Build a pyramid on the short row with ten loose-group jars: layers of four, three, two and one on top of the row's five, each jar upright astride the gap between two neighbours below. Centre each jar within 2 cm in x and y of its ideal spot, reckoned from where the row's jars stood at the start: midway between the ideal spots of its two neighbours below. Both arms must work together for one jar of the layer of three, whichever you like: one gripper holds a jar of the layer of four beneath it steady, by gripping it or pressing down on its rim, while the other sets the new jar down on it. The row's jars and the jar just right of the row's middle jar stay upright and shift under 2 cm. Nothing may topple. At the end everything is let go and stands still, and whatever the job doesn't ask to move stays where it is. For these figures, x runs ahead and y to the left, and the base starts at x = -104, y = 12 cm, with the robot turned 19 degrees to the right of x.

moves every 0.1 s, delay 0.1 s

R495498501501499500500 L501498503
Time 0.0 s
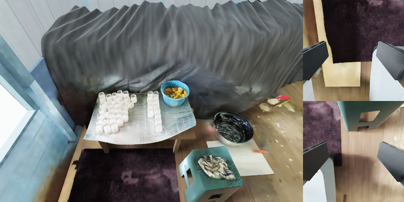C548 R600748258499598522600501502088e608633163 L400747239500597523600499502087e395625146 E500548

R488498504502498501500 L505498504500500500500
R476494506504497501500 L507495510500498500500
R466491507506496501500 L508492516501497500500
R453488508508495502500 L511488525501497500500
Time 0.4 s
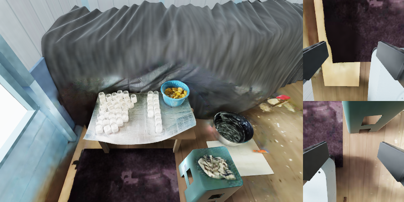C548 R595746260497597526600502504088e606632161 L401745242499597523600500504087e397627147 E500548

R443484511509494502500 L513486530501496500500
R436482511510493503500 L515482539502495500500
R434481513512493503500 L516479542501494500500
R434482512512492503500 L517477547502494500500
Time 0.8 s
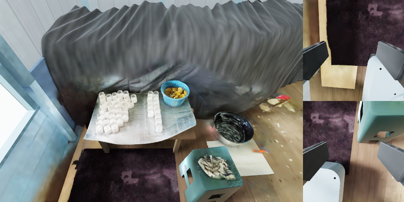C548 R572739264492592539599503513088e597631156 L404739255497597524599501512087e403631155 E500548

R434482511512491503500 L517478546502494500500e509514532
R433481512513492503500 L518478547502494500500e504514535
R433480512513492503500 L517477547502495500500
R433480512512492503500 L517477546502495500500
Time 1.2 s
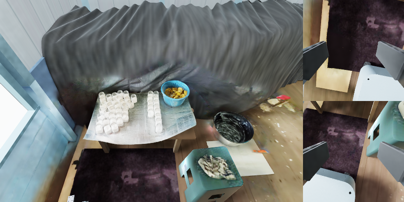C548 R545730270483582555597503525088e588629153 L409729275494596526597500523087e408637169 E500548

R435481512511492503500 L516478545502494500500
R436481511510492503500 L515481541501495500500e497509539
R440482511509493502500 L514483536502496500500e487507536
R448485510509495502500 L509486529502497501500
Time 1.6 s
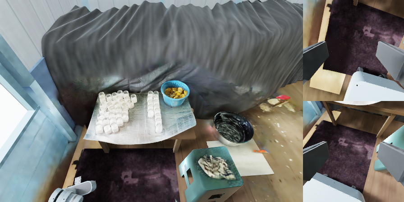C548 R522724273474573564594503535088e580628153 L415721291492596526595499531087e412640183 E500548

R457487508507496502500 L509489523501498501500
R471491505504496501500 L507494514500499500500e491502517
R481494505504497501500 L506496509500499500500e485502512
R490497504 L502498504
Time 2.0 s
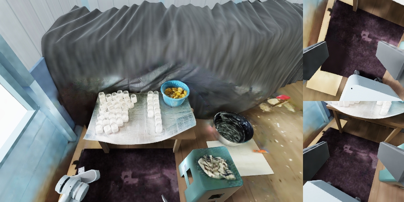C548 R505718276468565569591501541088e571627155 L417716301490596527593499536087e410642193 E500548

R495499501 L502500501
R497498501 L502501499
R496498501 L503501499
R496499502 L503501499
R497499501 L502501499
R498499501
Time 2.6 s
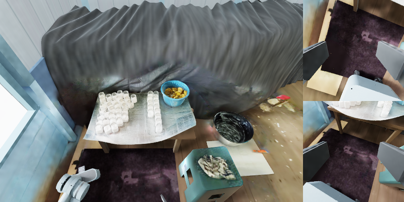C548 R504718276468564570591500542088e571627155 L418716301490596527593500536087e408642194 E500548

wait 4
B505501498
B509503496
B514504495
B517506496
B518507495
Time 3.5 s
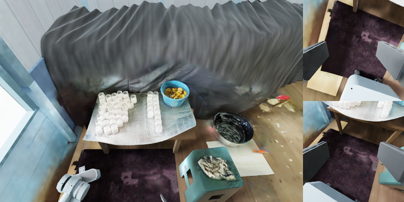C548 R503718278468564570591500541088e570627156 L417715303490596527594500535087e407641196 E500548

B518507495
B518507495
B518507495
B518507494
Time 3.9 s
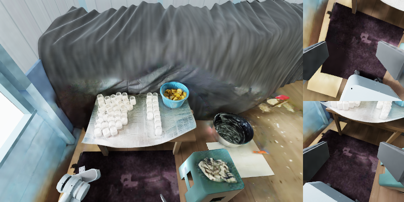C548 R503718278468564570591500542088e570627156 L417716303490596527593500536087e407642195 E500548

B518507494
B518507494
B518507495
B518507495
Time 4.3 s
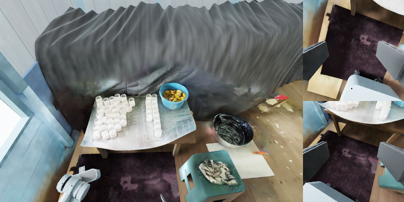C548 R503717277468564570591500542088e570626156 L417714302490596527593500536087e407641195 E500548

B518507495
B518507494
B518507494
B518507495
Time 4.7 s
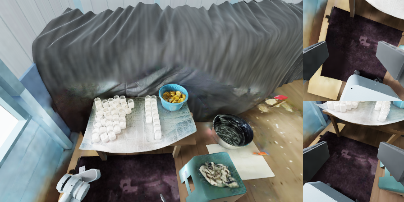C548 R504719279468564570591500542088e572628158 L419716304490596527593500536087e409643196 E500548

B519507495
B519507495
B518507494
B518507494
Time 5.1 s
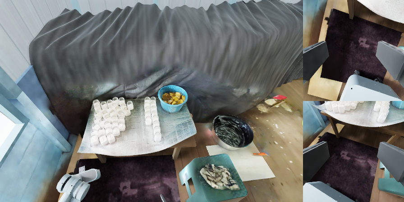C548 R505717279468564570591500541088e572626157 L419715304490596527594500535087e409641197 E500548

B518506495
B518506495
B518507495
B518507494
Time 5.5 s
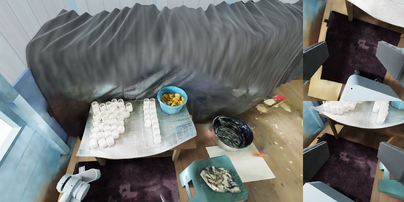C548 R504717279468564570591500542088e571627158 L418715304490596527594500535087e408641197 E500548

B518507494
B518507494
B518507495
B518507495
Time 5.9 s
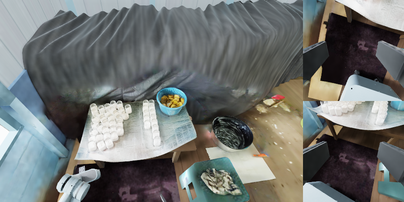C548 R506716278467564570591500542088e574626157 L421714303490596527593500536087e411640195 E500548

B518507495
B518507495
B518507494
B518507494
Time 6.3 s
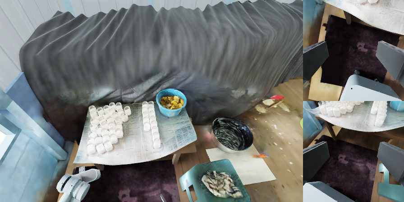C548 R502715278468564570591500542088e569625157 L417713303490596527594500535087e407639196 E500548

B518507494
B518507495
B518507495
B519507495
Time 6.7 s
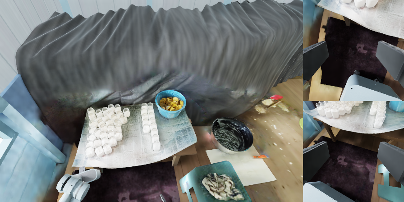C549 R499722275468564570591500541088e566631154 L414719301490596527594500535087e403646194 E500548

B519507494
B519507494
B518507495
B518507495
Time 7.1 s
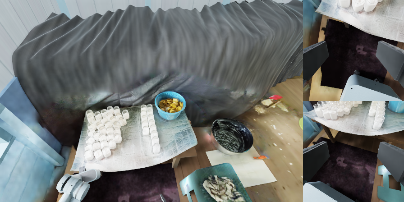C548 R508715274466564569590500543088e578624154 L422713297489596527593500537087e414639190 E500548

B518507495
B518507495
B518507494
B518507494
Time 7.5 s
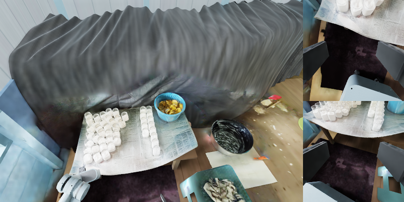C548 R504720277468564570591500542088e571629156 L418718302490596527593500536087e408644195 E500548

B518507494
B518507495
B518507495
B518507495
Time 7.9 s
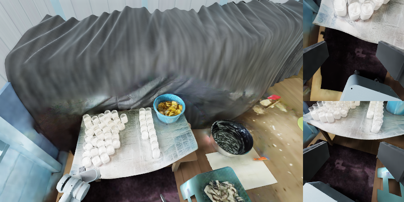C548 R505718280468564570591500542088e573627159 L420716305490596527593500536087e410642198 E500548

B518507494
B518507494
B518507495
B518507495
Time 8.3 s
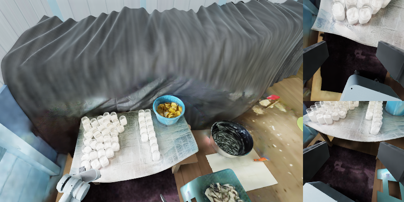C547 R506715281467564570591500542088e573624160 L420713306490596527593500536087e411639199 E500548

B518507495
B518507494
B518507494
B518507494
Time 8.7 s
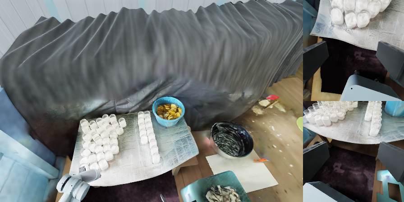C548 R504718280468564570591500542088e571628159 L418716305490596527594500535087e408642198 E500548

B518507495
B518507495
B518507495
B518507495
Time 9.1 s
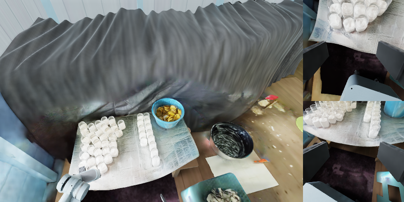C548 R502720280468564570591500542088e569629158 L417717305490596527593500536087e407643198 E500548

B518507495
B518507494
B518507494
B518507494
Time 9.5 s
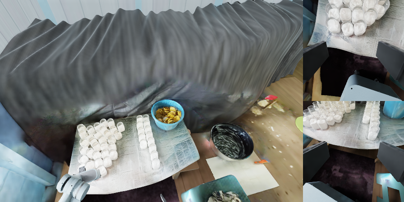C547 R502717279468564570591500541088e568626157 L416715305490596527594500535087e405641198 E500548

B518507495
B518507495
B518507495
B518507495
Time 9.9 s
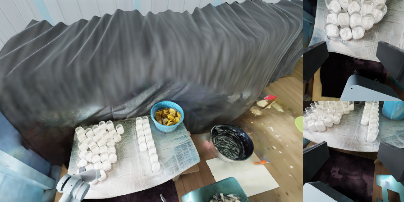C549 R502719276469564570591500541088e567628154 L417716302490596527594500534087e405643195 E500548

B518507495
B518507494
B518507494
B518507495
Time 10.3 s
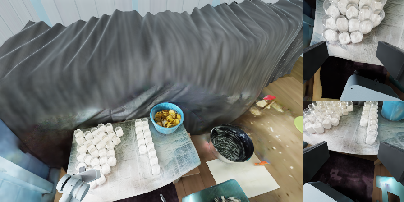C549 R504716274467564570591500542088e572626153 L419714299490596527593500536087e409640191 E500548

B518507495
B518507494
B518507494
B518507495
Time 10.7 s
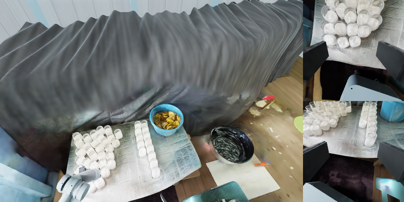C548 R503718277468564570591500542088e570627156 L417715303490596527593500535087e407641195 E500548

B518507495
B518507495
B518507494
B518507494
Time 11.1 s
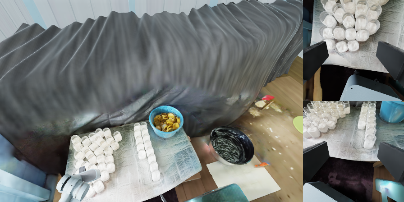C548 R504715279467564569590500543088e573625159 L419713303489596527593500537087e410639196 E500548

B518507494
B518507495
B518507495
B518507495
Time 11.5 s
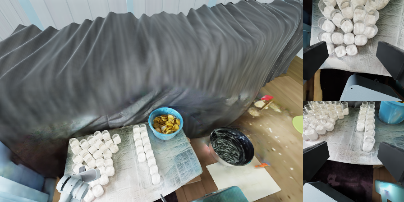C548 R506720277467564569590500543088e575629157 L420717301489596527593500537087e412644194 E500548

B518507494
B518507494
B518507495
B517507495
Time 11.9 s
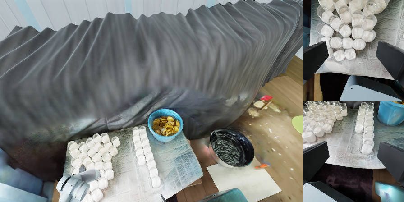C548 R505716280468564570591500542088e572626159 L420714305490596527593500536087e410640198 E500548

B517507495
B517507494
B518507494
B518507495
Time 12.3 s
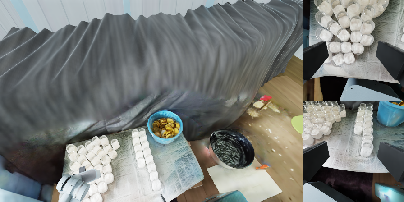C548 R504717278468564570591500542088e571626157 L418714303490596527593500536087e409641196 E500548

B518507494
B518507495
B518507495
B518507494
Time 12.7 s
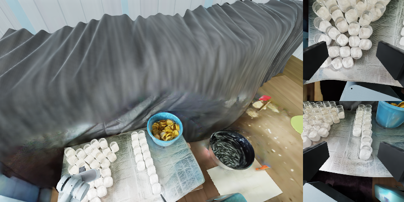C549 R504718277468564570591500541088e571627155 L418716302490596527594500535087e408642195 E500548

B518507494
B518507495
B518507495
B518507495
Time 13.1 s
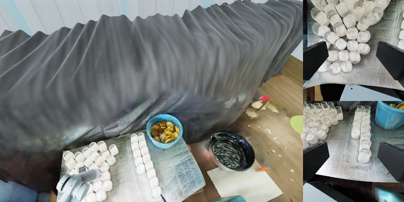C548 R503718277468564570591500541088e569627156 L417715303490596527594500535087e407642196 E500548

B518507494
B518507494
B518507494
B518507495
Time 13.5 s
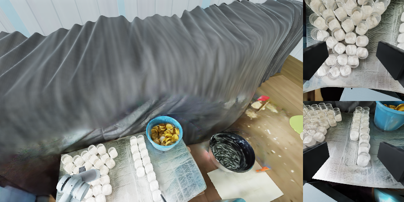C549 R506717273469564570592500540088e571626151 L421715299490596527594500534087e409641192 E500548

B518507495
B518507495
B518507495
B517507494
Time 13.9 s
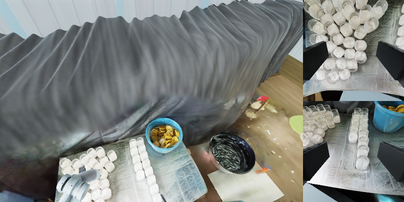C548 R506718274468564570591500542088e573628153 L421716299490596527593500536087e411642192 E500548

B517507494
B517507495
B518507495
B518507495
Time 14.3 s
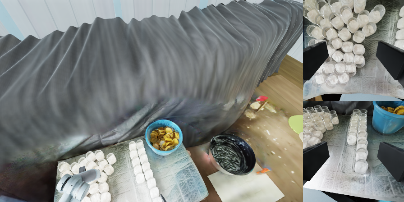C548 R505717280468564570591500542088e572626159 L419715305490596527593500536087e409641198 E500548

B518507494
B518507494
B518507494
B518507495
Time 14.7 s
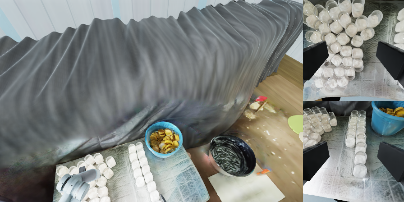C549 R505720277467564570591500542088e572629156 L419718302490596527593500536087e410644195 E500548

B518507495
B518507495
B518507494
B518507494
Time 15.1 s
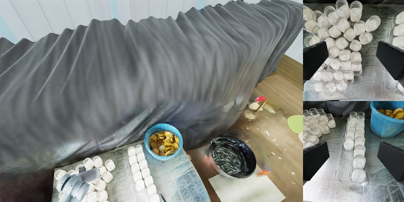C548 R501722280468564570591500542088e569631159 L416720304490596527593500536087e406646197 E500548

B518507495
B513506496
B508504498
hold
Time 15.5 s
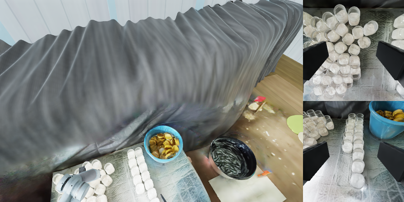C548 R499715277468564570591500542088e567624156 L414713302490596527593500536087e404639195 E500548

hold
hold
hold
E595667
E595667
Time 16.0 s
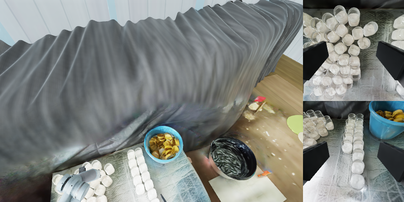C548 R499715277468564570591500542088e567624156 L414713302490596527593500536087e404639195 E502552

E551624
E511553
E501511
hold
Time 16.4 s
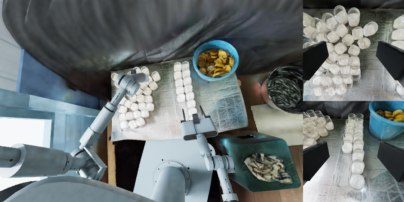C574 R514711278487564576599500516088e547620143 L438708324497596529600500510087e401635224 E519581

hold
L502501502500504500495
L504503504500509500495
L507507509499516501493
L511510513499523501494e474500530
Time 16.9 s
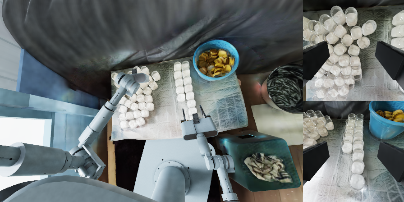C574 R514711278487564576599500516088e547620143 L440710325500596528600500500082e398635227 E519581

L515513519499528501492e473498541
L516517523498532502493
L521519530498533502492
L524522533498534501493
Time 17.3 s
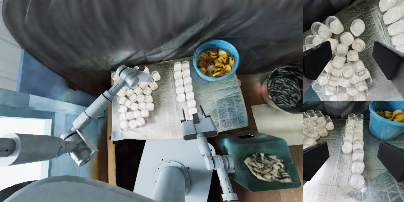C574 R514711278487564576599500516088e547620143 L448717333511597523590501456072e389633244 E519581

L521522531499532501492
L517521527499528501494
L512524518499523501492
L507525513499517501493
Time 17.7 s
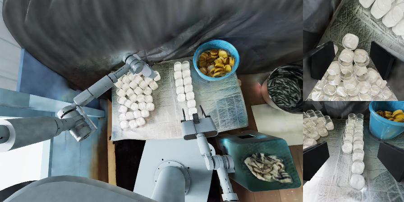C574 R514711278487564576599500516088e547620143 L456726343518597515564500423063e389628265 E519581

L503522505499509501500
L502515503500503501500
L500513500
L500510500
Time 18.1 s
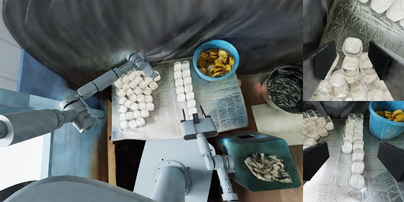C574 R514711278487564576599500516088e547620143 L458736346519598511551500414057e393625273 E519581

L500506501
L500503500
hold
hold
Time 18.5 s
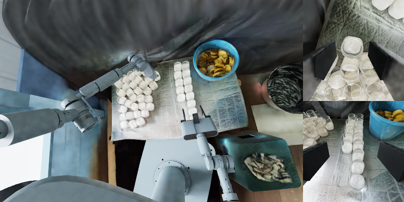C574 R514711278487564576599500516088e547620143 L458738346519598511551500414057e395625274 E519581

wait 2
L501503501
L501505501
L501509501
L500514501
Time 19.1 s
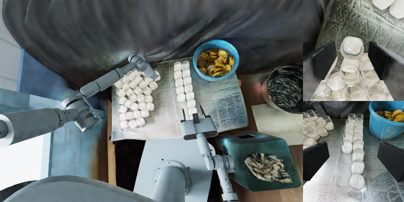C574 R514711278487564576599500516088e547620143 L458740346519598511550500414057e396624275 E519581

L500515501
L500515500
L501510500
L500506500
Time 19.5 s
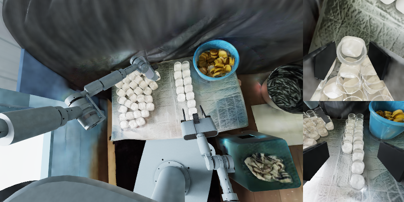C574 R514711278487564576599500516088e547620143 L458746346519598511550500413057e400623276 E519581

L500503501500500500495
L500501500500500500495
L500499500500500500493
L500499500500500500493
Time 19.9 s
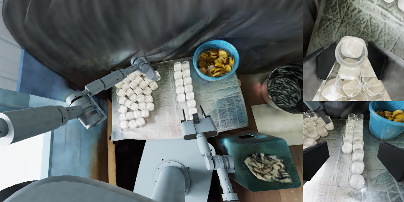C574 R514711278487564576599500516088e547620143 L458747346519598511550500413052e401623277 E519581

L501500500500500500493
L500500500500500500493
L500500501500500500493
L500500500500500500495
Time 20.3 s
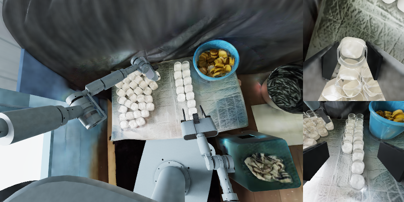C574 R514711278487564576599500516088e547620143 L459747346519598511550500413045e401623277 E519581

L500499500500500500495
L501500500500500500507
hold
hold
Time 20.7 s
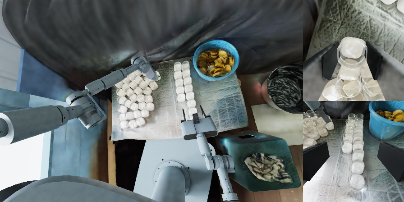C574 R514711278487564576599500516088e547620143 L459747346519598511550500413044e401623277 E519581

hold
hold
L500495500
L500491500
L500482500
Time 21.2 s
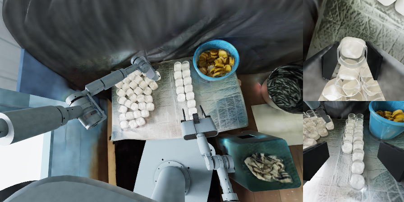C574 R514711278487564576599500516088e547620143 L459746346519598511550500413044e400623276 E519581

L499474500
L500462500
L501454501
L506453503501492499500
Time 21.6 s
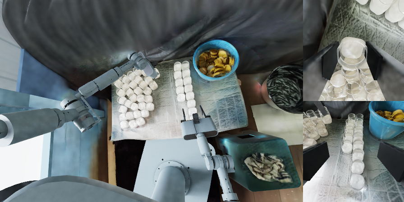C575 R515709273486564576598500517088e550618139 L460730341519598511551500414044e396623268 E519581

L512457503501485499500
L522468503500478499500
L530478505500472499500
L541486506500469500500
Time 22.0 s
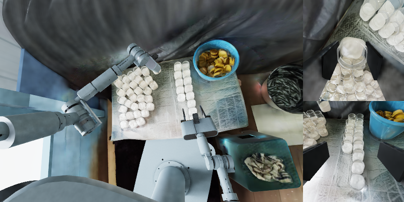C574 R514711278487564576599500516088e547620143 L465716349516597516572500430044e398626270 E519581

L552490507500465500500
L554495506500466499500
L555494508501467499500
L544500506500472500500
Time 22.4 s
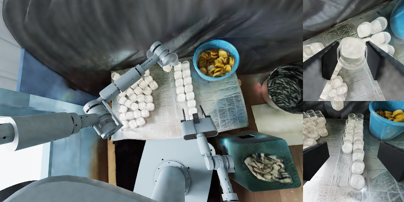C574 R514711278487564576599500516088e547620143 L484714350505598521597500476044e421623269 E519581

L536503505500477500500e539472525
L523512503500485499500e522477525
L510519505500493500500
L504517502
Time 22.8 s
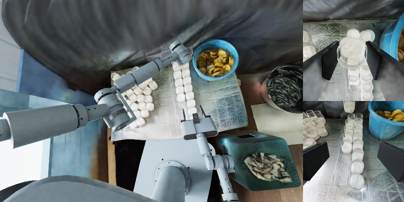C575 R515709273486564576598500517088e550618139 L497715347500598522600499506044e437613271 E519581

L502511501
L500508501
L500505500e498496508
Le496498507
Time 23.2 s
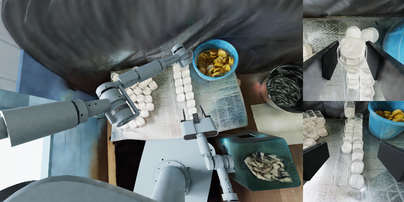C575 R515709273486564576598500517088e550618139 L497722347498598521600500509044e441608274 E519581

L499499502
hold
hold
hold
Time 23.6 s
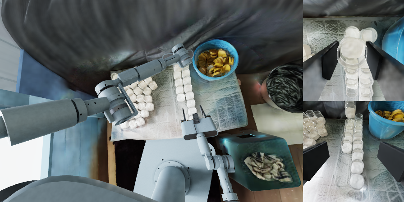C575 R515709273486564576598500517088e550618139 L498722347498598521600500509044e441607276 E519581

L498502503
L496505506
L496505506
L497505505
L499504503
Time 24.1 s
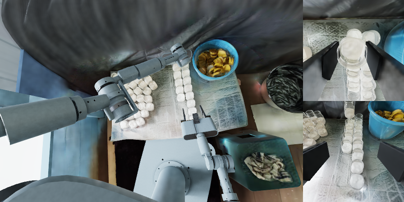C575 R515709273486564576598500517088e550618139 L496724349498598521600500509044e442605278 E519581

L500502501
Le498498505
L500501500e496498506
L499500501501501500514
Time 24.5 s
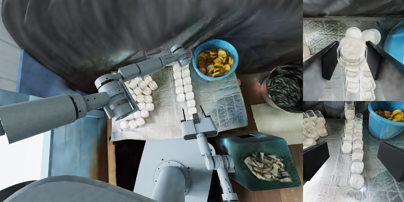C575 R515709273486564576598500517088e550618139 L497725349499598521600499509044e443604280 E519581

L500499501501500500514
L499500500500500500505e502498501
hold
Le503497501
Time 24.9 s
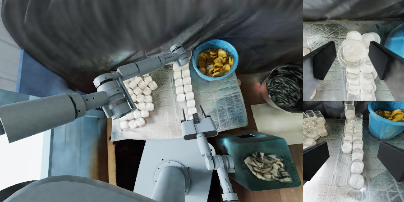C575 R515709273486564576598500517088e550618139 L496724350498597522600500509058e442604281 E519581

Le503497501
Le503497501
Le503497501
Le503497502
Le503496502
Le504497501
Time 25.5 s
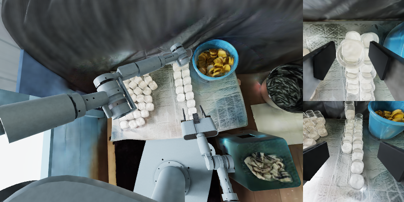C575 R515709273486564576598500517088e550618139 L497724350499597522600499508058e442604281 E519581

Le504497501
Le504496502
Le503496502
Le504496501
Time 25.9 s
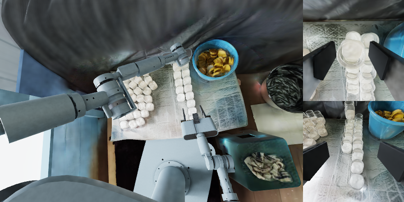C575 R515709273486564576598500517088e550618139 L497724351499597522600499509058e442604281 E519581

Le504496501
Le503496502
Le504496502
Le504497501
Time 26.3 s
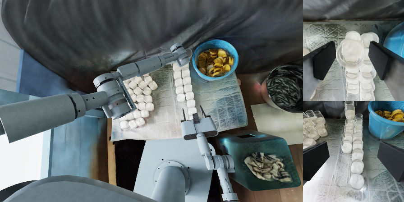C575 R515709273486564576598500517088e550618139 L497724350499597522600499508058e442604281 E519581

Le504497501
Le504496502
Le503496502
Le504496501
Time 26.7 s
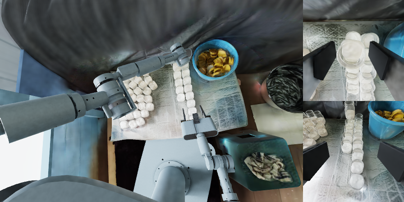C575 R515709273486564576598500517088e550618139 L497724351499597522600499508058e442604281 E519581

Le504496501
Le504496502
Le503496502
Le504496501
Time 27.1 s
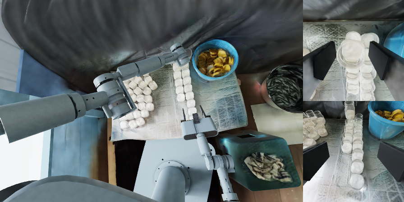C575 R515709273486564576598500517088e550618139 L497724351499597522600499508058e442604281 E519581

Le504497501
Le504496502
Le503496502
Le504496501
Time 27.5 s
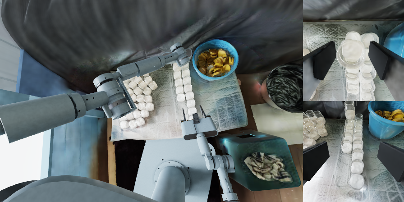C575 R515709273486564576598500517088e550618139 L497724351499597522600499508058e442604281 E519581

Le504497501
Le503496502
Le504496502
Le504496501
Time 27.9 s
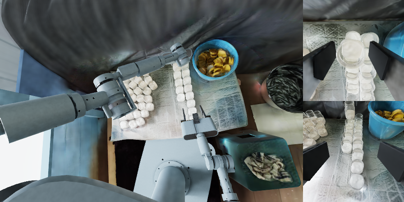C575 R515709273486564576598500517088e550618139 L497724350499597522600499508058e442604281 E519581

Le504496501
Le504496502
Le504496502
Le504496501
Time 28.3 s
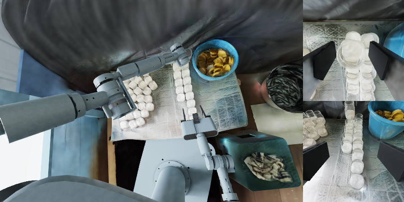C575 R515709273486564576598500517088e550618139 L497724351499597522600499508058e442604281 E519581

Le504496501
Le504496502
Le503496502
Le504496501
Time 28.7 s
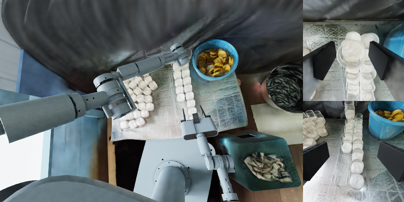C575 R515709273486564576598500517088e550618139 L497724351499597522600499508058e442604281 E519581

Le504497501
Le504496502
Le503496502
Le504496502
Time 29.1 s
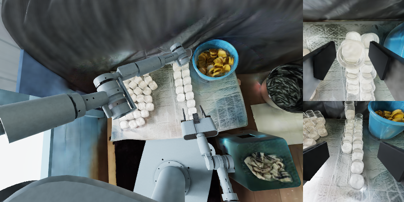C575 R515709273486564576598500517088e550618139 L497724351499597522600499508058e442604281 E519581

Le504496501
Le504496502
L500496500e498501500
L500491500e493505499
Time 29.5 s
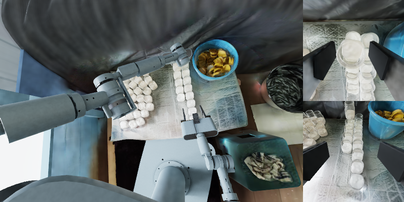C575 R515709273486564576598500517088e550618139 L497723351499597522600499508058e441604281 E519581

L500482500
L499473500
L493475497500498500500
L485481492500495500500
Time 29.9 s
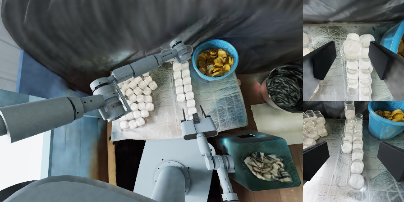C575 R516709273486564576598500517088e550618139 L496714350499597522600499509058e434609278 E519581

L476491487500492499500
L464501483500490500500
L454507475500487500500
L450508470500485500500
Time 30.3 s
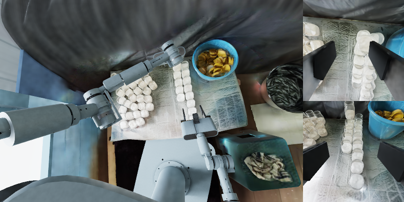C575 R516709273486564576598500517088e550618139 L484711344496597522598499522058e422618271 E519581

L448512464499484500500
L450512462500483500500e462519463
L451513460500482500500
L451513459499482500500
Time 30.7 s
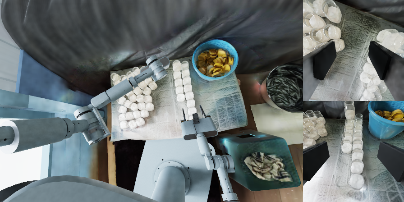C575 R515709273486564576598500517088e550618139 L463715330491597521589499546058e406628256 E519581

L451513459499482500500
L452512459500482500500
L455512461500484500500
L459512464499486500500e483503457
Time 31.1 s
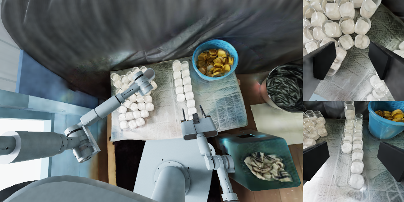C575 R515709273486564576598500517088e550618139 L446719315487598518575498566058e395632240 E519581

L466515471499488500500e490501465
L474519477499490500500
L485523486500494500500
L493526493500497501500
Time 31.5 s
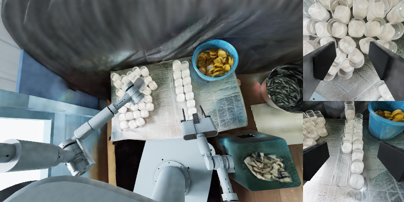C575 R515709273486564576598500517088e550618139 L430727303484598514561499579058e389633226 E519581

L497521497
L500515499
L500509500
L500506500
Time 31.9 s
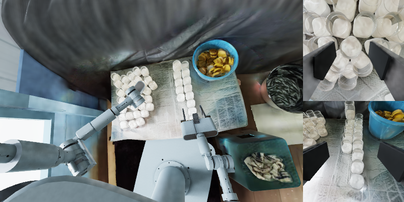C575 R515709273486564576598500517088e550618139 L429735300482598513560500580058e390633225 E519581

L500503500
hold
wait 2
L500502500500501500500
L499504500500502500500
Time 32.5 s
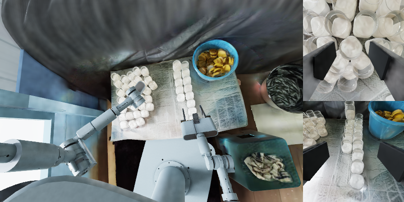C575 R515709273486564576598500517088e550618139 L429737300482598513560500580058e390633226 E519581

L498510499500503500500
L497514499500504500500
L497516499
L499516500
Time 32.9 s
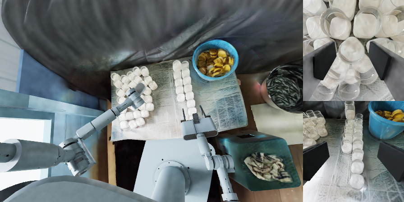C575 R515709273486564576598500517088e550618139 L427741300483598514563500578058e389633226 E519581

L500511500
L500507500
L500503500500500500495
L500500500500500500495
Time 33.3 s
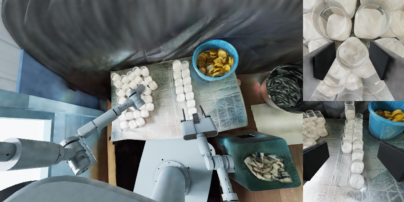C575 R515709273486564576598500517088e550618139 L427746300483598514563500577058e390633228 E519581

L500500500500500500493
L500500500500500500493
L500500500500500500493
L500500500500500500493
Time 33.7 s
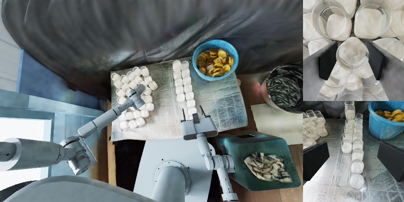C575 R515709273486564576598500517088e550618139 L427746300483598514563500577048e390633228 E519581

L500499500500500500493
L500499500500500500493
L500500500500500500495
L501500501500500500495
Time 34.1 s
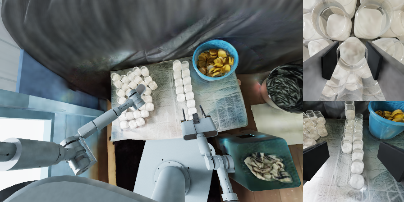C575 R515709273486564576598500517088e550618139 L427746300483598514563500577045e390633228 E519581

L500500500500500500507
hold
hold
hold
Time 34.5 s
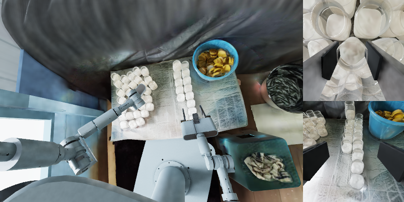C575 R515709273486564576598500517088e550618139 L427746300483598514563500577045e390633228 E519581

L500495500
L500491500
L500481501
L500472501
L500461500
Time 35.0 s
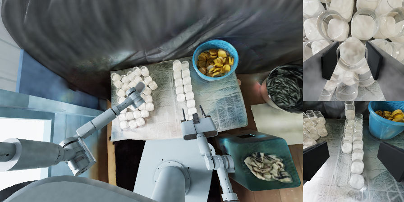C575 R515709273486564576598500517088e550618139 L428741302483597514563499578045e389633227 E519581

L501452499
L503453501500502499500
L506456503500504499500
L515467508500510500500e504501503
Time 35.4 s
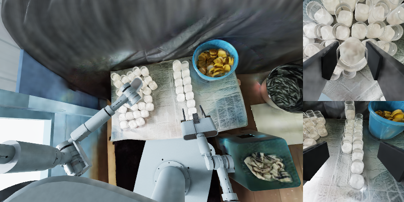C575 R515709273486564576598500517088e550618139 L428720302484598514565500576045e386632224 E519581

L524478512501515500500e507501510
L536487517501520499500
L544495522500524500500
L549498525500526500500
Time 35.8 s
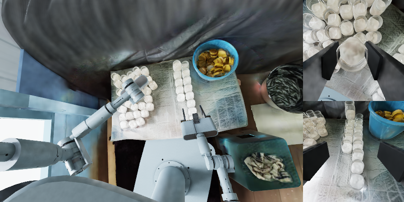C575 R515709273486564576598500517088e550618139 L440712306487598517582500557045e389632230 E519581

L555498528501528500500
L556498529501530500500e525495538
L554499528500530500500e526493538
L555498528500529500500
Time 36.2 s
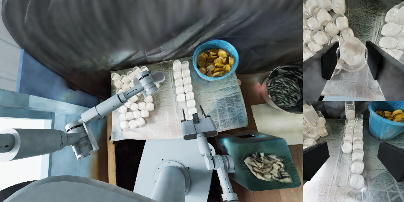C575 R515709273486564576598500517088e550618139 L460713316495598521598500522045e395631244 E519581

L554497528501528500500
L552497528501526500500
L549497526501524500500
L540499521501520500500
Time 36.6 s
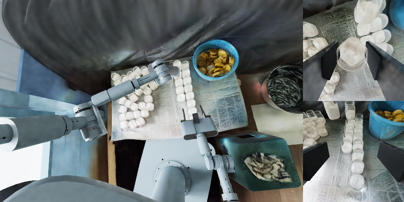C575 R515709273486564576598500517088e550618139 L485713328505598521597500475045e408625263 E519581

L531503517500516500500
L519512512500509500500
L510519507500504500500e518495502
L504518502
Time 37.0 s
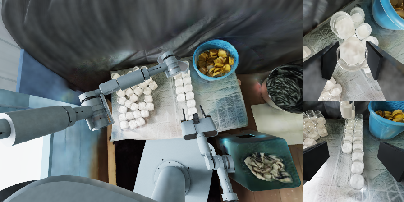C575 R515709273486564576598500517088e550618139 L497716335510597520590500456045e418619272 E519581

L501514499
L500509500
L500505500
L500502500
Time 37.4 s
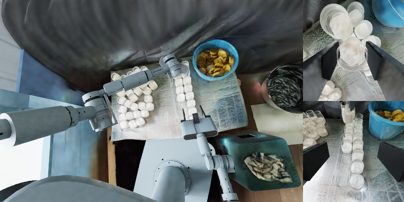C575 R515709273486564576598500517088e550618139 L498721334510598519589500455045e421619271 E519581

hold
hold
hold
L501503500
L502505501
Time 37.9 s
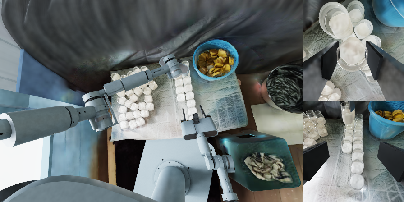C575 R515709273486564576598500517088e550618139 L498722334510598519589500455045e421619271 E519581

L501505502
L500506502
L500505501
L500503500
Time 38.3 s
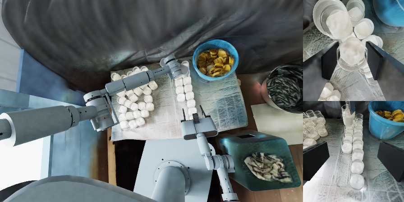C575 R515709273486564576598500517088e550618139 L498725334510598519589499455045e423618271 E519581

hold
hold
L500500500500500500514
L500500500500500500514
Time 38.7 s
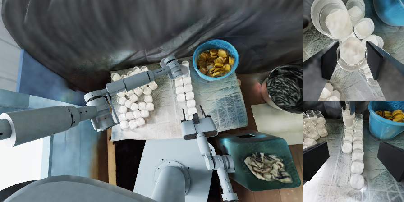C575 R515709273486564576598500517088e550618139 L498725334510598519589499455049e423618271 E519581

hold
hold
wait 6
L500495500
L500490500
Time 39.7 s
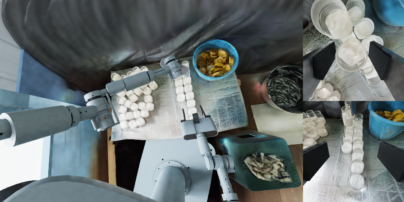C575 R515709273486564576598500517088e550618139 L498725334510598519589499455059e423618272 E519581

L499480500
L498471500
L489475498501502500500
L481482496501503500500
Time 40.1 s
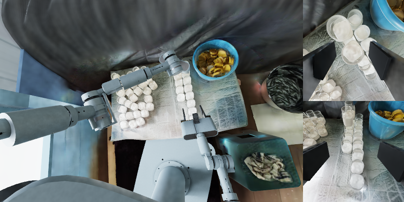C575 R516709273486564576598500517088e550618139 L498714336511597520589499455059e418619271 E519581

L466494493500504500500
L456502491500506500500
L447507487500507500500
L439510485500508500500
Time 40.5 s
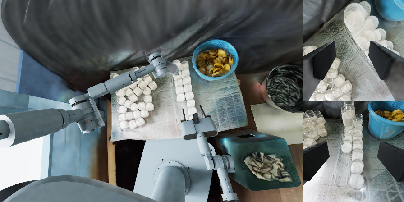C575 R515709273486564576598500517088e550618139 L483712333513597520585500448059e401623268 E519581

L435512482500509501500e440504478
L436513481500509501500e443500476
L438513480499509500500
L437513481499509501500
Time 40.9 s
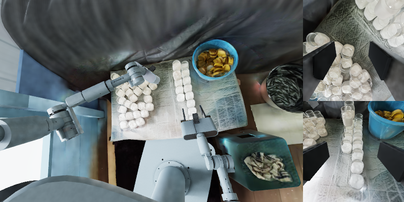C575 R515709273486564576598500517088e550618139 L457717325515597518577500436059e377623260 E519581

L439513482500508501500
L440512482500508501500
L450515484500507501500
L460517488500505501500e475490487
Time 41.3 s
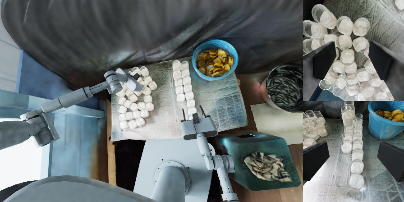C575 R515709273486564576598500517088e550618139 L433722317516597516568500427059e356618254 E519581

L476523492499503500500e492498491
L489528496499502500500
L495523498
L499516499
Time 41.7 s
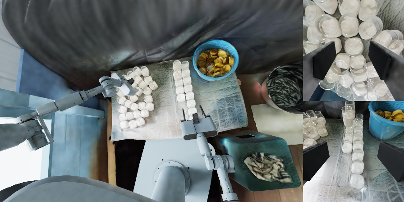C575 R515709273486564576598500517088e550618139 L423732314516598514565500424059e352616251 E519581

L501510500
L500506500
L500503500
hold
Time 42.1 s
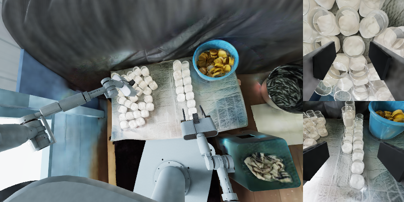C575 R515709273486564576598500517088e550618139 L423736314516598514565500424059e354618251 E519581

hold
hold
L502502500
L502504500
L503509500
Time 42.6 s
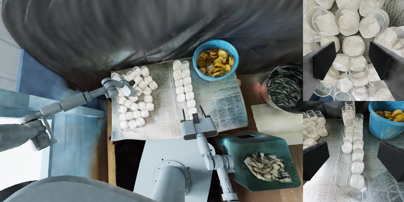C575 R515709273486564576598500517088e550618139 L423737314516598514565500424059e354618251 E519581

L504514500
L503516500
L501516500
L500511500
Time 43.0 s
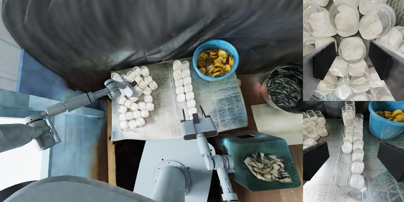C575 R515709273486564576598500517088e550618139 L425743314517598514565500424059e358620251 E519581

L500506500
L501503500500500500495
L501501500500500500495
L500500500500500500493
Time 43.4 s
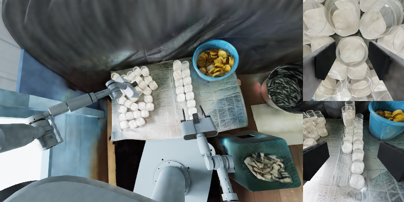C575 R515709273486564576598500517088e550618139 L425746314516598514565500424056e360620251 E519581

L500499501501500500493
L500500500500500500493
L500500499500500500493
L500499501501500500493
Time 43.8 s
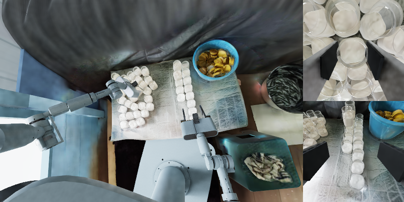C575 R515709273486564576598500517088e550618139 L425746314517598514565500424046e360621251 E519581

L500500500500500500493
L500500500500500500495
L500500500500500500495
L500500500500500500507
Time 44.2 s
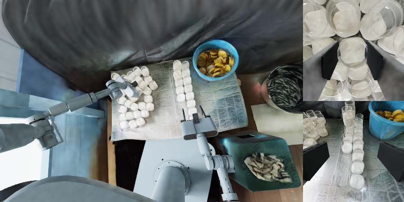C575 R515709273486564576598500517088e550618139 L425745314516598514565500424045e360621251 E519581

hold
hold
hold
L500495500
L500490500
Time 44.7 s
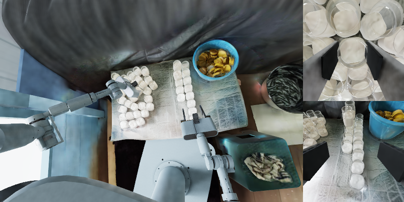C575 R515709273486564576598500517088e550618139 L425745314517598514565500424045e359620251 E519581

L500478500
L499468501
L500456501
L500448500
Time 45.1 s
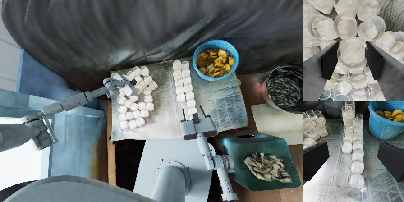C575 R515709273486564576598500517088e550618139 L426734315517597515565500424045e354618251 E519581

L504451500500498499500
L510459501500495499500
L523471501500491500500e514510494
L534483502501489500500
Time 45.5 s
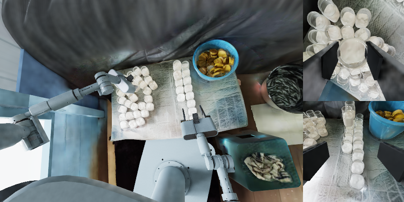C575 R515709273486564576598500517088e550618139 L428716314517597515568499426045e348614251 E519581

L550491501500485499500
L559497501500483499500
L567498502500482499500
L568499502500481499500
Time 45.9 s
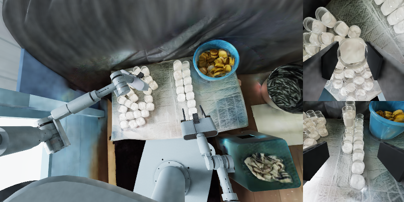C574 R514711278487564576599500516088e547620143 L447714320512598518584500446045e368627254 E519581

L570498503501480499500e579516492
L570498502500480499500e581509493
L566498503499482499500
L565497506500483499500
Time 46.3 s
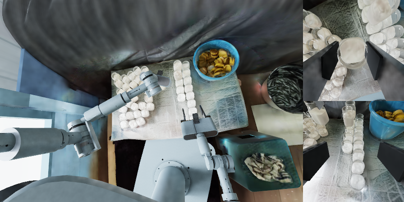C574 R514711278487564576599500516088e547620143 L475715320506598521596500473045e400632252 E519581

L554499506501486499500
L545501505500488500500
L528511504500492500500e526488519
L519518503500496499500e512491520
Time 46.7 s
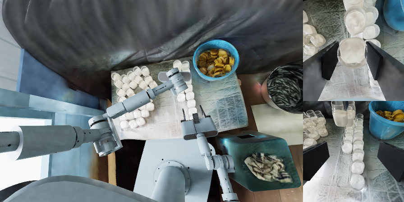C574 R514711278487564576599500516088e547620143 L494715322501598521600500492045e422629255 E519581

L505519503
L500516502
L500510500
L499506500e495497513
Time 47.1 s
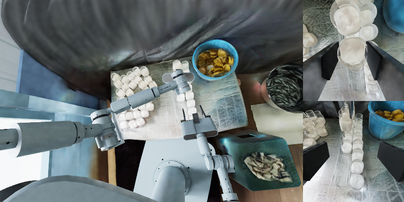C575 R515709273486564576598500517088e550618139 L498721318501598521600500497045e426625255 E519581

L500502501e494497513
hold
hold
hold
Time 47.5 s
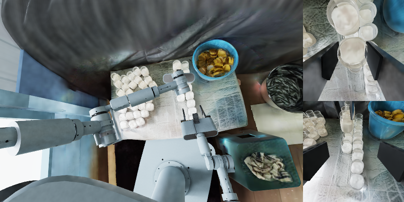C575 R515709273486564576598500517088e550618139 L499722318502598521600499497045e425624258 E519581

hold
L499502502
L498505504
L497506503
L498506502
L499505501e497497510
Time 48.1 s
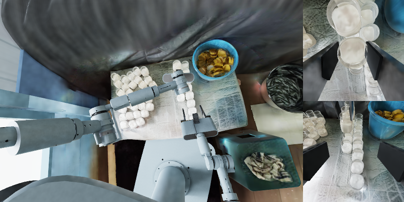C575 R515709273486564576598500517088e550618139 L499724319501598521600499497045e425624259 E519581

L500503500e497497510
L499501502
hold
L500500500500500500514
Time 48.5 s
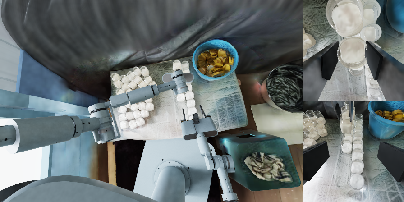C575 R515709273486564576598500517088e550618139 L498725319501598521600499497045e425623261 E519581

L500500500500500500513
hold
hold
hold
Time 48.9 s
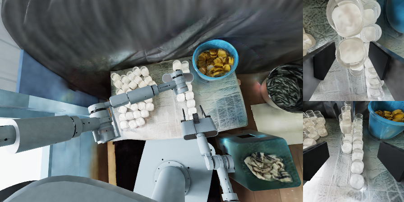C575 R515709273486564576598500517088e550618139 L498725319501598521600499497058e424623261 E519581

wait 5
L500495501
L500491500
L500481500
L499472500
L492475498
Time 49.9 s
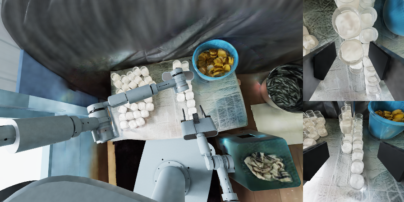C575 R515709273486564576598500517088e550618139 L498719321501598522600499498058e422624261 E519581

L483481496
L470493491
L462501489500501500500
L452506485
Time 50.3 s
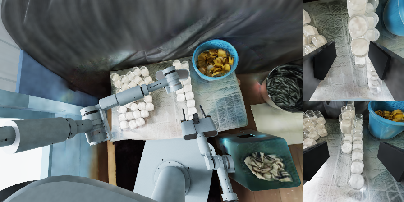C575 R515709273486564576598500517088e550618139 L490712319502597522600498497058e412627258 E519581

L444510481500501501500
L442515476e450509466
L443517474500501500500e451506462
L446518472
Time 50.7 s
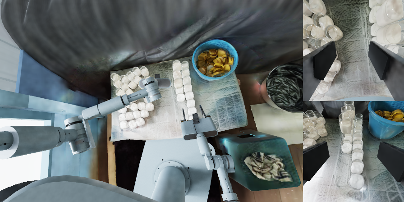C575 R515709273486564576598500517088e550618139 L467716310502597522600500495058e392630248 E519581

L447517474500501501500
L459519480
L467522484
L481525490
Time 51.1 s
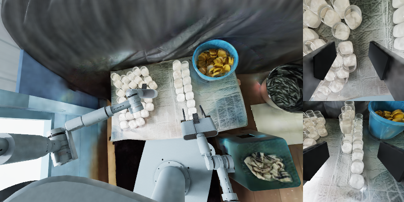C575 R515709273486564576598500517088e550618139 L449724300502597522600500494058e375630237 E519581

L490528495
L496522498
L498515500
L500509501
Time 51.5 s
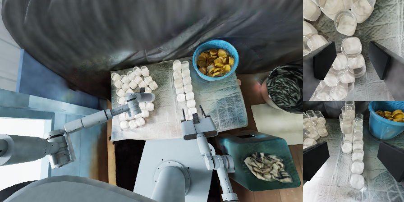C575 R515709273486564576598500517088e550618139 L444734298501598522600500494058e374629235 E519581

L500506500
L500502500e503501496
hold
hold
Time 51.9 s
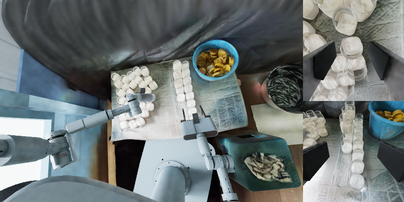C575 R515709273486564576598500517088e550618139 L444736298501597522600500494058e375630235 E519581

hold
hold
L500502500
L500505500
L499510500
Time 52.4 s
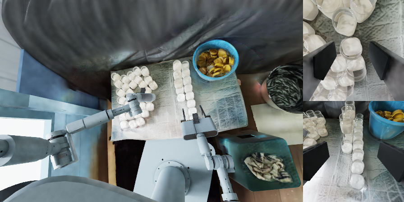C575 R515709273486564576598500517088e550618139 L444737299501597522600500494058e376630235 E519581

L499514501
L499516501
L500516500
L500511500
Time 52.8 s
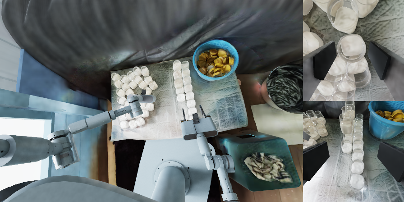C575 R515709273486564576598500517088e550618139 L444743297501598522600500494058e377630235 E519581

L500506500
L500503501500501500495
L500500501500501500495
L499499500500500500493
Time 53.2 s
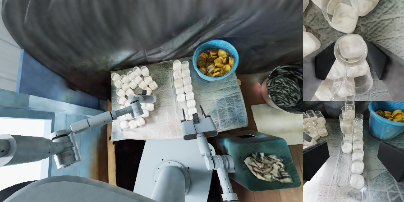C575 R515709273486564576598500517088e550618139 L444746298501598522600500494055e379630235 E519581

L500500500500500500493
L500500500500500500493
L500500500500500500493
L500500500500500500493
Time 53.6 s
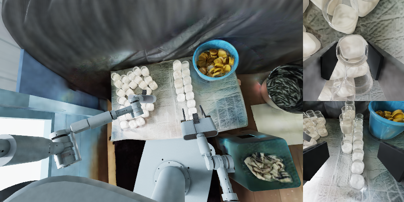C575 R515709273486564576598500517088e550618139 L444746298501598522600500493045e378630235 E519581

L500500500500500500493
L500500500500500500495
L500500500500500500495
L500500500500500500507
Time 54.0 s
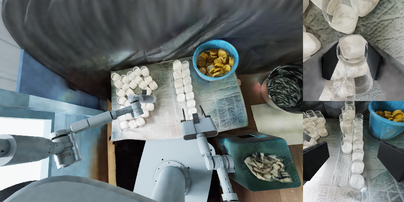C575 R515709273486564576598500517088e550618139 L444746298501598522600500493044e378630235 E519581

hold
hold
hold
L500495500
L500490500
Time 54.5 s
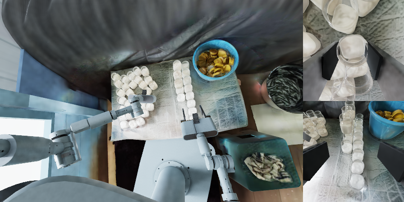C575 R515709273486564576598500517088e550618139 L444745298502598522600500494044e378630235 E519581

L500478500
L500467501
L502457501
L505450500
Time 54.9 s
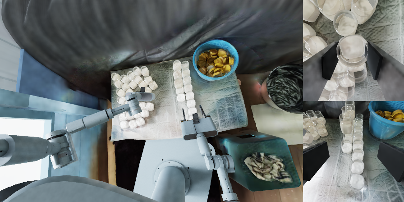C575 R515709273486564576598500517088e550618139 L444734300501597523600500494044e375630235 E519581

L516455501
L525464502e517505498
L539474504e534508501
L552483505
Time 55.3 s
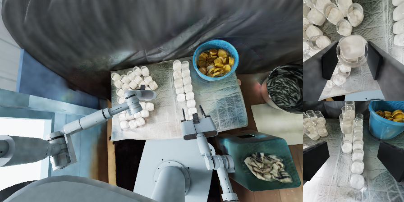C575 R515709273486564576598500517088e550618139 L448719298500598521600501493044e375630234 E519581

L562488506
L567491507
L564495507
L565495508
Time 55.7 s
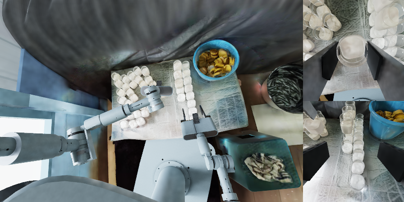C574 R514711278487564576599500516088e547620143 L475715306501598522600500492044e398634245 E519581

L555497507e551493511
L546499507
L530511504
L518519503
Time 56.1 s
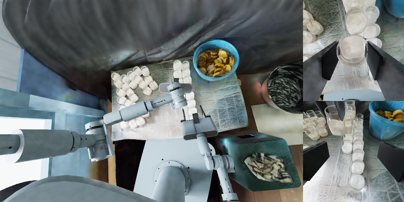C574 R514711278487564576599500516088e547620143 L496715308502598522600500492044e417631250 E519581

L507520501
L502516501e501498509
L500510501e498498509
L500505501
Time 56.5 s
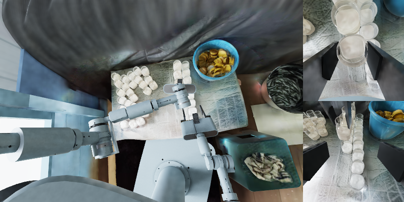C575 R515709273486564576598500517088e550618139 L500721304502598521600500494044e422628247 E519581

L500503500
hold
hold
hold
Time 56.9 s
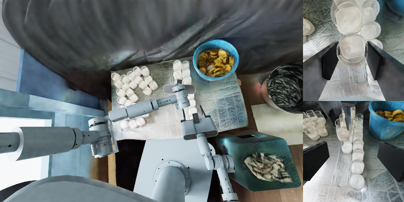C575 R515709273486564576598500517088e550618139 L499723304501598521600500494044e422628248 E519581

L503502501
L505504502
L504505502
L503505501
L502504501
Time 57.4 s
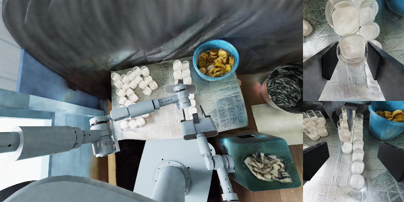C575 R515709273486564576598500517088e550618139 L501724304501598522600500493044e424627249 E519581

L501503500
hold
L500501500
L500501500500500500514e497499505
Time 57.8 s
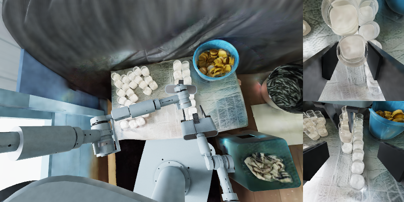C575 R515709273486564576598500517088e550618139 L502725304501598522600500493044e425627249 E519581

L500500500500500500514e497499505
L499500501500501500505
hold
hold
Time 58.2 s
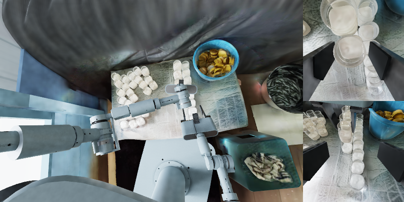C575 R515709273486564576598500517088e550618139 L502725304501598522600500493058e424627250 E519581

hold
hold
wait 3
L500494500
L500489500
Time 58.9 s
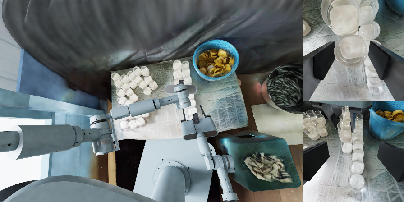C575 R515709273486564576598500517088e550618139 L502725304502598521600500493058e424627251 E519581

L500479501
L499471501
L490475505500503499500
L481482509500506499500
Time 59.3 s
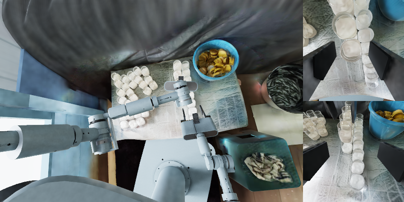C575 R516709273486564576598500517088e550618139 L501715306503597522600499492058e420627251 E519581

L466494515500510500500
L459502520501513500500
L448507528501514501500e455501507
L445508533500516501500e453497510
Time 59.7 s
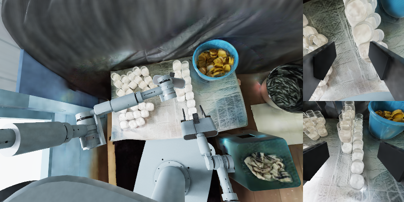C575 R515709273486564576598500517088e550618139 L489713311506597522598499478058e408629254 E519581

L446510538500518501500
L448511543500519500500
L449510546500519500500
L449511546501519501500
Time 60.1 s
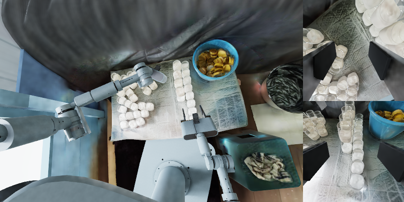C575 R515709273486564576598500517088e550618139 L466718327512598518586499448058e386624263 E519581

L451510544501517501500
L453509542500516501500
L461512537500513501500
L469515528500510501500e500491514
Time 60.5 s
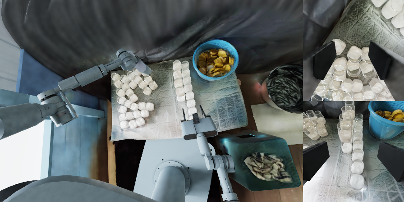C575 R515709273486564576598500517088e550618139 L446723345516598514569499428058e376616275 E519581

L481521518500508500500e509498506
L491527509500504500500
L497523503
L500517500
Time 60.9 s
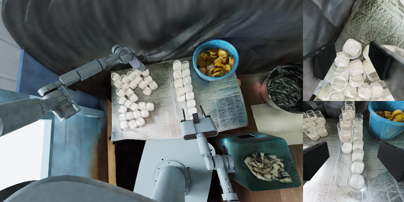C575 R515709273486564576598500517088e550618139 L439731352517598514562500421058e378614279 E519581

L501510500
L501506500
L501502500
L500500500
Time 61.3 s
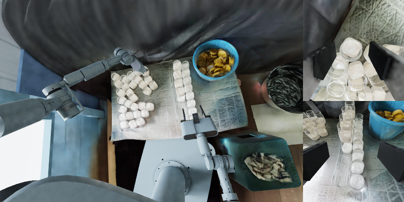C575 R515709273486564576598500517088e550618139 L438737352517598513562500421058e382614279 E519581

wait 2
L500502501500498500500
L500504502500496500500
L500510503500495500500
L500514504500495499500
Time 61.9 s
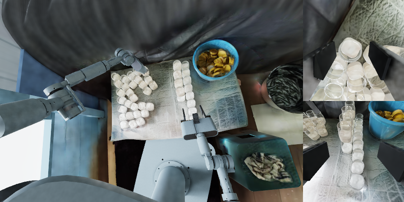C575 R515709273486564576598500517088e550618139 L439738352517598513563500423058e383615279 E519581

L501515502
L500515500
L501511500
L501507500e512503498
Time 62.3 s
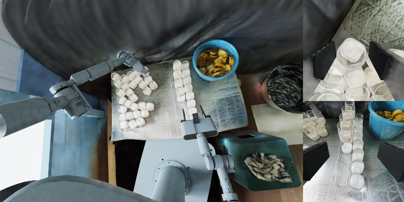C575 R515709273486564576598500517088e550618139 L438744353517598514567499425058e390615281 E519581

L501503500500500500495e507503497
L502501499500500500495
L500500500500500500493
L500500500500500500493
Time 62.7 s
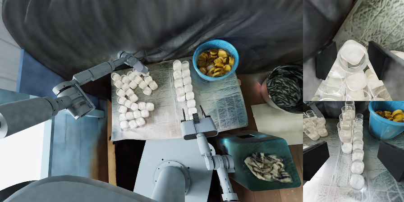C575 R515709273486564576598500517088e550618139 L439745354517597515567500426055e393615280 E519581

L500500500500500500493
L500500500500500500493
L500500500500500500493
L500499500500500500493
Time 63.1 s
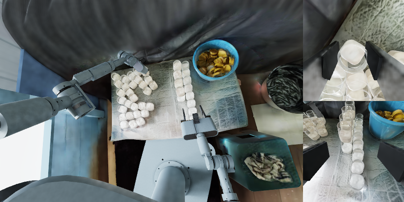C575 R515709273486564576598500517088e550618139 L439745354517597515567500426045e393615280 E519581

L500499500500500500495
L500500500500500500495
L500500500500500500507
hold
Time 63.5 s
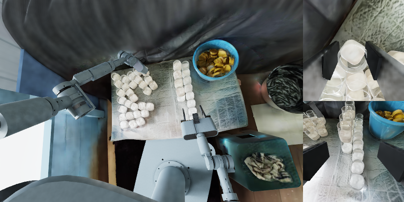C575 R515709273486564576598500517088e550618139 L439745354517597515567499426044e393615280 E519581

hold
hold
L500496500
L500492500
L500483500
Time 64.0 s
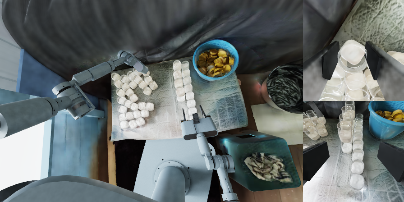C575 R515709273486564576598500517088e550618139 L439744354517597515567499426044e391615280 E519581

L500475501
L499464501
L499456500
L505452498501495500500e480504486
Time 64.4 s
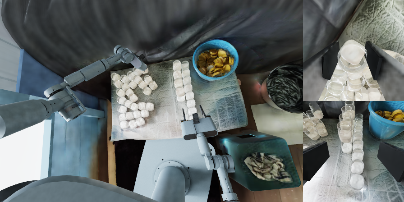C575 R515709273486564576598500517088e550618139 L440731354517597515567499426044e382616277 E519581

L512452495500490500500e491507485
L525457491500483499500
L534461488501478500500
L544466485501473499500
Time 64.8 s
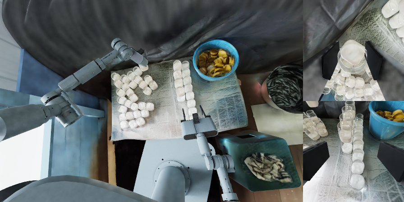C575 R515709273486564576598500517088e550618139 L445712351513598518581500441044e381618272 E519581

L549470483500468499500
L551472482500466499500
L552471482500465499500
L555477486500465499500
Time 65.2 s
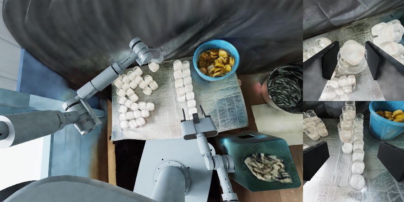C574 R514711278487564576599500516088e547620143 L462703350504598522598501479044e396626272 E519581

L558482491500466499500
L555487499501469499500
L551492504501471499500
L540500504500476500500
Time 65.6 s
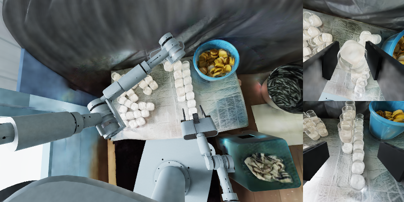C574 R514711278487564576599500516088e547620143 L485696345492598520593500537044e426622270 E519581

L532505504500482500500e531474523
L518514502500489500500e513482521
L507518503500495500500
L502516501
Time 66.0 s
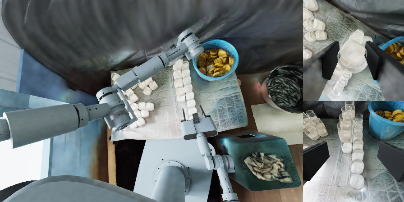C575 R516709273486564576598500517088e550618139 L497698342487598518581500558044e440611272 E519581

L501512500
L500508501e495497509
L500505500e494497510
L498501502
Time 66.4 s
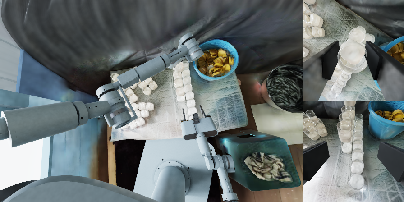C575 R515709273486564576598500517088e550618139 L497703341488598516580500560044e441609273 E519581

L500500501
hold
hold
hold
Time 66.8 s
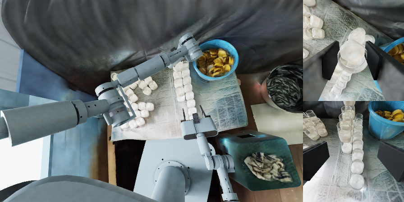C575 R515709273486564576598500517088e550618139 L497704342487598517580500560044e440609275 E519581

hold
L496502503
L493504505
L494505505
L496506504
L498504502e495498507
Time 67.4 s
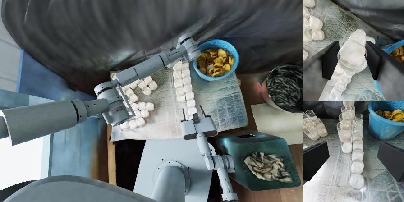C575 R515709273486564576598500517088e550618139 L495705343487598517580500560044e439609276 E519581

L499503500e495498507
L499502501
hold
L500500500500500500514
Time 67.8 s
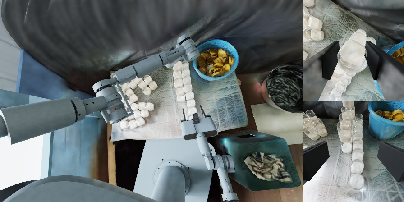C575 R515709273486564576598500517088e550618139 L495706343487598517580500560044e438608277 E519581

L500500500500500500514
L500500500500500500505
hold
hold
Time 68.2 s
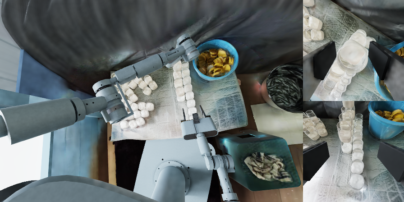C575 R515709273486564576598500517088e550618139 L495706343487598517580500560058e438608277 E519581

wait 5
L500496500
L500491500
L500481500
L499473500
L492475498500503500500
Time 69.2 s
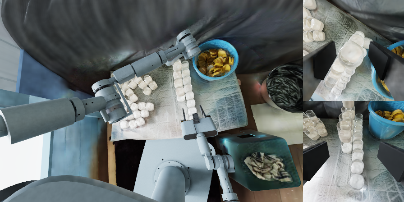C575 R515709273486564576598500517088e550618139 L495701344487598517580500560058e437609278 E519581

L485481495500506500500
L474492490500509500500e461519494
L464500486500511500500e451522491
L453511481500513500500
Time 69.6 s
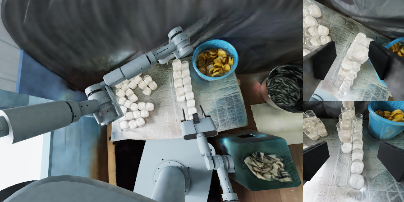C575 R515709273486564576598500517088e550618139 L489692343490598519585499553058e427614276 E519581

L449517477500515500500
L449527473500517501500
L453533471500518501500
L456535470500518500500e445510471
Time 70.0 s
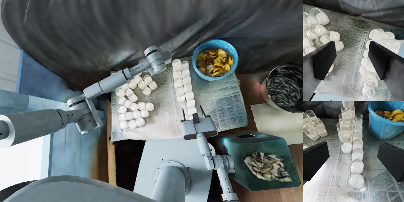C575 R515709273486564576598500517088e550618139 L467701332494597522596499529058e399623267 E519581

L456536469500518500500e447506470
L456536469499516501500
L456535470499515501500
L465536476500513501500
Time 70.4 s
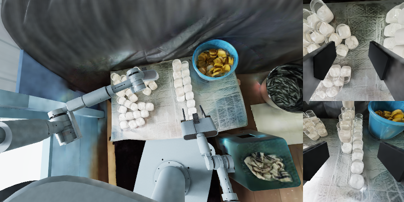C575 R515709273486564576598500517088e550618139 L452714322500597523600499506058e379625257 E519581

L472536481500511501500
L484532489500507501500e494502487
L491529495500503501500e505505489
L499522496
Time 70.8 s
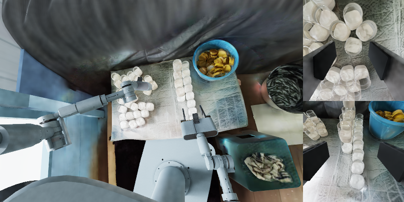C575 R515709273486564576598500517088e550618139 L441729314502597522599500490058e369624251 E519581

L499515499
L500509500
L500505500
L500502500
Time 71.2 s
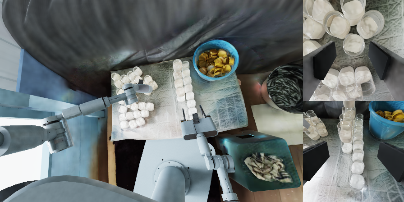C574 R514711278487564576599500516088e547620143 L440738317503598522599500488058e370628256 E519581

hold
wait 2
L501502501
L501504502
L502509501
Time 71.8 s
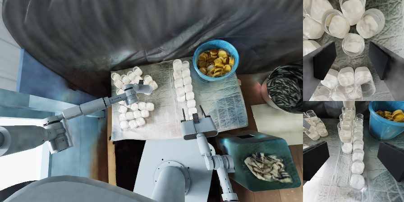C574 R514711278487564576599500516088e547620143 L440739317503598522599500488058e371628256 E519581

L502514501
L501516501
L501516501
L501511501
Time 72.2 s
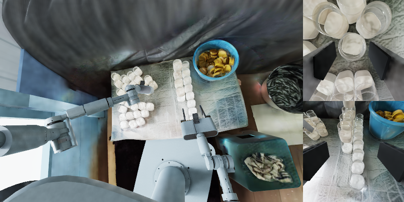C574 R514711278487564576599500516088e547620143 L440745318503598522599500488058e374629256 E519581

L500506500
L500502500500500500495
L500500500500500500495
L500500500500500500493
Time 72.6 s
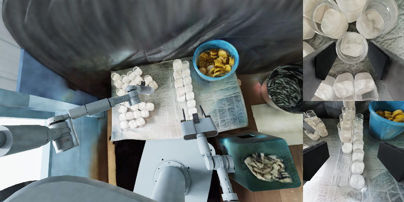C574 R514711278487564576599500516088e547620143 L440748318503598522599500488055e375629256 E519581

L500500500500500500493
L500500500500500500493
L500500500500500500493
L500500500500500500493
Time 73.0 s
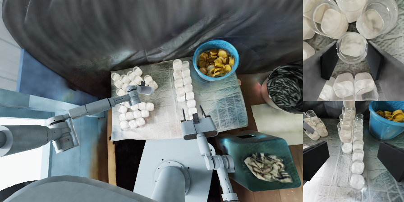C574 R514711278487564576599500516088e547620143 L440748318503598522599500488046e375629256 E519581

L500500501500500500493
L500500501500500500495
L500500500500500500495
L500500500500500500507
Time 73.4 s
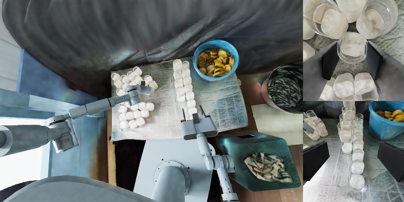C574 R514711278487564576599500516088e547620143 L440748318503598522599500488044e375629256 E519581

hold
hold
hold
L500495500
L500490500
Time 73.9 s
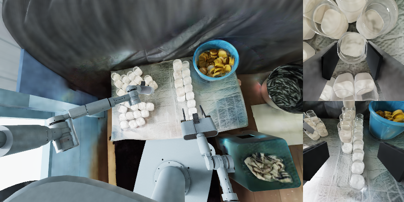C574 R514711278487564576599500516088e547620143 L441747318503598522599500488044e375629256 E519581

L501478500
L500469500
L501457501
L500447501
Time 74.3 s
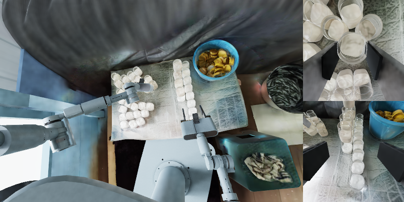C574 R514711278487564576599500516088e547620143 L441736319503597522599500488044e371628257 E519581

L506448501500499499500
L511449502500498500500e502501497
L526457506500495499500e522508499
L538464508500491499500
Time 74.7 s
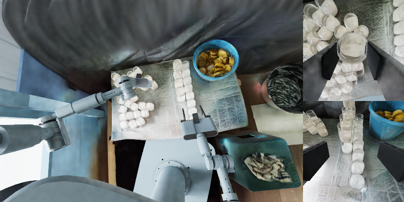C574 R514711278487564576599500516088e547620143 L443715319501598521600501491044e369627257 E519581

L550467510501489499500
L558468512501489499500
L561471512500489499500
L562473513501488499500
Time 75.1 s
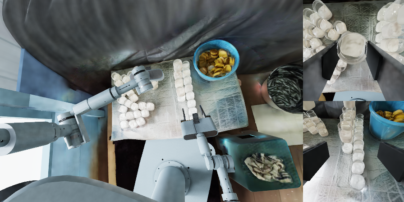C574 R514711278487564576599500516088e547620143 L463702322498598521600500508044e390630261 E519581

L560481513501488499500e568494509
L559489513500489499500e566488511
L551496510500490499500
L542500510500492500500
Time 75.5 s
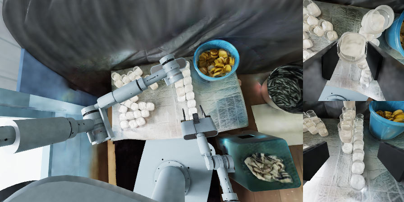C574 R514711278487564576599500516088e547620143 L488696327495598521597500525044e416627266 E519581

L527511506500495500500
L517518504e511491513
L506519501e501494512
L499515502
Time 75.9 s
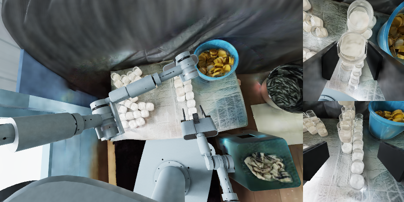C575 R515709273486564576598500517088e550618139 L499698325494598521595499532044e428621264 E519581

L499509501
L500506500
L500503500
Le499498505
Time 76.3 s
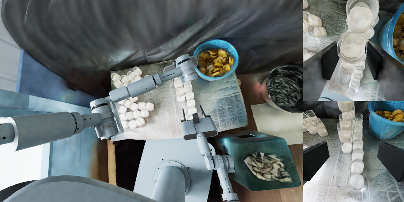C575 R515709273486564576598500517088e550618139 L498704324493598520595500532044e428620265 E519581

Le499498505
hold
hold
hold
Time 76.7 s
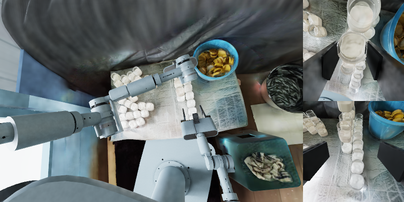C575 R515709273486564576598500517088e550618139 L498704324493598520595500532044e427620266 E519581

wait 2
L501502501
L501504502
L500505502
L500506501
L500505501
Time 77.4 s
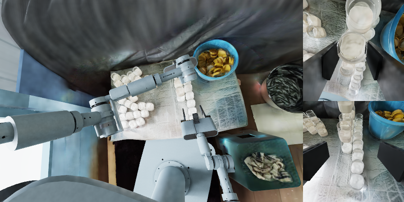C575 R515709273486564576598500517088e550618139 L498705325493598521595500532044e428620266 E519581

L500503500
hold
L500501500
L501501500500499500514
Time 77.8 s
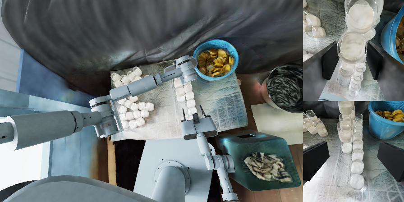C575 R515709273486564576598500517088e550618139 L498707325493598521595500532044e428620266 E519581

L500500500500499500514
hold
hold
hold
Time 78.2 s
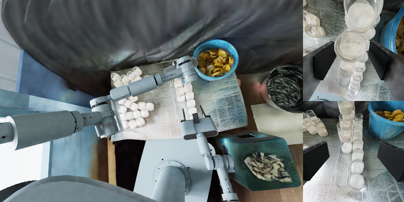C575 R515709273486564576598500517088e550618139 L499707325493598521595500533058e428620266 E519581

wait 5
R499500501 L500496500
R498501502 L500491500
R497503503500501500500 L500481501
R495504505 L499473500
R493506507501502500500 L492475500
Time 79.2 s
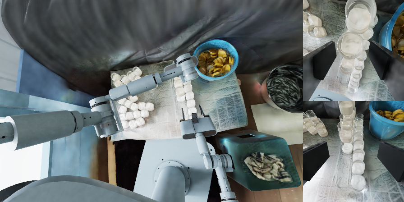C575 R514709274487564576599500517088e548618140 L499702325493598521594500533058e428620266 E519581

R492507509 L485480500
R489509510500502501494e487499516 L472491499
R489510513501502501494 L462500498
R488510514 L452512498
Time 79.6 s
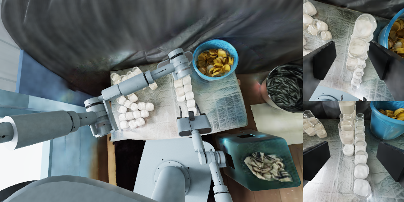C575 R511713278489563577599500514084e542617146 L491693326494597522595499532058e419622266 E519581

R488511513501502500500 L448520498
R489509512 L449533497
R489508510 L454542498
R493506509500501500500 L455546498
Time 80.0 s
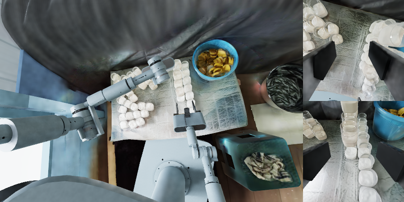C575 R506718283490562578599500512083e535616154 L471703325494597522595498533058e402626261 E519581

R494504507501502500500 L456546499
R496503504 L464544499
R498502502 L474542499e494503489
L484535498e503503491
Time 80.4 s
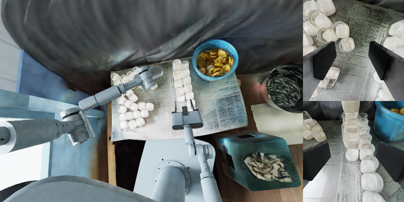C575 R504719285492561579599500510083e531614159 L455723325494597522595499533058e392627257 E519581

L493528497
L498520499
L499515500
L500509501
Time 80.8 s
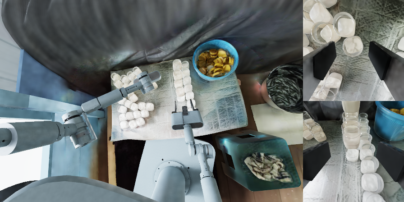C575 R504719285492561579599500510083e531614159 L451735323493598521595500533058e393628254 E519581

L500505501
L500502500
hold
hold
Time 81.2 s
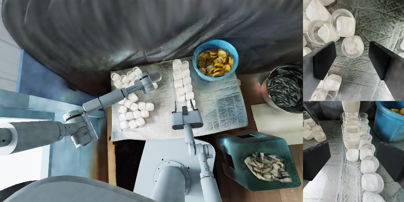C575 R504719285492561579599500510083e531614159 L451737323493598521595500533058e394628255 E519581

hold
L501502501
L501504501
L500510501
L500514502
L499515501
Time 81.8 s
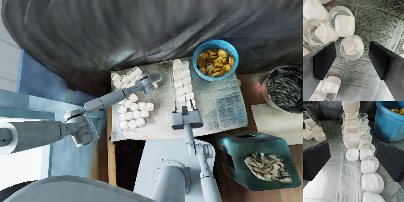C575 R504719285492561579599500510083e531614159 L452740324493598521595500532058e396628255 E519581

L500516501
L500511500
L500506500
L500503500500500500495
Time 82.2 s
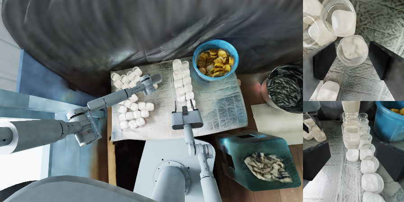C575 R504719285492561579599500510083e531614159 L452746324493598521595500533058e399628256 E519581

L500500500500500500495
L500499500500500500493
L500500500500500500493
L500500500500500500493
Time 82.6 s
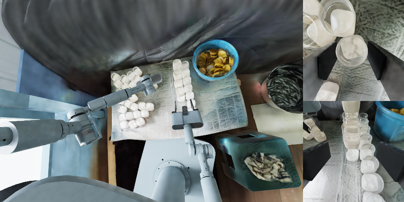C575 R504719285492561579599500510083e531614159 L452746324493598521595500532050e399628257 E519581

L500500500500500500493
L500500501500500500493
L500500500500500500493
L500500500500500500495
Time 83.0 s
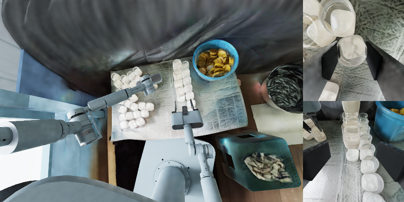C575 R504719285492561579599500510083e531614159 L452746324493598521595500532044e399628257 E519581

L500500500500500500495
L500500500500500500507
hold
hold
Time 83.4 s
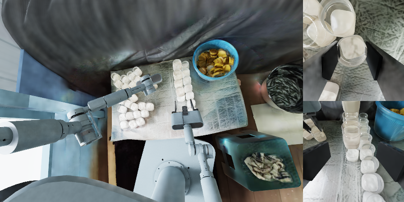C575 R504719285492561579599500510083e531614159 L452746324493598521595500532044e399628257 E519581

hold
R499501502 L500494501
R499503504 L500489501
R498506510 L501478500
R498508514 L500469500
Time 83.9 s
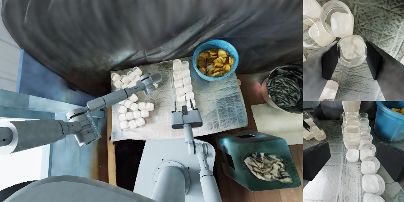C575 R504721286492561579599500510083e531615162 L452742325493598521594499533044e397628256 E519581

R497511521 L501455499
R496514525 L503446498
R496514528 L514444493500505500500
R496514527 L523445488500508500500e502503492
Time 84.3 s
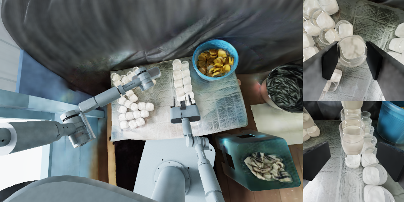C575 R502726295492561578599500511083e533617174 L453721325493597521595500532044e392628255 E519581

R496511522 L533452480500511499500e510504491
R498508520 L542457475500513499500
R499506513 L547462476501515499500
R499503509 L549465479501516499500
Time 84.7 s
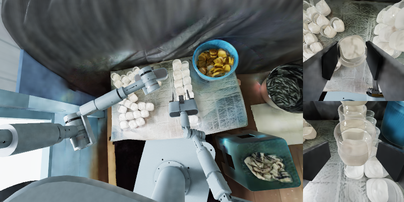C575 R500731303491561579599500511083e537618188 L467702315497598521599500515044e396629253 E519581

R499502504500500501495 L552476487500516500500
R500500502500500501495 L556485496500516499500e543497504
R500499500500500500493 L550493502500513499500e541496501
R501500500500500500493 L544500503500511500500
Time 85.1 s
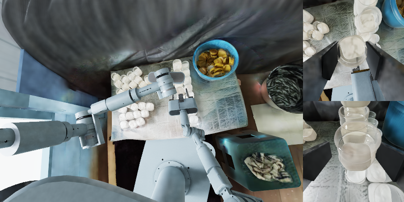C575 R500731305491561579599501511077e538618192 L489694310502598521600500491044e409628256 E519581

R500500500500500500493 L528510505500508500500
R500500500500500500493 L517519503500504500500
R500500500500500500493 L507520501e508500494
R500499500500500500493 L502516500e505502492
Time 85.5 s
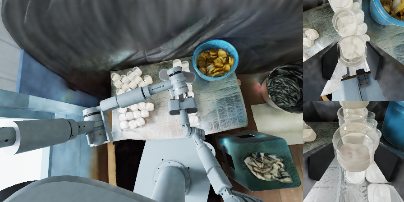C575 R500731305491561579599501511067e538618192 L499699312504598521598500481044e417626258 E519581

R500500500500500500493 L500510500
R500500500500500500493e505503500 L500506501
R500500500500500500493 L500503500
R500500501500500499493
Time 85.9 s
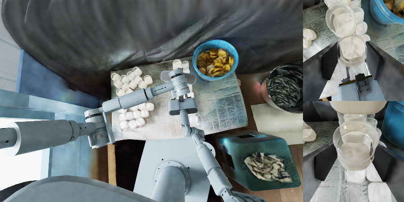C575 R500731305491561579599501510057e538619191 L500703312504598522598500481044e419626256 E519581

R500500500500500499493
R500499500500500500493
R500500500500500500493
R500500500500500500495
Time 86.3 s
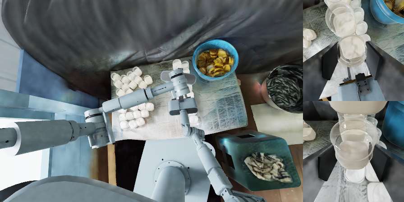C575 R500731305491561578599501510052e538619192 L500703312504598521598500481044e419626256 E519581

R500500500500500500495
R500500500500500500507
hold
hold
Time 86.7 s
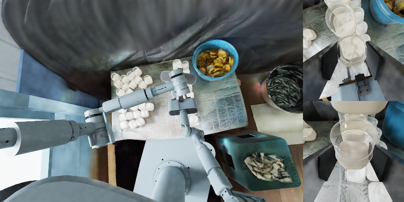C575 R499731304491562578599501510052e538619191 L500703312504598522598500481044e419626256 E519581

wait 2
L501501499
L501503499
L500503499
L500503499
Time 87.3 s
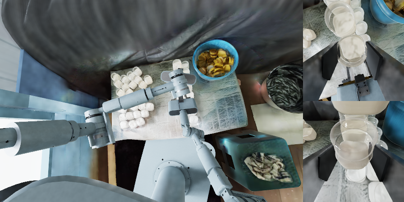C575 R499732304491562578599501510052e538619191 L500703312504598522598500481044e419626256 E519581

L500503499
L500502499
L501502499
hold
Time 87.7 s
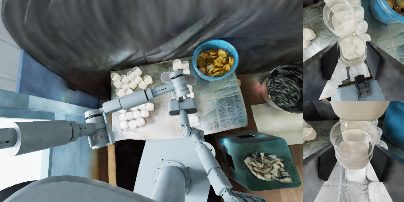C575 R499732304491562578599501510052e538619191 L500705312504598522598500481044e419626256 E519581

L500502500
hold
L500502500
L500502500
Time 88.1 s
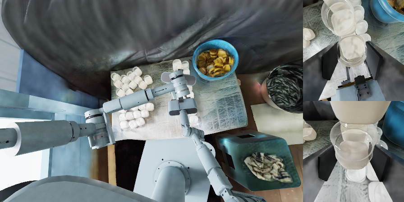C575 R499732304491562578599501510052e538619191 L500705312504598522598500481044e419626256 E519581

L500502500
L500502500
L500502500
L500503500
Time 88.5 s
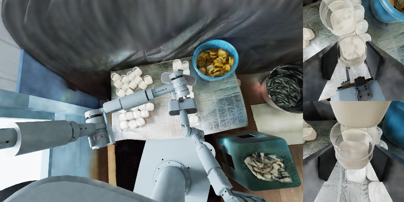C575 R499732304491562578599501510052e538619191 L500706312504598522598500481044e419626256 E519581

hold
hold
hold
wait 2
L500500500500500500514
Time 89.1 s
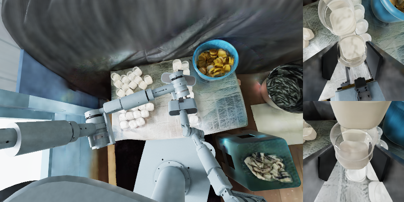C575 R499732304491562578599501510052e538619191 L500707312504598522598500481044e419626256 E519581

L500500500500500500514
L500500500500500500505
hold
hold
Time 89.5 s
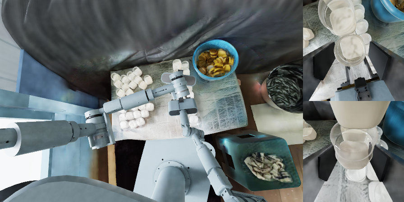C575 R499732304491562578599501510052e538619191 L500707312504598522598500481058e419626256 E519581

hold
R501499501500500500525
R500499501500500500525
R500500500500500500510
hold
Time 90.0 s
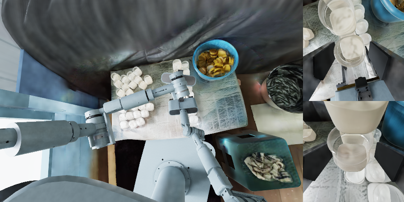C575 R500731305491561579599501510077e538619191 L500707312504598522598500481058e419626256 E519581

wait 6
R501498498 L500494500
R501496495 L500489500
R501492488 L499479501
R501488484 L498470501
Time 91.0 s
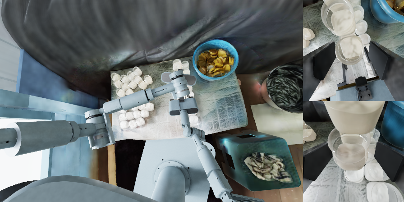C575 R500730305491561579599501510077e538619189 L501705312504598522598500481058e419626256 E519581

R502484476 L489474503500504499500
R504481472 L480483505500508499500
R510479465 L464495509501511500500
R517477462 L455503512501513500500e456505497
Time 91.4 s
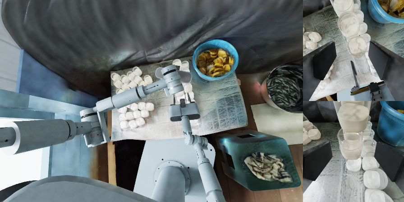C575 R502722294491561579599501510077e534618169 L495694313507597522596499473058e411627257 E519581

R525480461 L446515517500515501500e450502498
R530482463 L443524520500517501500
R528486468 L443532524500518501500
R524488472 L447536526500519501500
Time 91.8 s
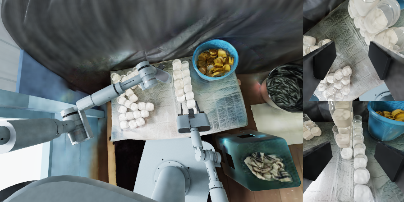C575 R513713279491561579599501510077e539616148 L473702320512597519586499450058e390626259 E519581

R520490478 L448537527500518501500
R516493483 L450537527500516501500
R510495488 L455537524500514501500e479488511
R506497492 L462536520500512501500e488491510
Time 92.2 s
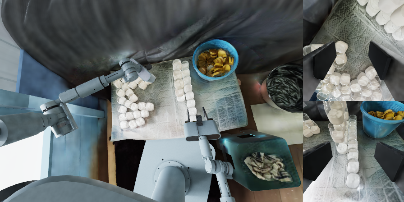C575 R520710272492561579599500510077e546615137 L455716328516597515571499430058e374621264 E519581

R503499497 L477534512500508500500
L487533507500505501500
L495525502
L499517501
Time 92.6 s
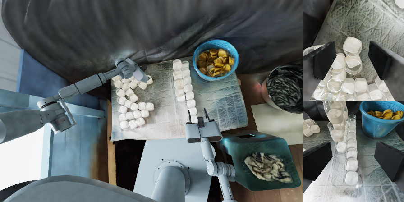C575 R522709270492561579599500510077e547615135 L443732335517598513562500421058e373619268 E519581

L501510500
L501506500
L500503500
hold
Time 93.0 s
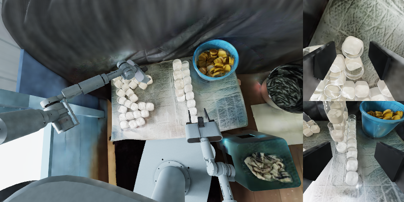C575 R522709270492561579599500511077e547615135 L443736335517598513562500421058e376620268 E519581

hold
hold
L500502500
L500504500
L500510500
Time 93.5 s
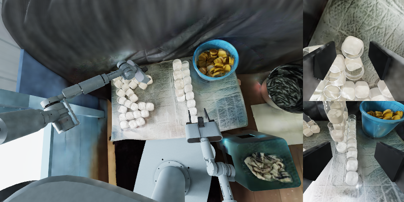C575 R522709270492561579599500510077e547615135 L443737335517598513562500421058e376620268 E519581

L501514500
L501516500
L501515500
L500511500
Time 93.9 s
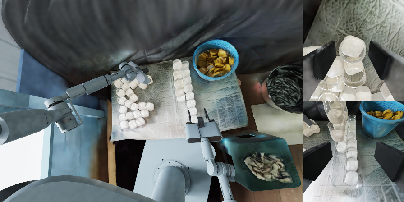C575 R522709270492561579599500510077e547615135 L443743335517598513561500421058e380620268 E519581

L501507500
L500503500500500500495
L500500500500500500495
L500499500500500500493
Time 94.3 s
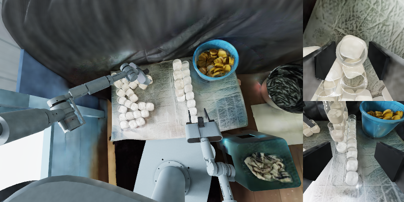C575 R522709270492561579599500510077e547615135 L444746335517598513562500421055e382621269 E519581

L500500500500500500493
L500500500500500500493
L500500500500500499493
L500500501500500500493
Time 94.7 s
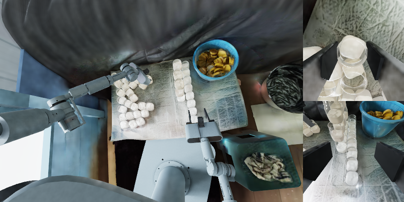C575 R522709270492561579599500510077e547615135 L444746335517598513562500421047e382621269 E519581

L500500500500500500493
L501500500500500500495
L500500500500500500495
L500499501500500500507
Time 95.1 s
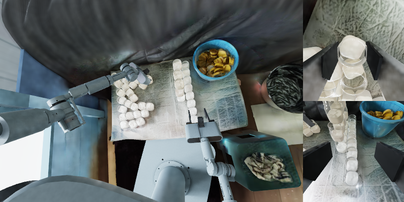C575 R522709270492561579599500510077e547615135 L444746335518598513561500421045e382621269 E519581

hold
hold
hold
L500496500
L500491500
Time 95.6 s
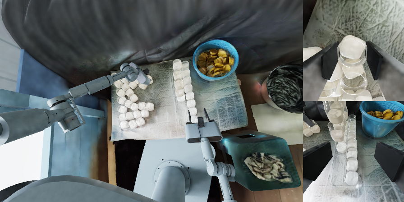C575 R522709270492561579599500510077e547615135 L444746335517598513561500421045e382621269 E519581

L500480500
L500472500
L500460501
L501452501
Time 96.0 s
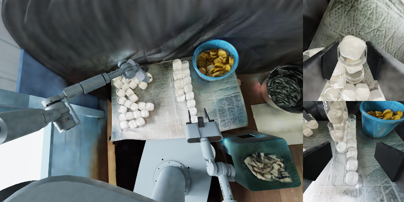C575 R522709270492561579599500510077e547615135 L445735336518598513561500421045e376619269 E519581

L507446500501495499500
L513442499501489499500
L523444496500483500500
L530447496500479500500e525513489
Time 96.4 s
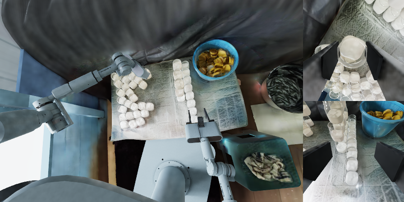C575 R522709270491561579599500511077e547615135 L447715334517597515568500426045e369618267 E519581

L537449495501475499500e539517487
L540451495501470498500
L542452494500468499500
L541451494500468499500
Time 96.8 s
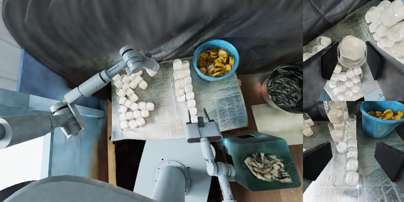C574 R521711275492561579600500510077e544617139 L461694337507598520593501463045e386626269 E519581

L545457497501468498500
L547466498501468499500
L551478501500471499500
L553487504500473499500
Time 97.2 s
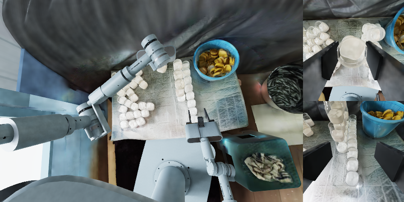C574 R521711274492561579600500509077e544617139 L478678335497598522599500511045e413626268 E519581

L544497505500478500500
L537502504500483500500e534481514
L522512502500489500500e514487515
L510519504500495500500
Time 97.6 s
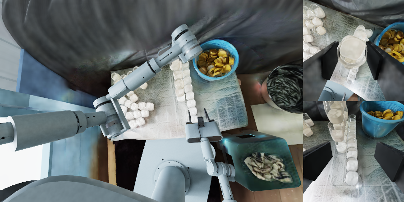C575 R522709270492561579599500511077e547615135 L494676331491598519591500542045e433618265 E519581

L504519501
L501514500
L499509499e491498510
L499505499e490498513
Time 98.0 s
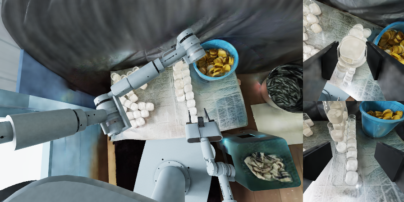C575 R522709270492561579599500510077e547615135 L498682333491598519589500545045e435616267 E519581

L498502503
hold
hold
hold
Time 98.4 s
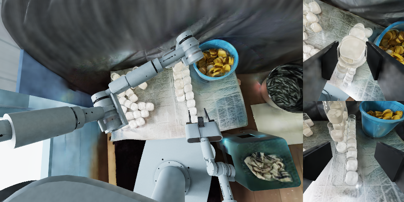C575 R522709270492561579599500510077e547615135 L497685332490598519589500546045e432616270 E519581

hold
L500502502
L499504505
L499505504
L500505503
L500504502e495497509
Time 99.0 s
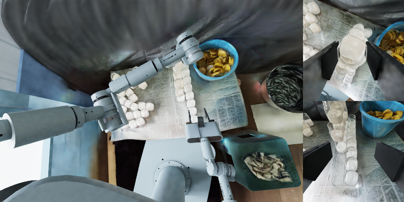C575 R522709270492561579599500510077e547615135 L497686333490598519589500545045e432616270 E519581

L500503501e494497510
L498502502
hold
L500500500500500500514
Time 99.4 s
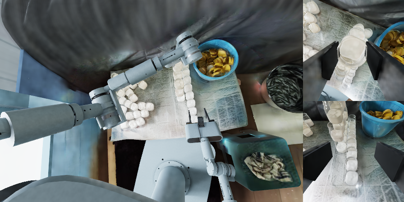C575 R522709270492561579599500510077e547615135 L497688334490598519589500546045e431615273 E519581

L500500500500500500513
hold
hold
hold
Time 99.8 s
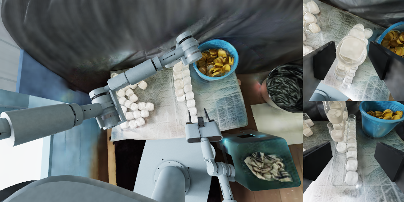C575 R522709270492561579599500510077e547615135 L497688334490598519589500546058e431615273 E519581

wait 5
L500495499
L500491500
L500481500
L499473500
L492475500
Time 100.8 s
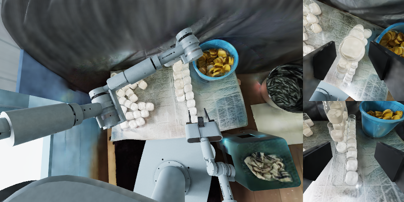C575 R522709270492561579599500510077e547615135 L497683334490598519589500546058e431615273 E519581

L485479499501499500500
L472490498
L462500496500499500500e466513496
L452513494500498500500
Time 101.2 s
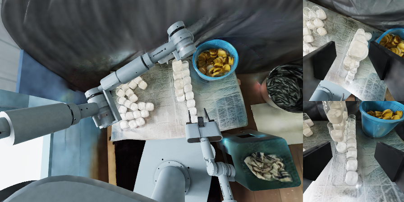C575 R522709270491561579599500511077e547615135 L491674334491597520589499546058e426616274 E519581

L447521494500498500500
L451532493500498500500
L455541493500497501500
L455546492499497501500
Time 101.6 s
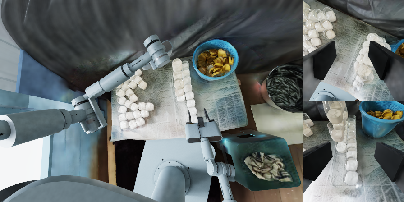C575 R522709270491561579599500511077e547615135 L469685331490597520587499549058e406623267 E519581

L456546493
L456546493500498500500e472509474
L455546493500497501500e475508473
L458545491
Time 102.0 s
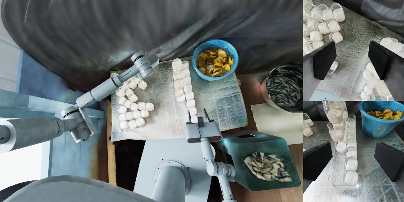C575 R522709270491561579599500511077e547615135 L451704329490598520585498552058e392627258 E519581

L456545492499498501500
L464543494
L472543495500498500500
L484535496
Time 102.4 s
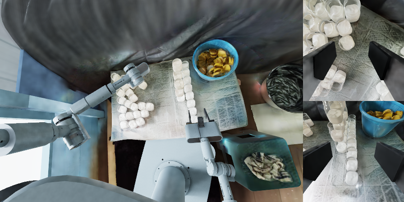C575 R522709270491561579599500511077e547615135 L436723327489598519584499554058e384628252 E519581

L492529497
L498521500e511502499
L499514500e510502499
L501509500
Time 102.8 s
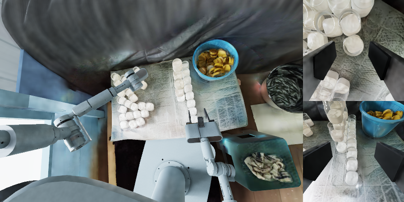C575 R522709270491561579599500511077e547615135 L432735325488598518583500555058e385629250 E519581

L500506500
L500502500
hold
hold
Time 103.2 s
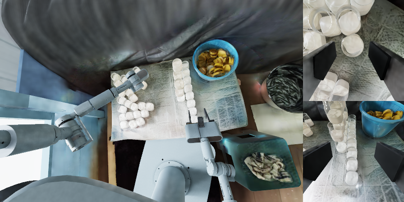C575 R522709270491561579599500511077e547615135 L432737325488598518583500555058e386629250 E519581

hold
L499502501
L499504502
L498509503
L498514504
L499516502
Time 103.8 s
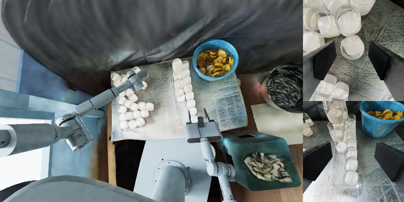C575 R522709270491561579599500511077e547615135 L432740325488598518584500555058e387629251 E519581

L500515500
L500511500
L500506500
L500502500500500500495
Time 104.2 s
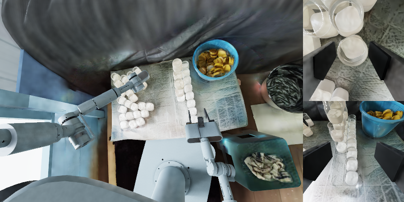C575 R522709270491561579599500510077e547615135 L431745326488598518584500555058e389629252 E519581

L500500500500500500495
L500500501500500500493
L500500500500500500493
L500500500500500500493
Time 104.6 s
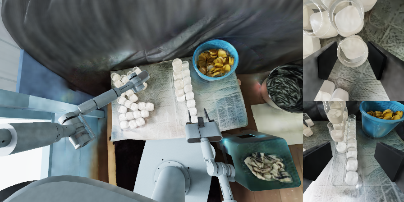C575 R522709270491561579599500510077e547615135 L431746326488598518584500555050e390629252 E519581

L500500500500500500493
L500500500500500500493
L500500500500500500493
L500500501500500500495
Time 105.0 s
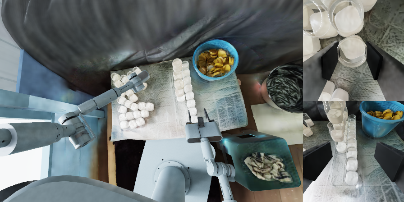C575 R522709270491561579599500510077e547615135 L431746326488598518584500555045e390629252 E519581

L500500501500500500495
L500500500500500500507
hold
hold
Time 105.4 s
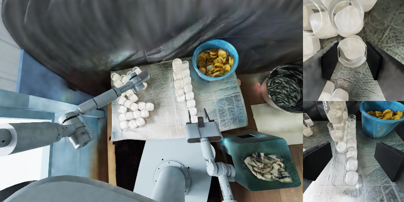C575 R522709270491561579599500510077e547615135 L431746326488598518584500555045e390629252 E519581

hold
L500495500
L500490500
L501478501
L500469501
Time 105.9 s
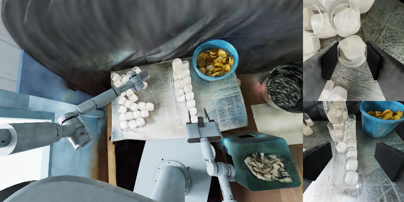C575 R522709270491561579599500511077e547615135 L432744326489598519583499555045e389629252 E519581

L502457500
L503448499
L512443498500505500500
L521442496500509500500
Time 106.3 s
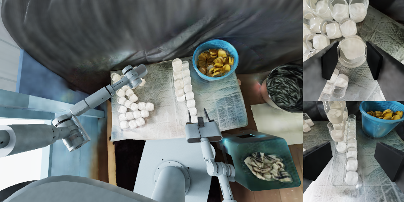C575 R522709270491561579599500511077e547615135 L433723326488598519584500554045e383628250 E519581

L534448493501512499500e509502499
L542453492501515499500e517503501
L545457489500518500500
L547457489500520500500
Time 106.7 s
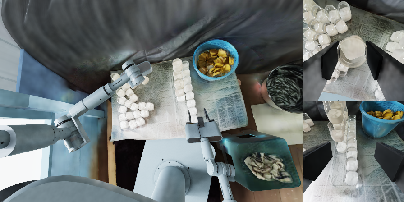C575 R522709270491561579599500511077e547615135 L446702322492598520593500537045e386629251 E519581

L548456491500521499500
L548456491500522499500
L550460492501522499500
L552462493501522499500e534495516
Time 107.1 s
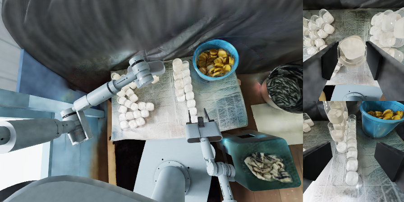C575 R522709270491561579599500511077e547615135 L464686318498598521600500509045e392627258 E519581

L555473498500520500500e541494513
L557485503500518500500
L550494505501516499500
L540500505501513499500e529494505
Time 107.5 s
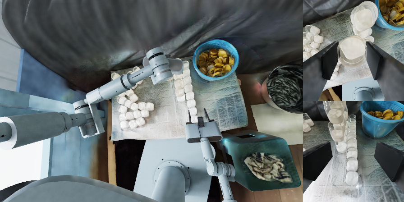C575 R522709270492561579599500510077e547615135 L489675317505598521597500476045e409624265 E519581

L525511503500508500500e521499496
L516520501500504500500
L505520501
L501515500
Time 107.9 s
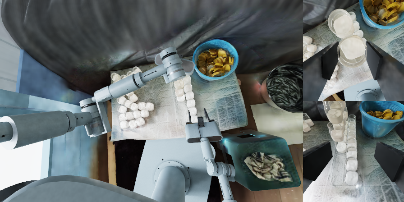C575 R522709270491561579599500511077e547615135 L499680319508597521594500465045e416623266 E519581

L500510500
L500506500e503502493
L500503500e504502494
hold
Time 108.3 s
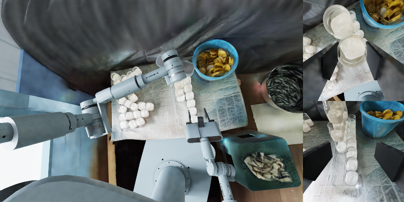C575 R522709270491561579599500511077e547615135 L499683319508597521594500465045e416623265 E519581

hold
hold
L500502500
L500504501
L500505501
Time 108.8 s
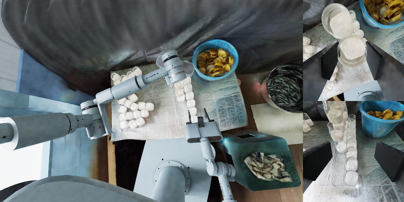C575 R522709270491561579599500510077e547615135 L499684319508597521594500465045e416624264 E519581

L500506501
L500505500
L500503500
hold
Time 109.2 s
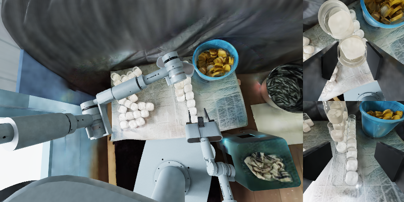C575 R522709270491561579599500510077e547615135 L499686319508597521594500465045e416624264 E519581

L500501500
L500501500500500500514
L500500501500500500514
hold
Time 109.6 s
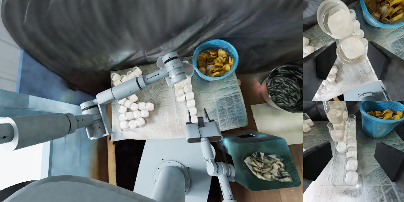C575 R522709270491561579599500510077e547615135 L499687319508597521594500465054e416624264 E519581

hold
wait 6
L500495500
L500491500
L500481500
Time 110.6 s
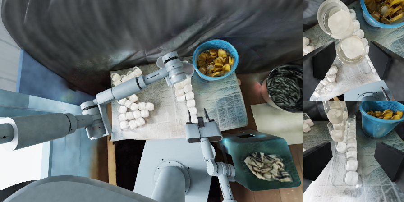C575 R522709270491561579599500510077e547615135 L499686319508597521593500465059e416624264 E519581

L500473499
L493475497500503500500
L486479495500505500500
L475490491500507499500
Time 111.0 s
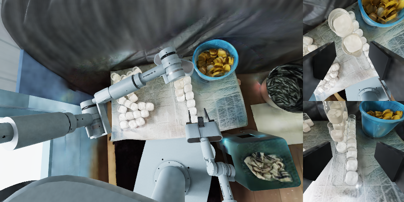C575 R522709270491561579599500511077e547615135 L497676318509598520592500462059e414624264 E519581

L465499486500510500500e465511484
L457511480500513500500e456512477
L455519477500514500500
L456533475500516501500
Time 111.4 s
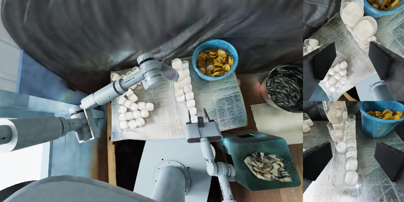C575 R522709270491561579599500511077e547615135 L483677312512597519585500447059e399627259 E519581

L461541475500518501500
L462546473499518501500e452500474
L465547474499517501500e459498472
L466548473499517501500
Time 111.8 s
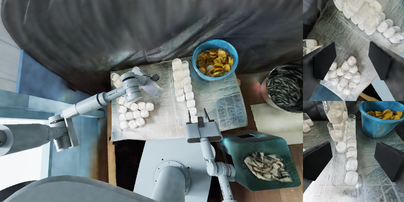C575 R522709270491561579599500511077e547615135 L468693302517597516567500426059e377627251 E519581

L465547474500517501500
L466546474500515501500
L465547474499514502500e474493481
L473545480500512501500e484497482
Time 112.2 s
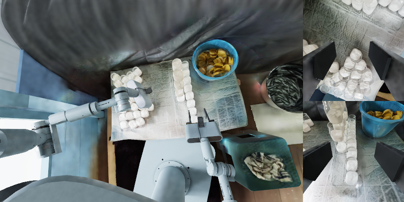C575 R522709270491561579599500511077e547615135 L454713292520597511547501412059e362623245 E519581

L479543482499509500500
L487536490499506500500
L493529497500503501500
L498521499e509506493
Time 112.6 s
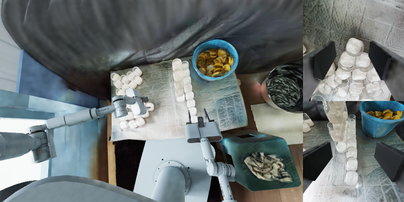C575 R522709270491561579599500511077e547615135 L447729285521598508536500407059e357622241 E519581

L500515499e509506491
L500509500
L499506500
L500502500
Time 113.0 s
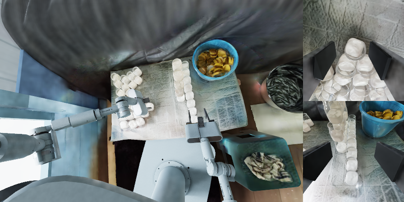C575 R522709270491561579599500511077e547615135 L447736285521598508535500406059e361624239 E519581

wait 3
L500502499
L500504498
L499509496
L499514495
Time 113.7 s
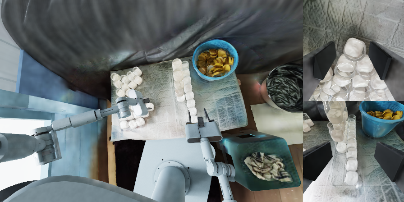C575 R522709270491561579599500511077e547615135 L447738285521597508535500406059e362625238 E519581

L499516497
L500516499
L500511500
L500507500
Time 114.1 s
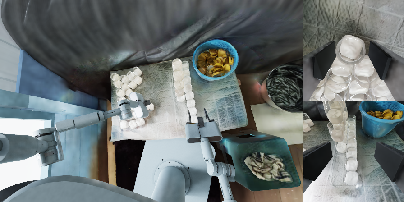C575 R522709270491561579599500511077e547615135 L446744283521598507535500406059e364626237 E519581

L500503500500500500495
L500501500500500500495
L500500500500500500493
L500500500500500500493
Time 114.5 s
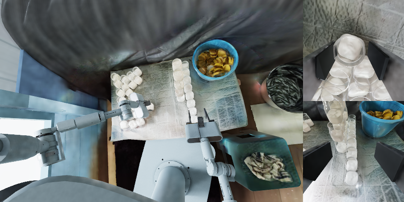C575 R522709270491561579599500511077e547615135 L446746282521598507535500406055e364626237 E519581

L500500500500500500493
L500500500500500500493
L500500500500500500493
L500500500500500500493
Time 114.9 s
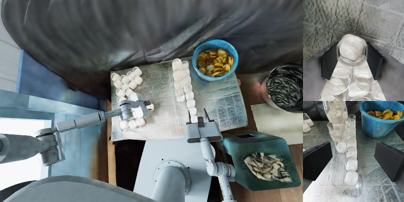C575 R522709270491561579599500511077e547615135 L446746282521598507535500406045e364626237 E519581

L500500500500500500495
L500500500500500500495
L500500501500500500507
hold
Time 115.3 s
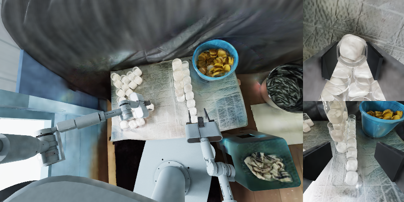C575 R522709270491561579599500511077e547615135 L446746282521598507535500406045e364626237 E519581

hold
hold
L500495500
L500490500
L500478500
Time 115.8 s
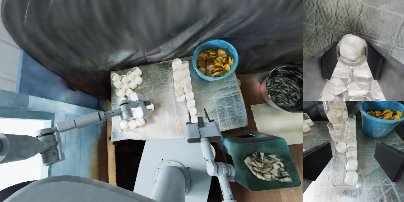C575 R522709270491561579599500511077e547615135 L447744283521598507535500406045e364626237 E519581

L500469500
L500457500
L501447501500499500500
L508442507500493500500e494498494
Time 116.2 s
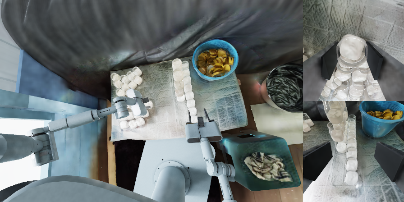C575 R522709270491561579599500511077e547615135 L447728285520598508535501407045e359624237 E519581

L514440512500489499500e506504492
L523442518501483498500
L527445522501478499500
L531446524500474499500
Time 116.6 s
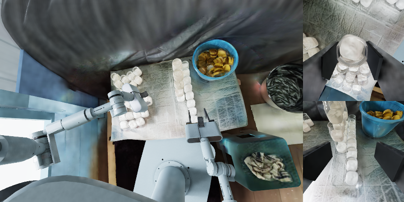C575 R522709270491561579599500511077e547615135 L452705288518598511554500416045e364626235 E519581

L532447527500471499500
L533448527501468498500
L534447527501466498500
L533448526500467498500
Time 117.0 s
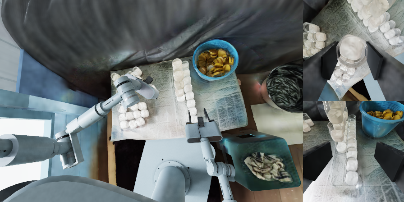C575 R522709270491561579599500511077e547615135 L464683299511598518586500449045e388631236 E519581

L534446527501466499500
L535451528501467499500
L537455528500468499500
L540468530500470499500e557476535
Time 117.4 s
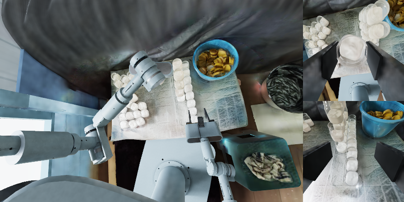C575 R522709270491561579599500511077e547615135 L477662310500598521600500498045e420629243 E519581

L545480532501473499500e547473539
L538493528501479500500
L534498524500482500500
L521511515500489500500e511486521
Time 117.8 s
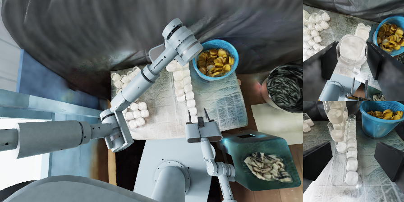C575 R522709270492561579599500510077e547615135 L493656322492598520594500535045e439620255 E519581

L513519510500494500500e496495518
L504519505
L501514503
L500510500e485501513
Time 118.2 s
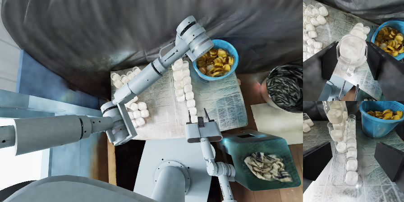C575 R522709270491561579599500510077e547615135 L498663326490598519590500544045e441617261 E519581

L499506500e482500518
L497502503
hold
hold
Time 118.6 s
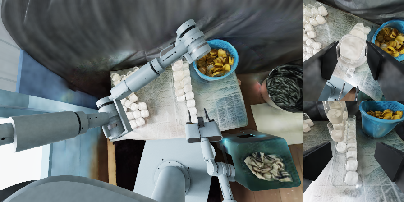C575 R522709270491561579599500510077e547615135 L497666326490598519590501544045e437617265 E519581

hold
L501502501
L502504501
L501506501e491499511
L501506501e488498514
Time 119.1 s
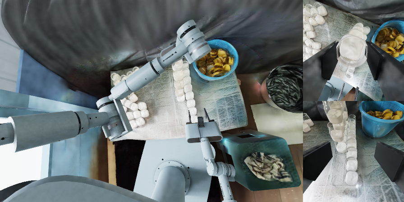C575 R522709270491561579599500510077e547615135 L498667326490598519590500544045e437617265 E519581

L498504503
L499503501
L500502500
Le492498509
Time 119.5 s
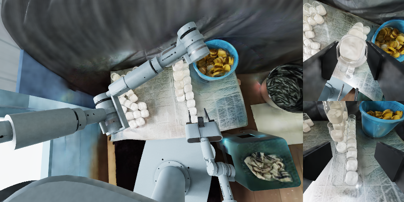C575 R522709270492561579599500510077e547615135 L498668327490598519590500544045e434616269 E519581

L499501500500500500514e492498509
L498500502501500500513
hold
hold
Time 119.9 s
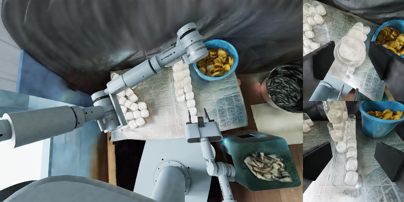C575 R522709270491561579599500510077e547615135 L498669327490598519590500544058e432615271 E519581

hold
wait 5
L500495500
L500491500
L500481500
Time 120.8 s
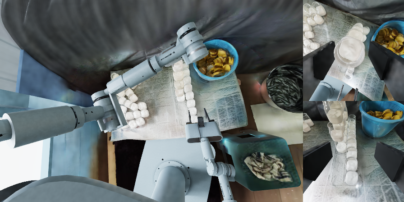C575 R522709270491561579599500510077e547615135 L498668327491598520590500544058e432615271 E519581

L499472500
L493473498e495496510
L485477496e488500508
L472487493
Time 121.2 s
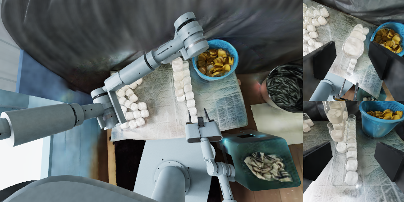C575 R522709270491561579599500510077e547615135 L497658326491598519590500544058e433614273 E519581

L463495489
L457500486
L452501485
L458502487
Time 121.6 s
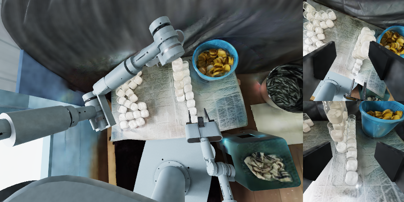C575 R522709270491561579599500511077e547615135 L483654322491598520590499544058e421619271 E519581

L467502490
L478501493
L486501496
L494500498
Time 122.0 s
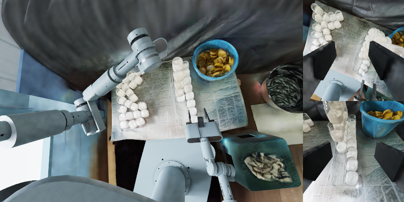C575 R522709270491561579599500511077e547615135 L468654317491598520590500544058e410623267 E519581

L498501499
hold
hold
hold
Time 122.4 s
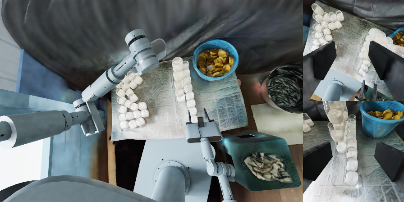C575 R522709270491561579599500511077e547615135 L467654317491598520590500544058e409623267 E519581

hold
hold
hold
hold
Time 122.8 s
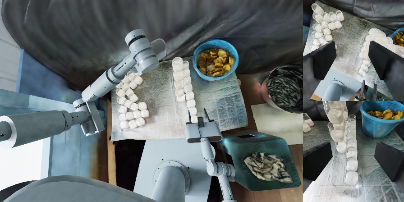C575 R522709270491561579599500511077e547615135 L467654317491598520590500544058e409623267 E519581

hold
hold
hold
hold
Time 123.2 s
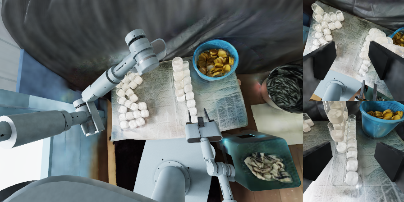C575 R522709270491561579599500511077e547615135 L467654317491598520590500544058e409623267 E519581

hold
hold
hold
hold
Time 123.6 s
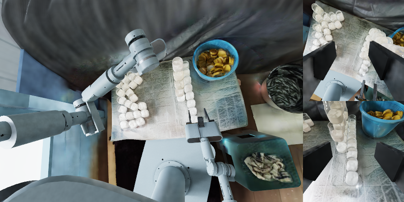C575 R522709270491561579599500511077e547615135 L467654317491598520590500544058e409623267 E519581

done
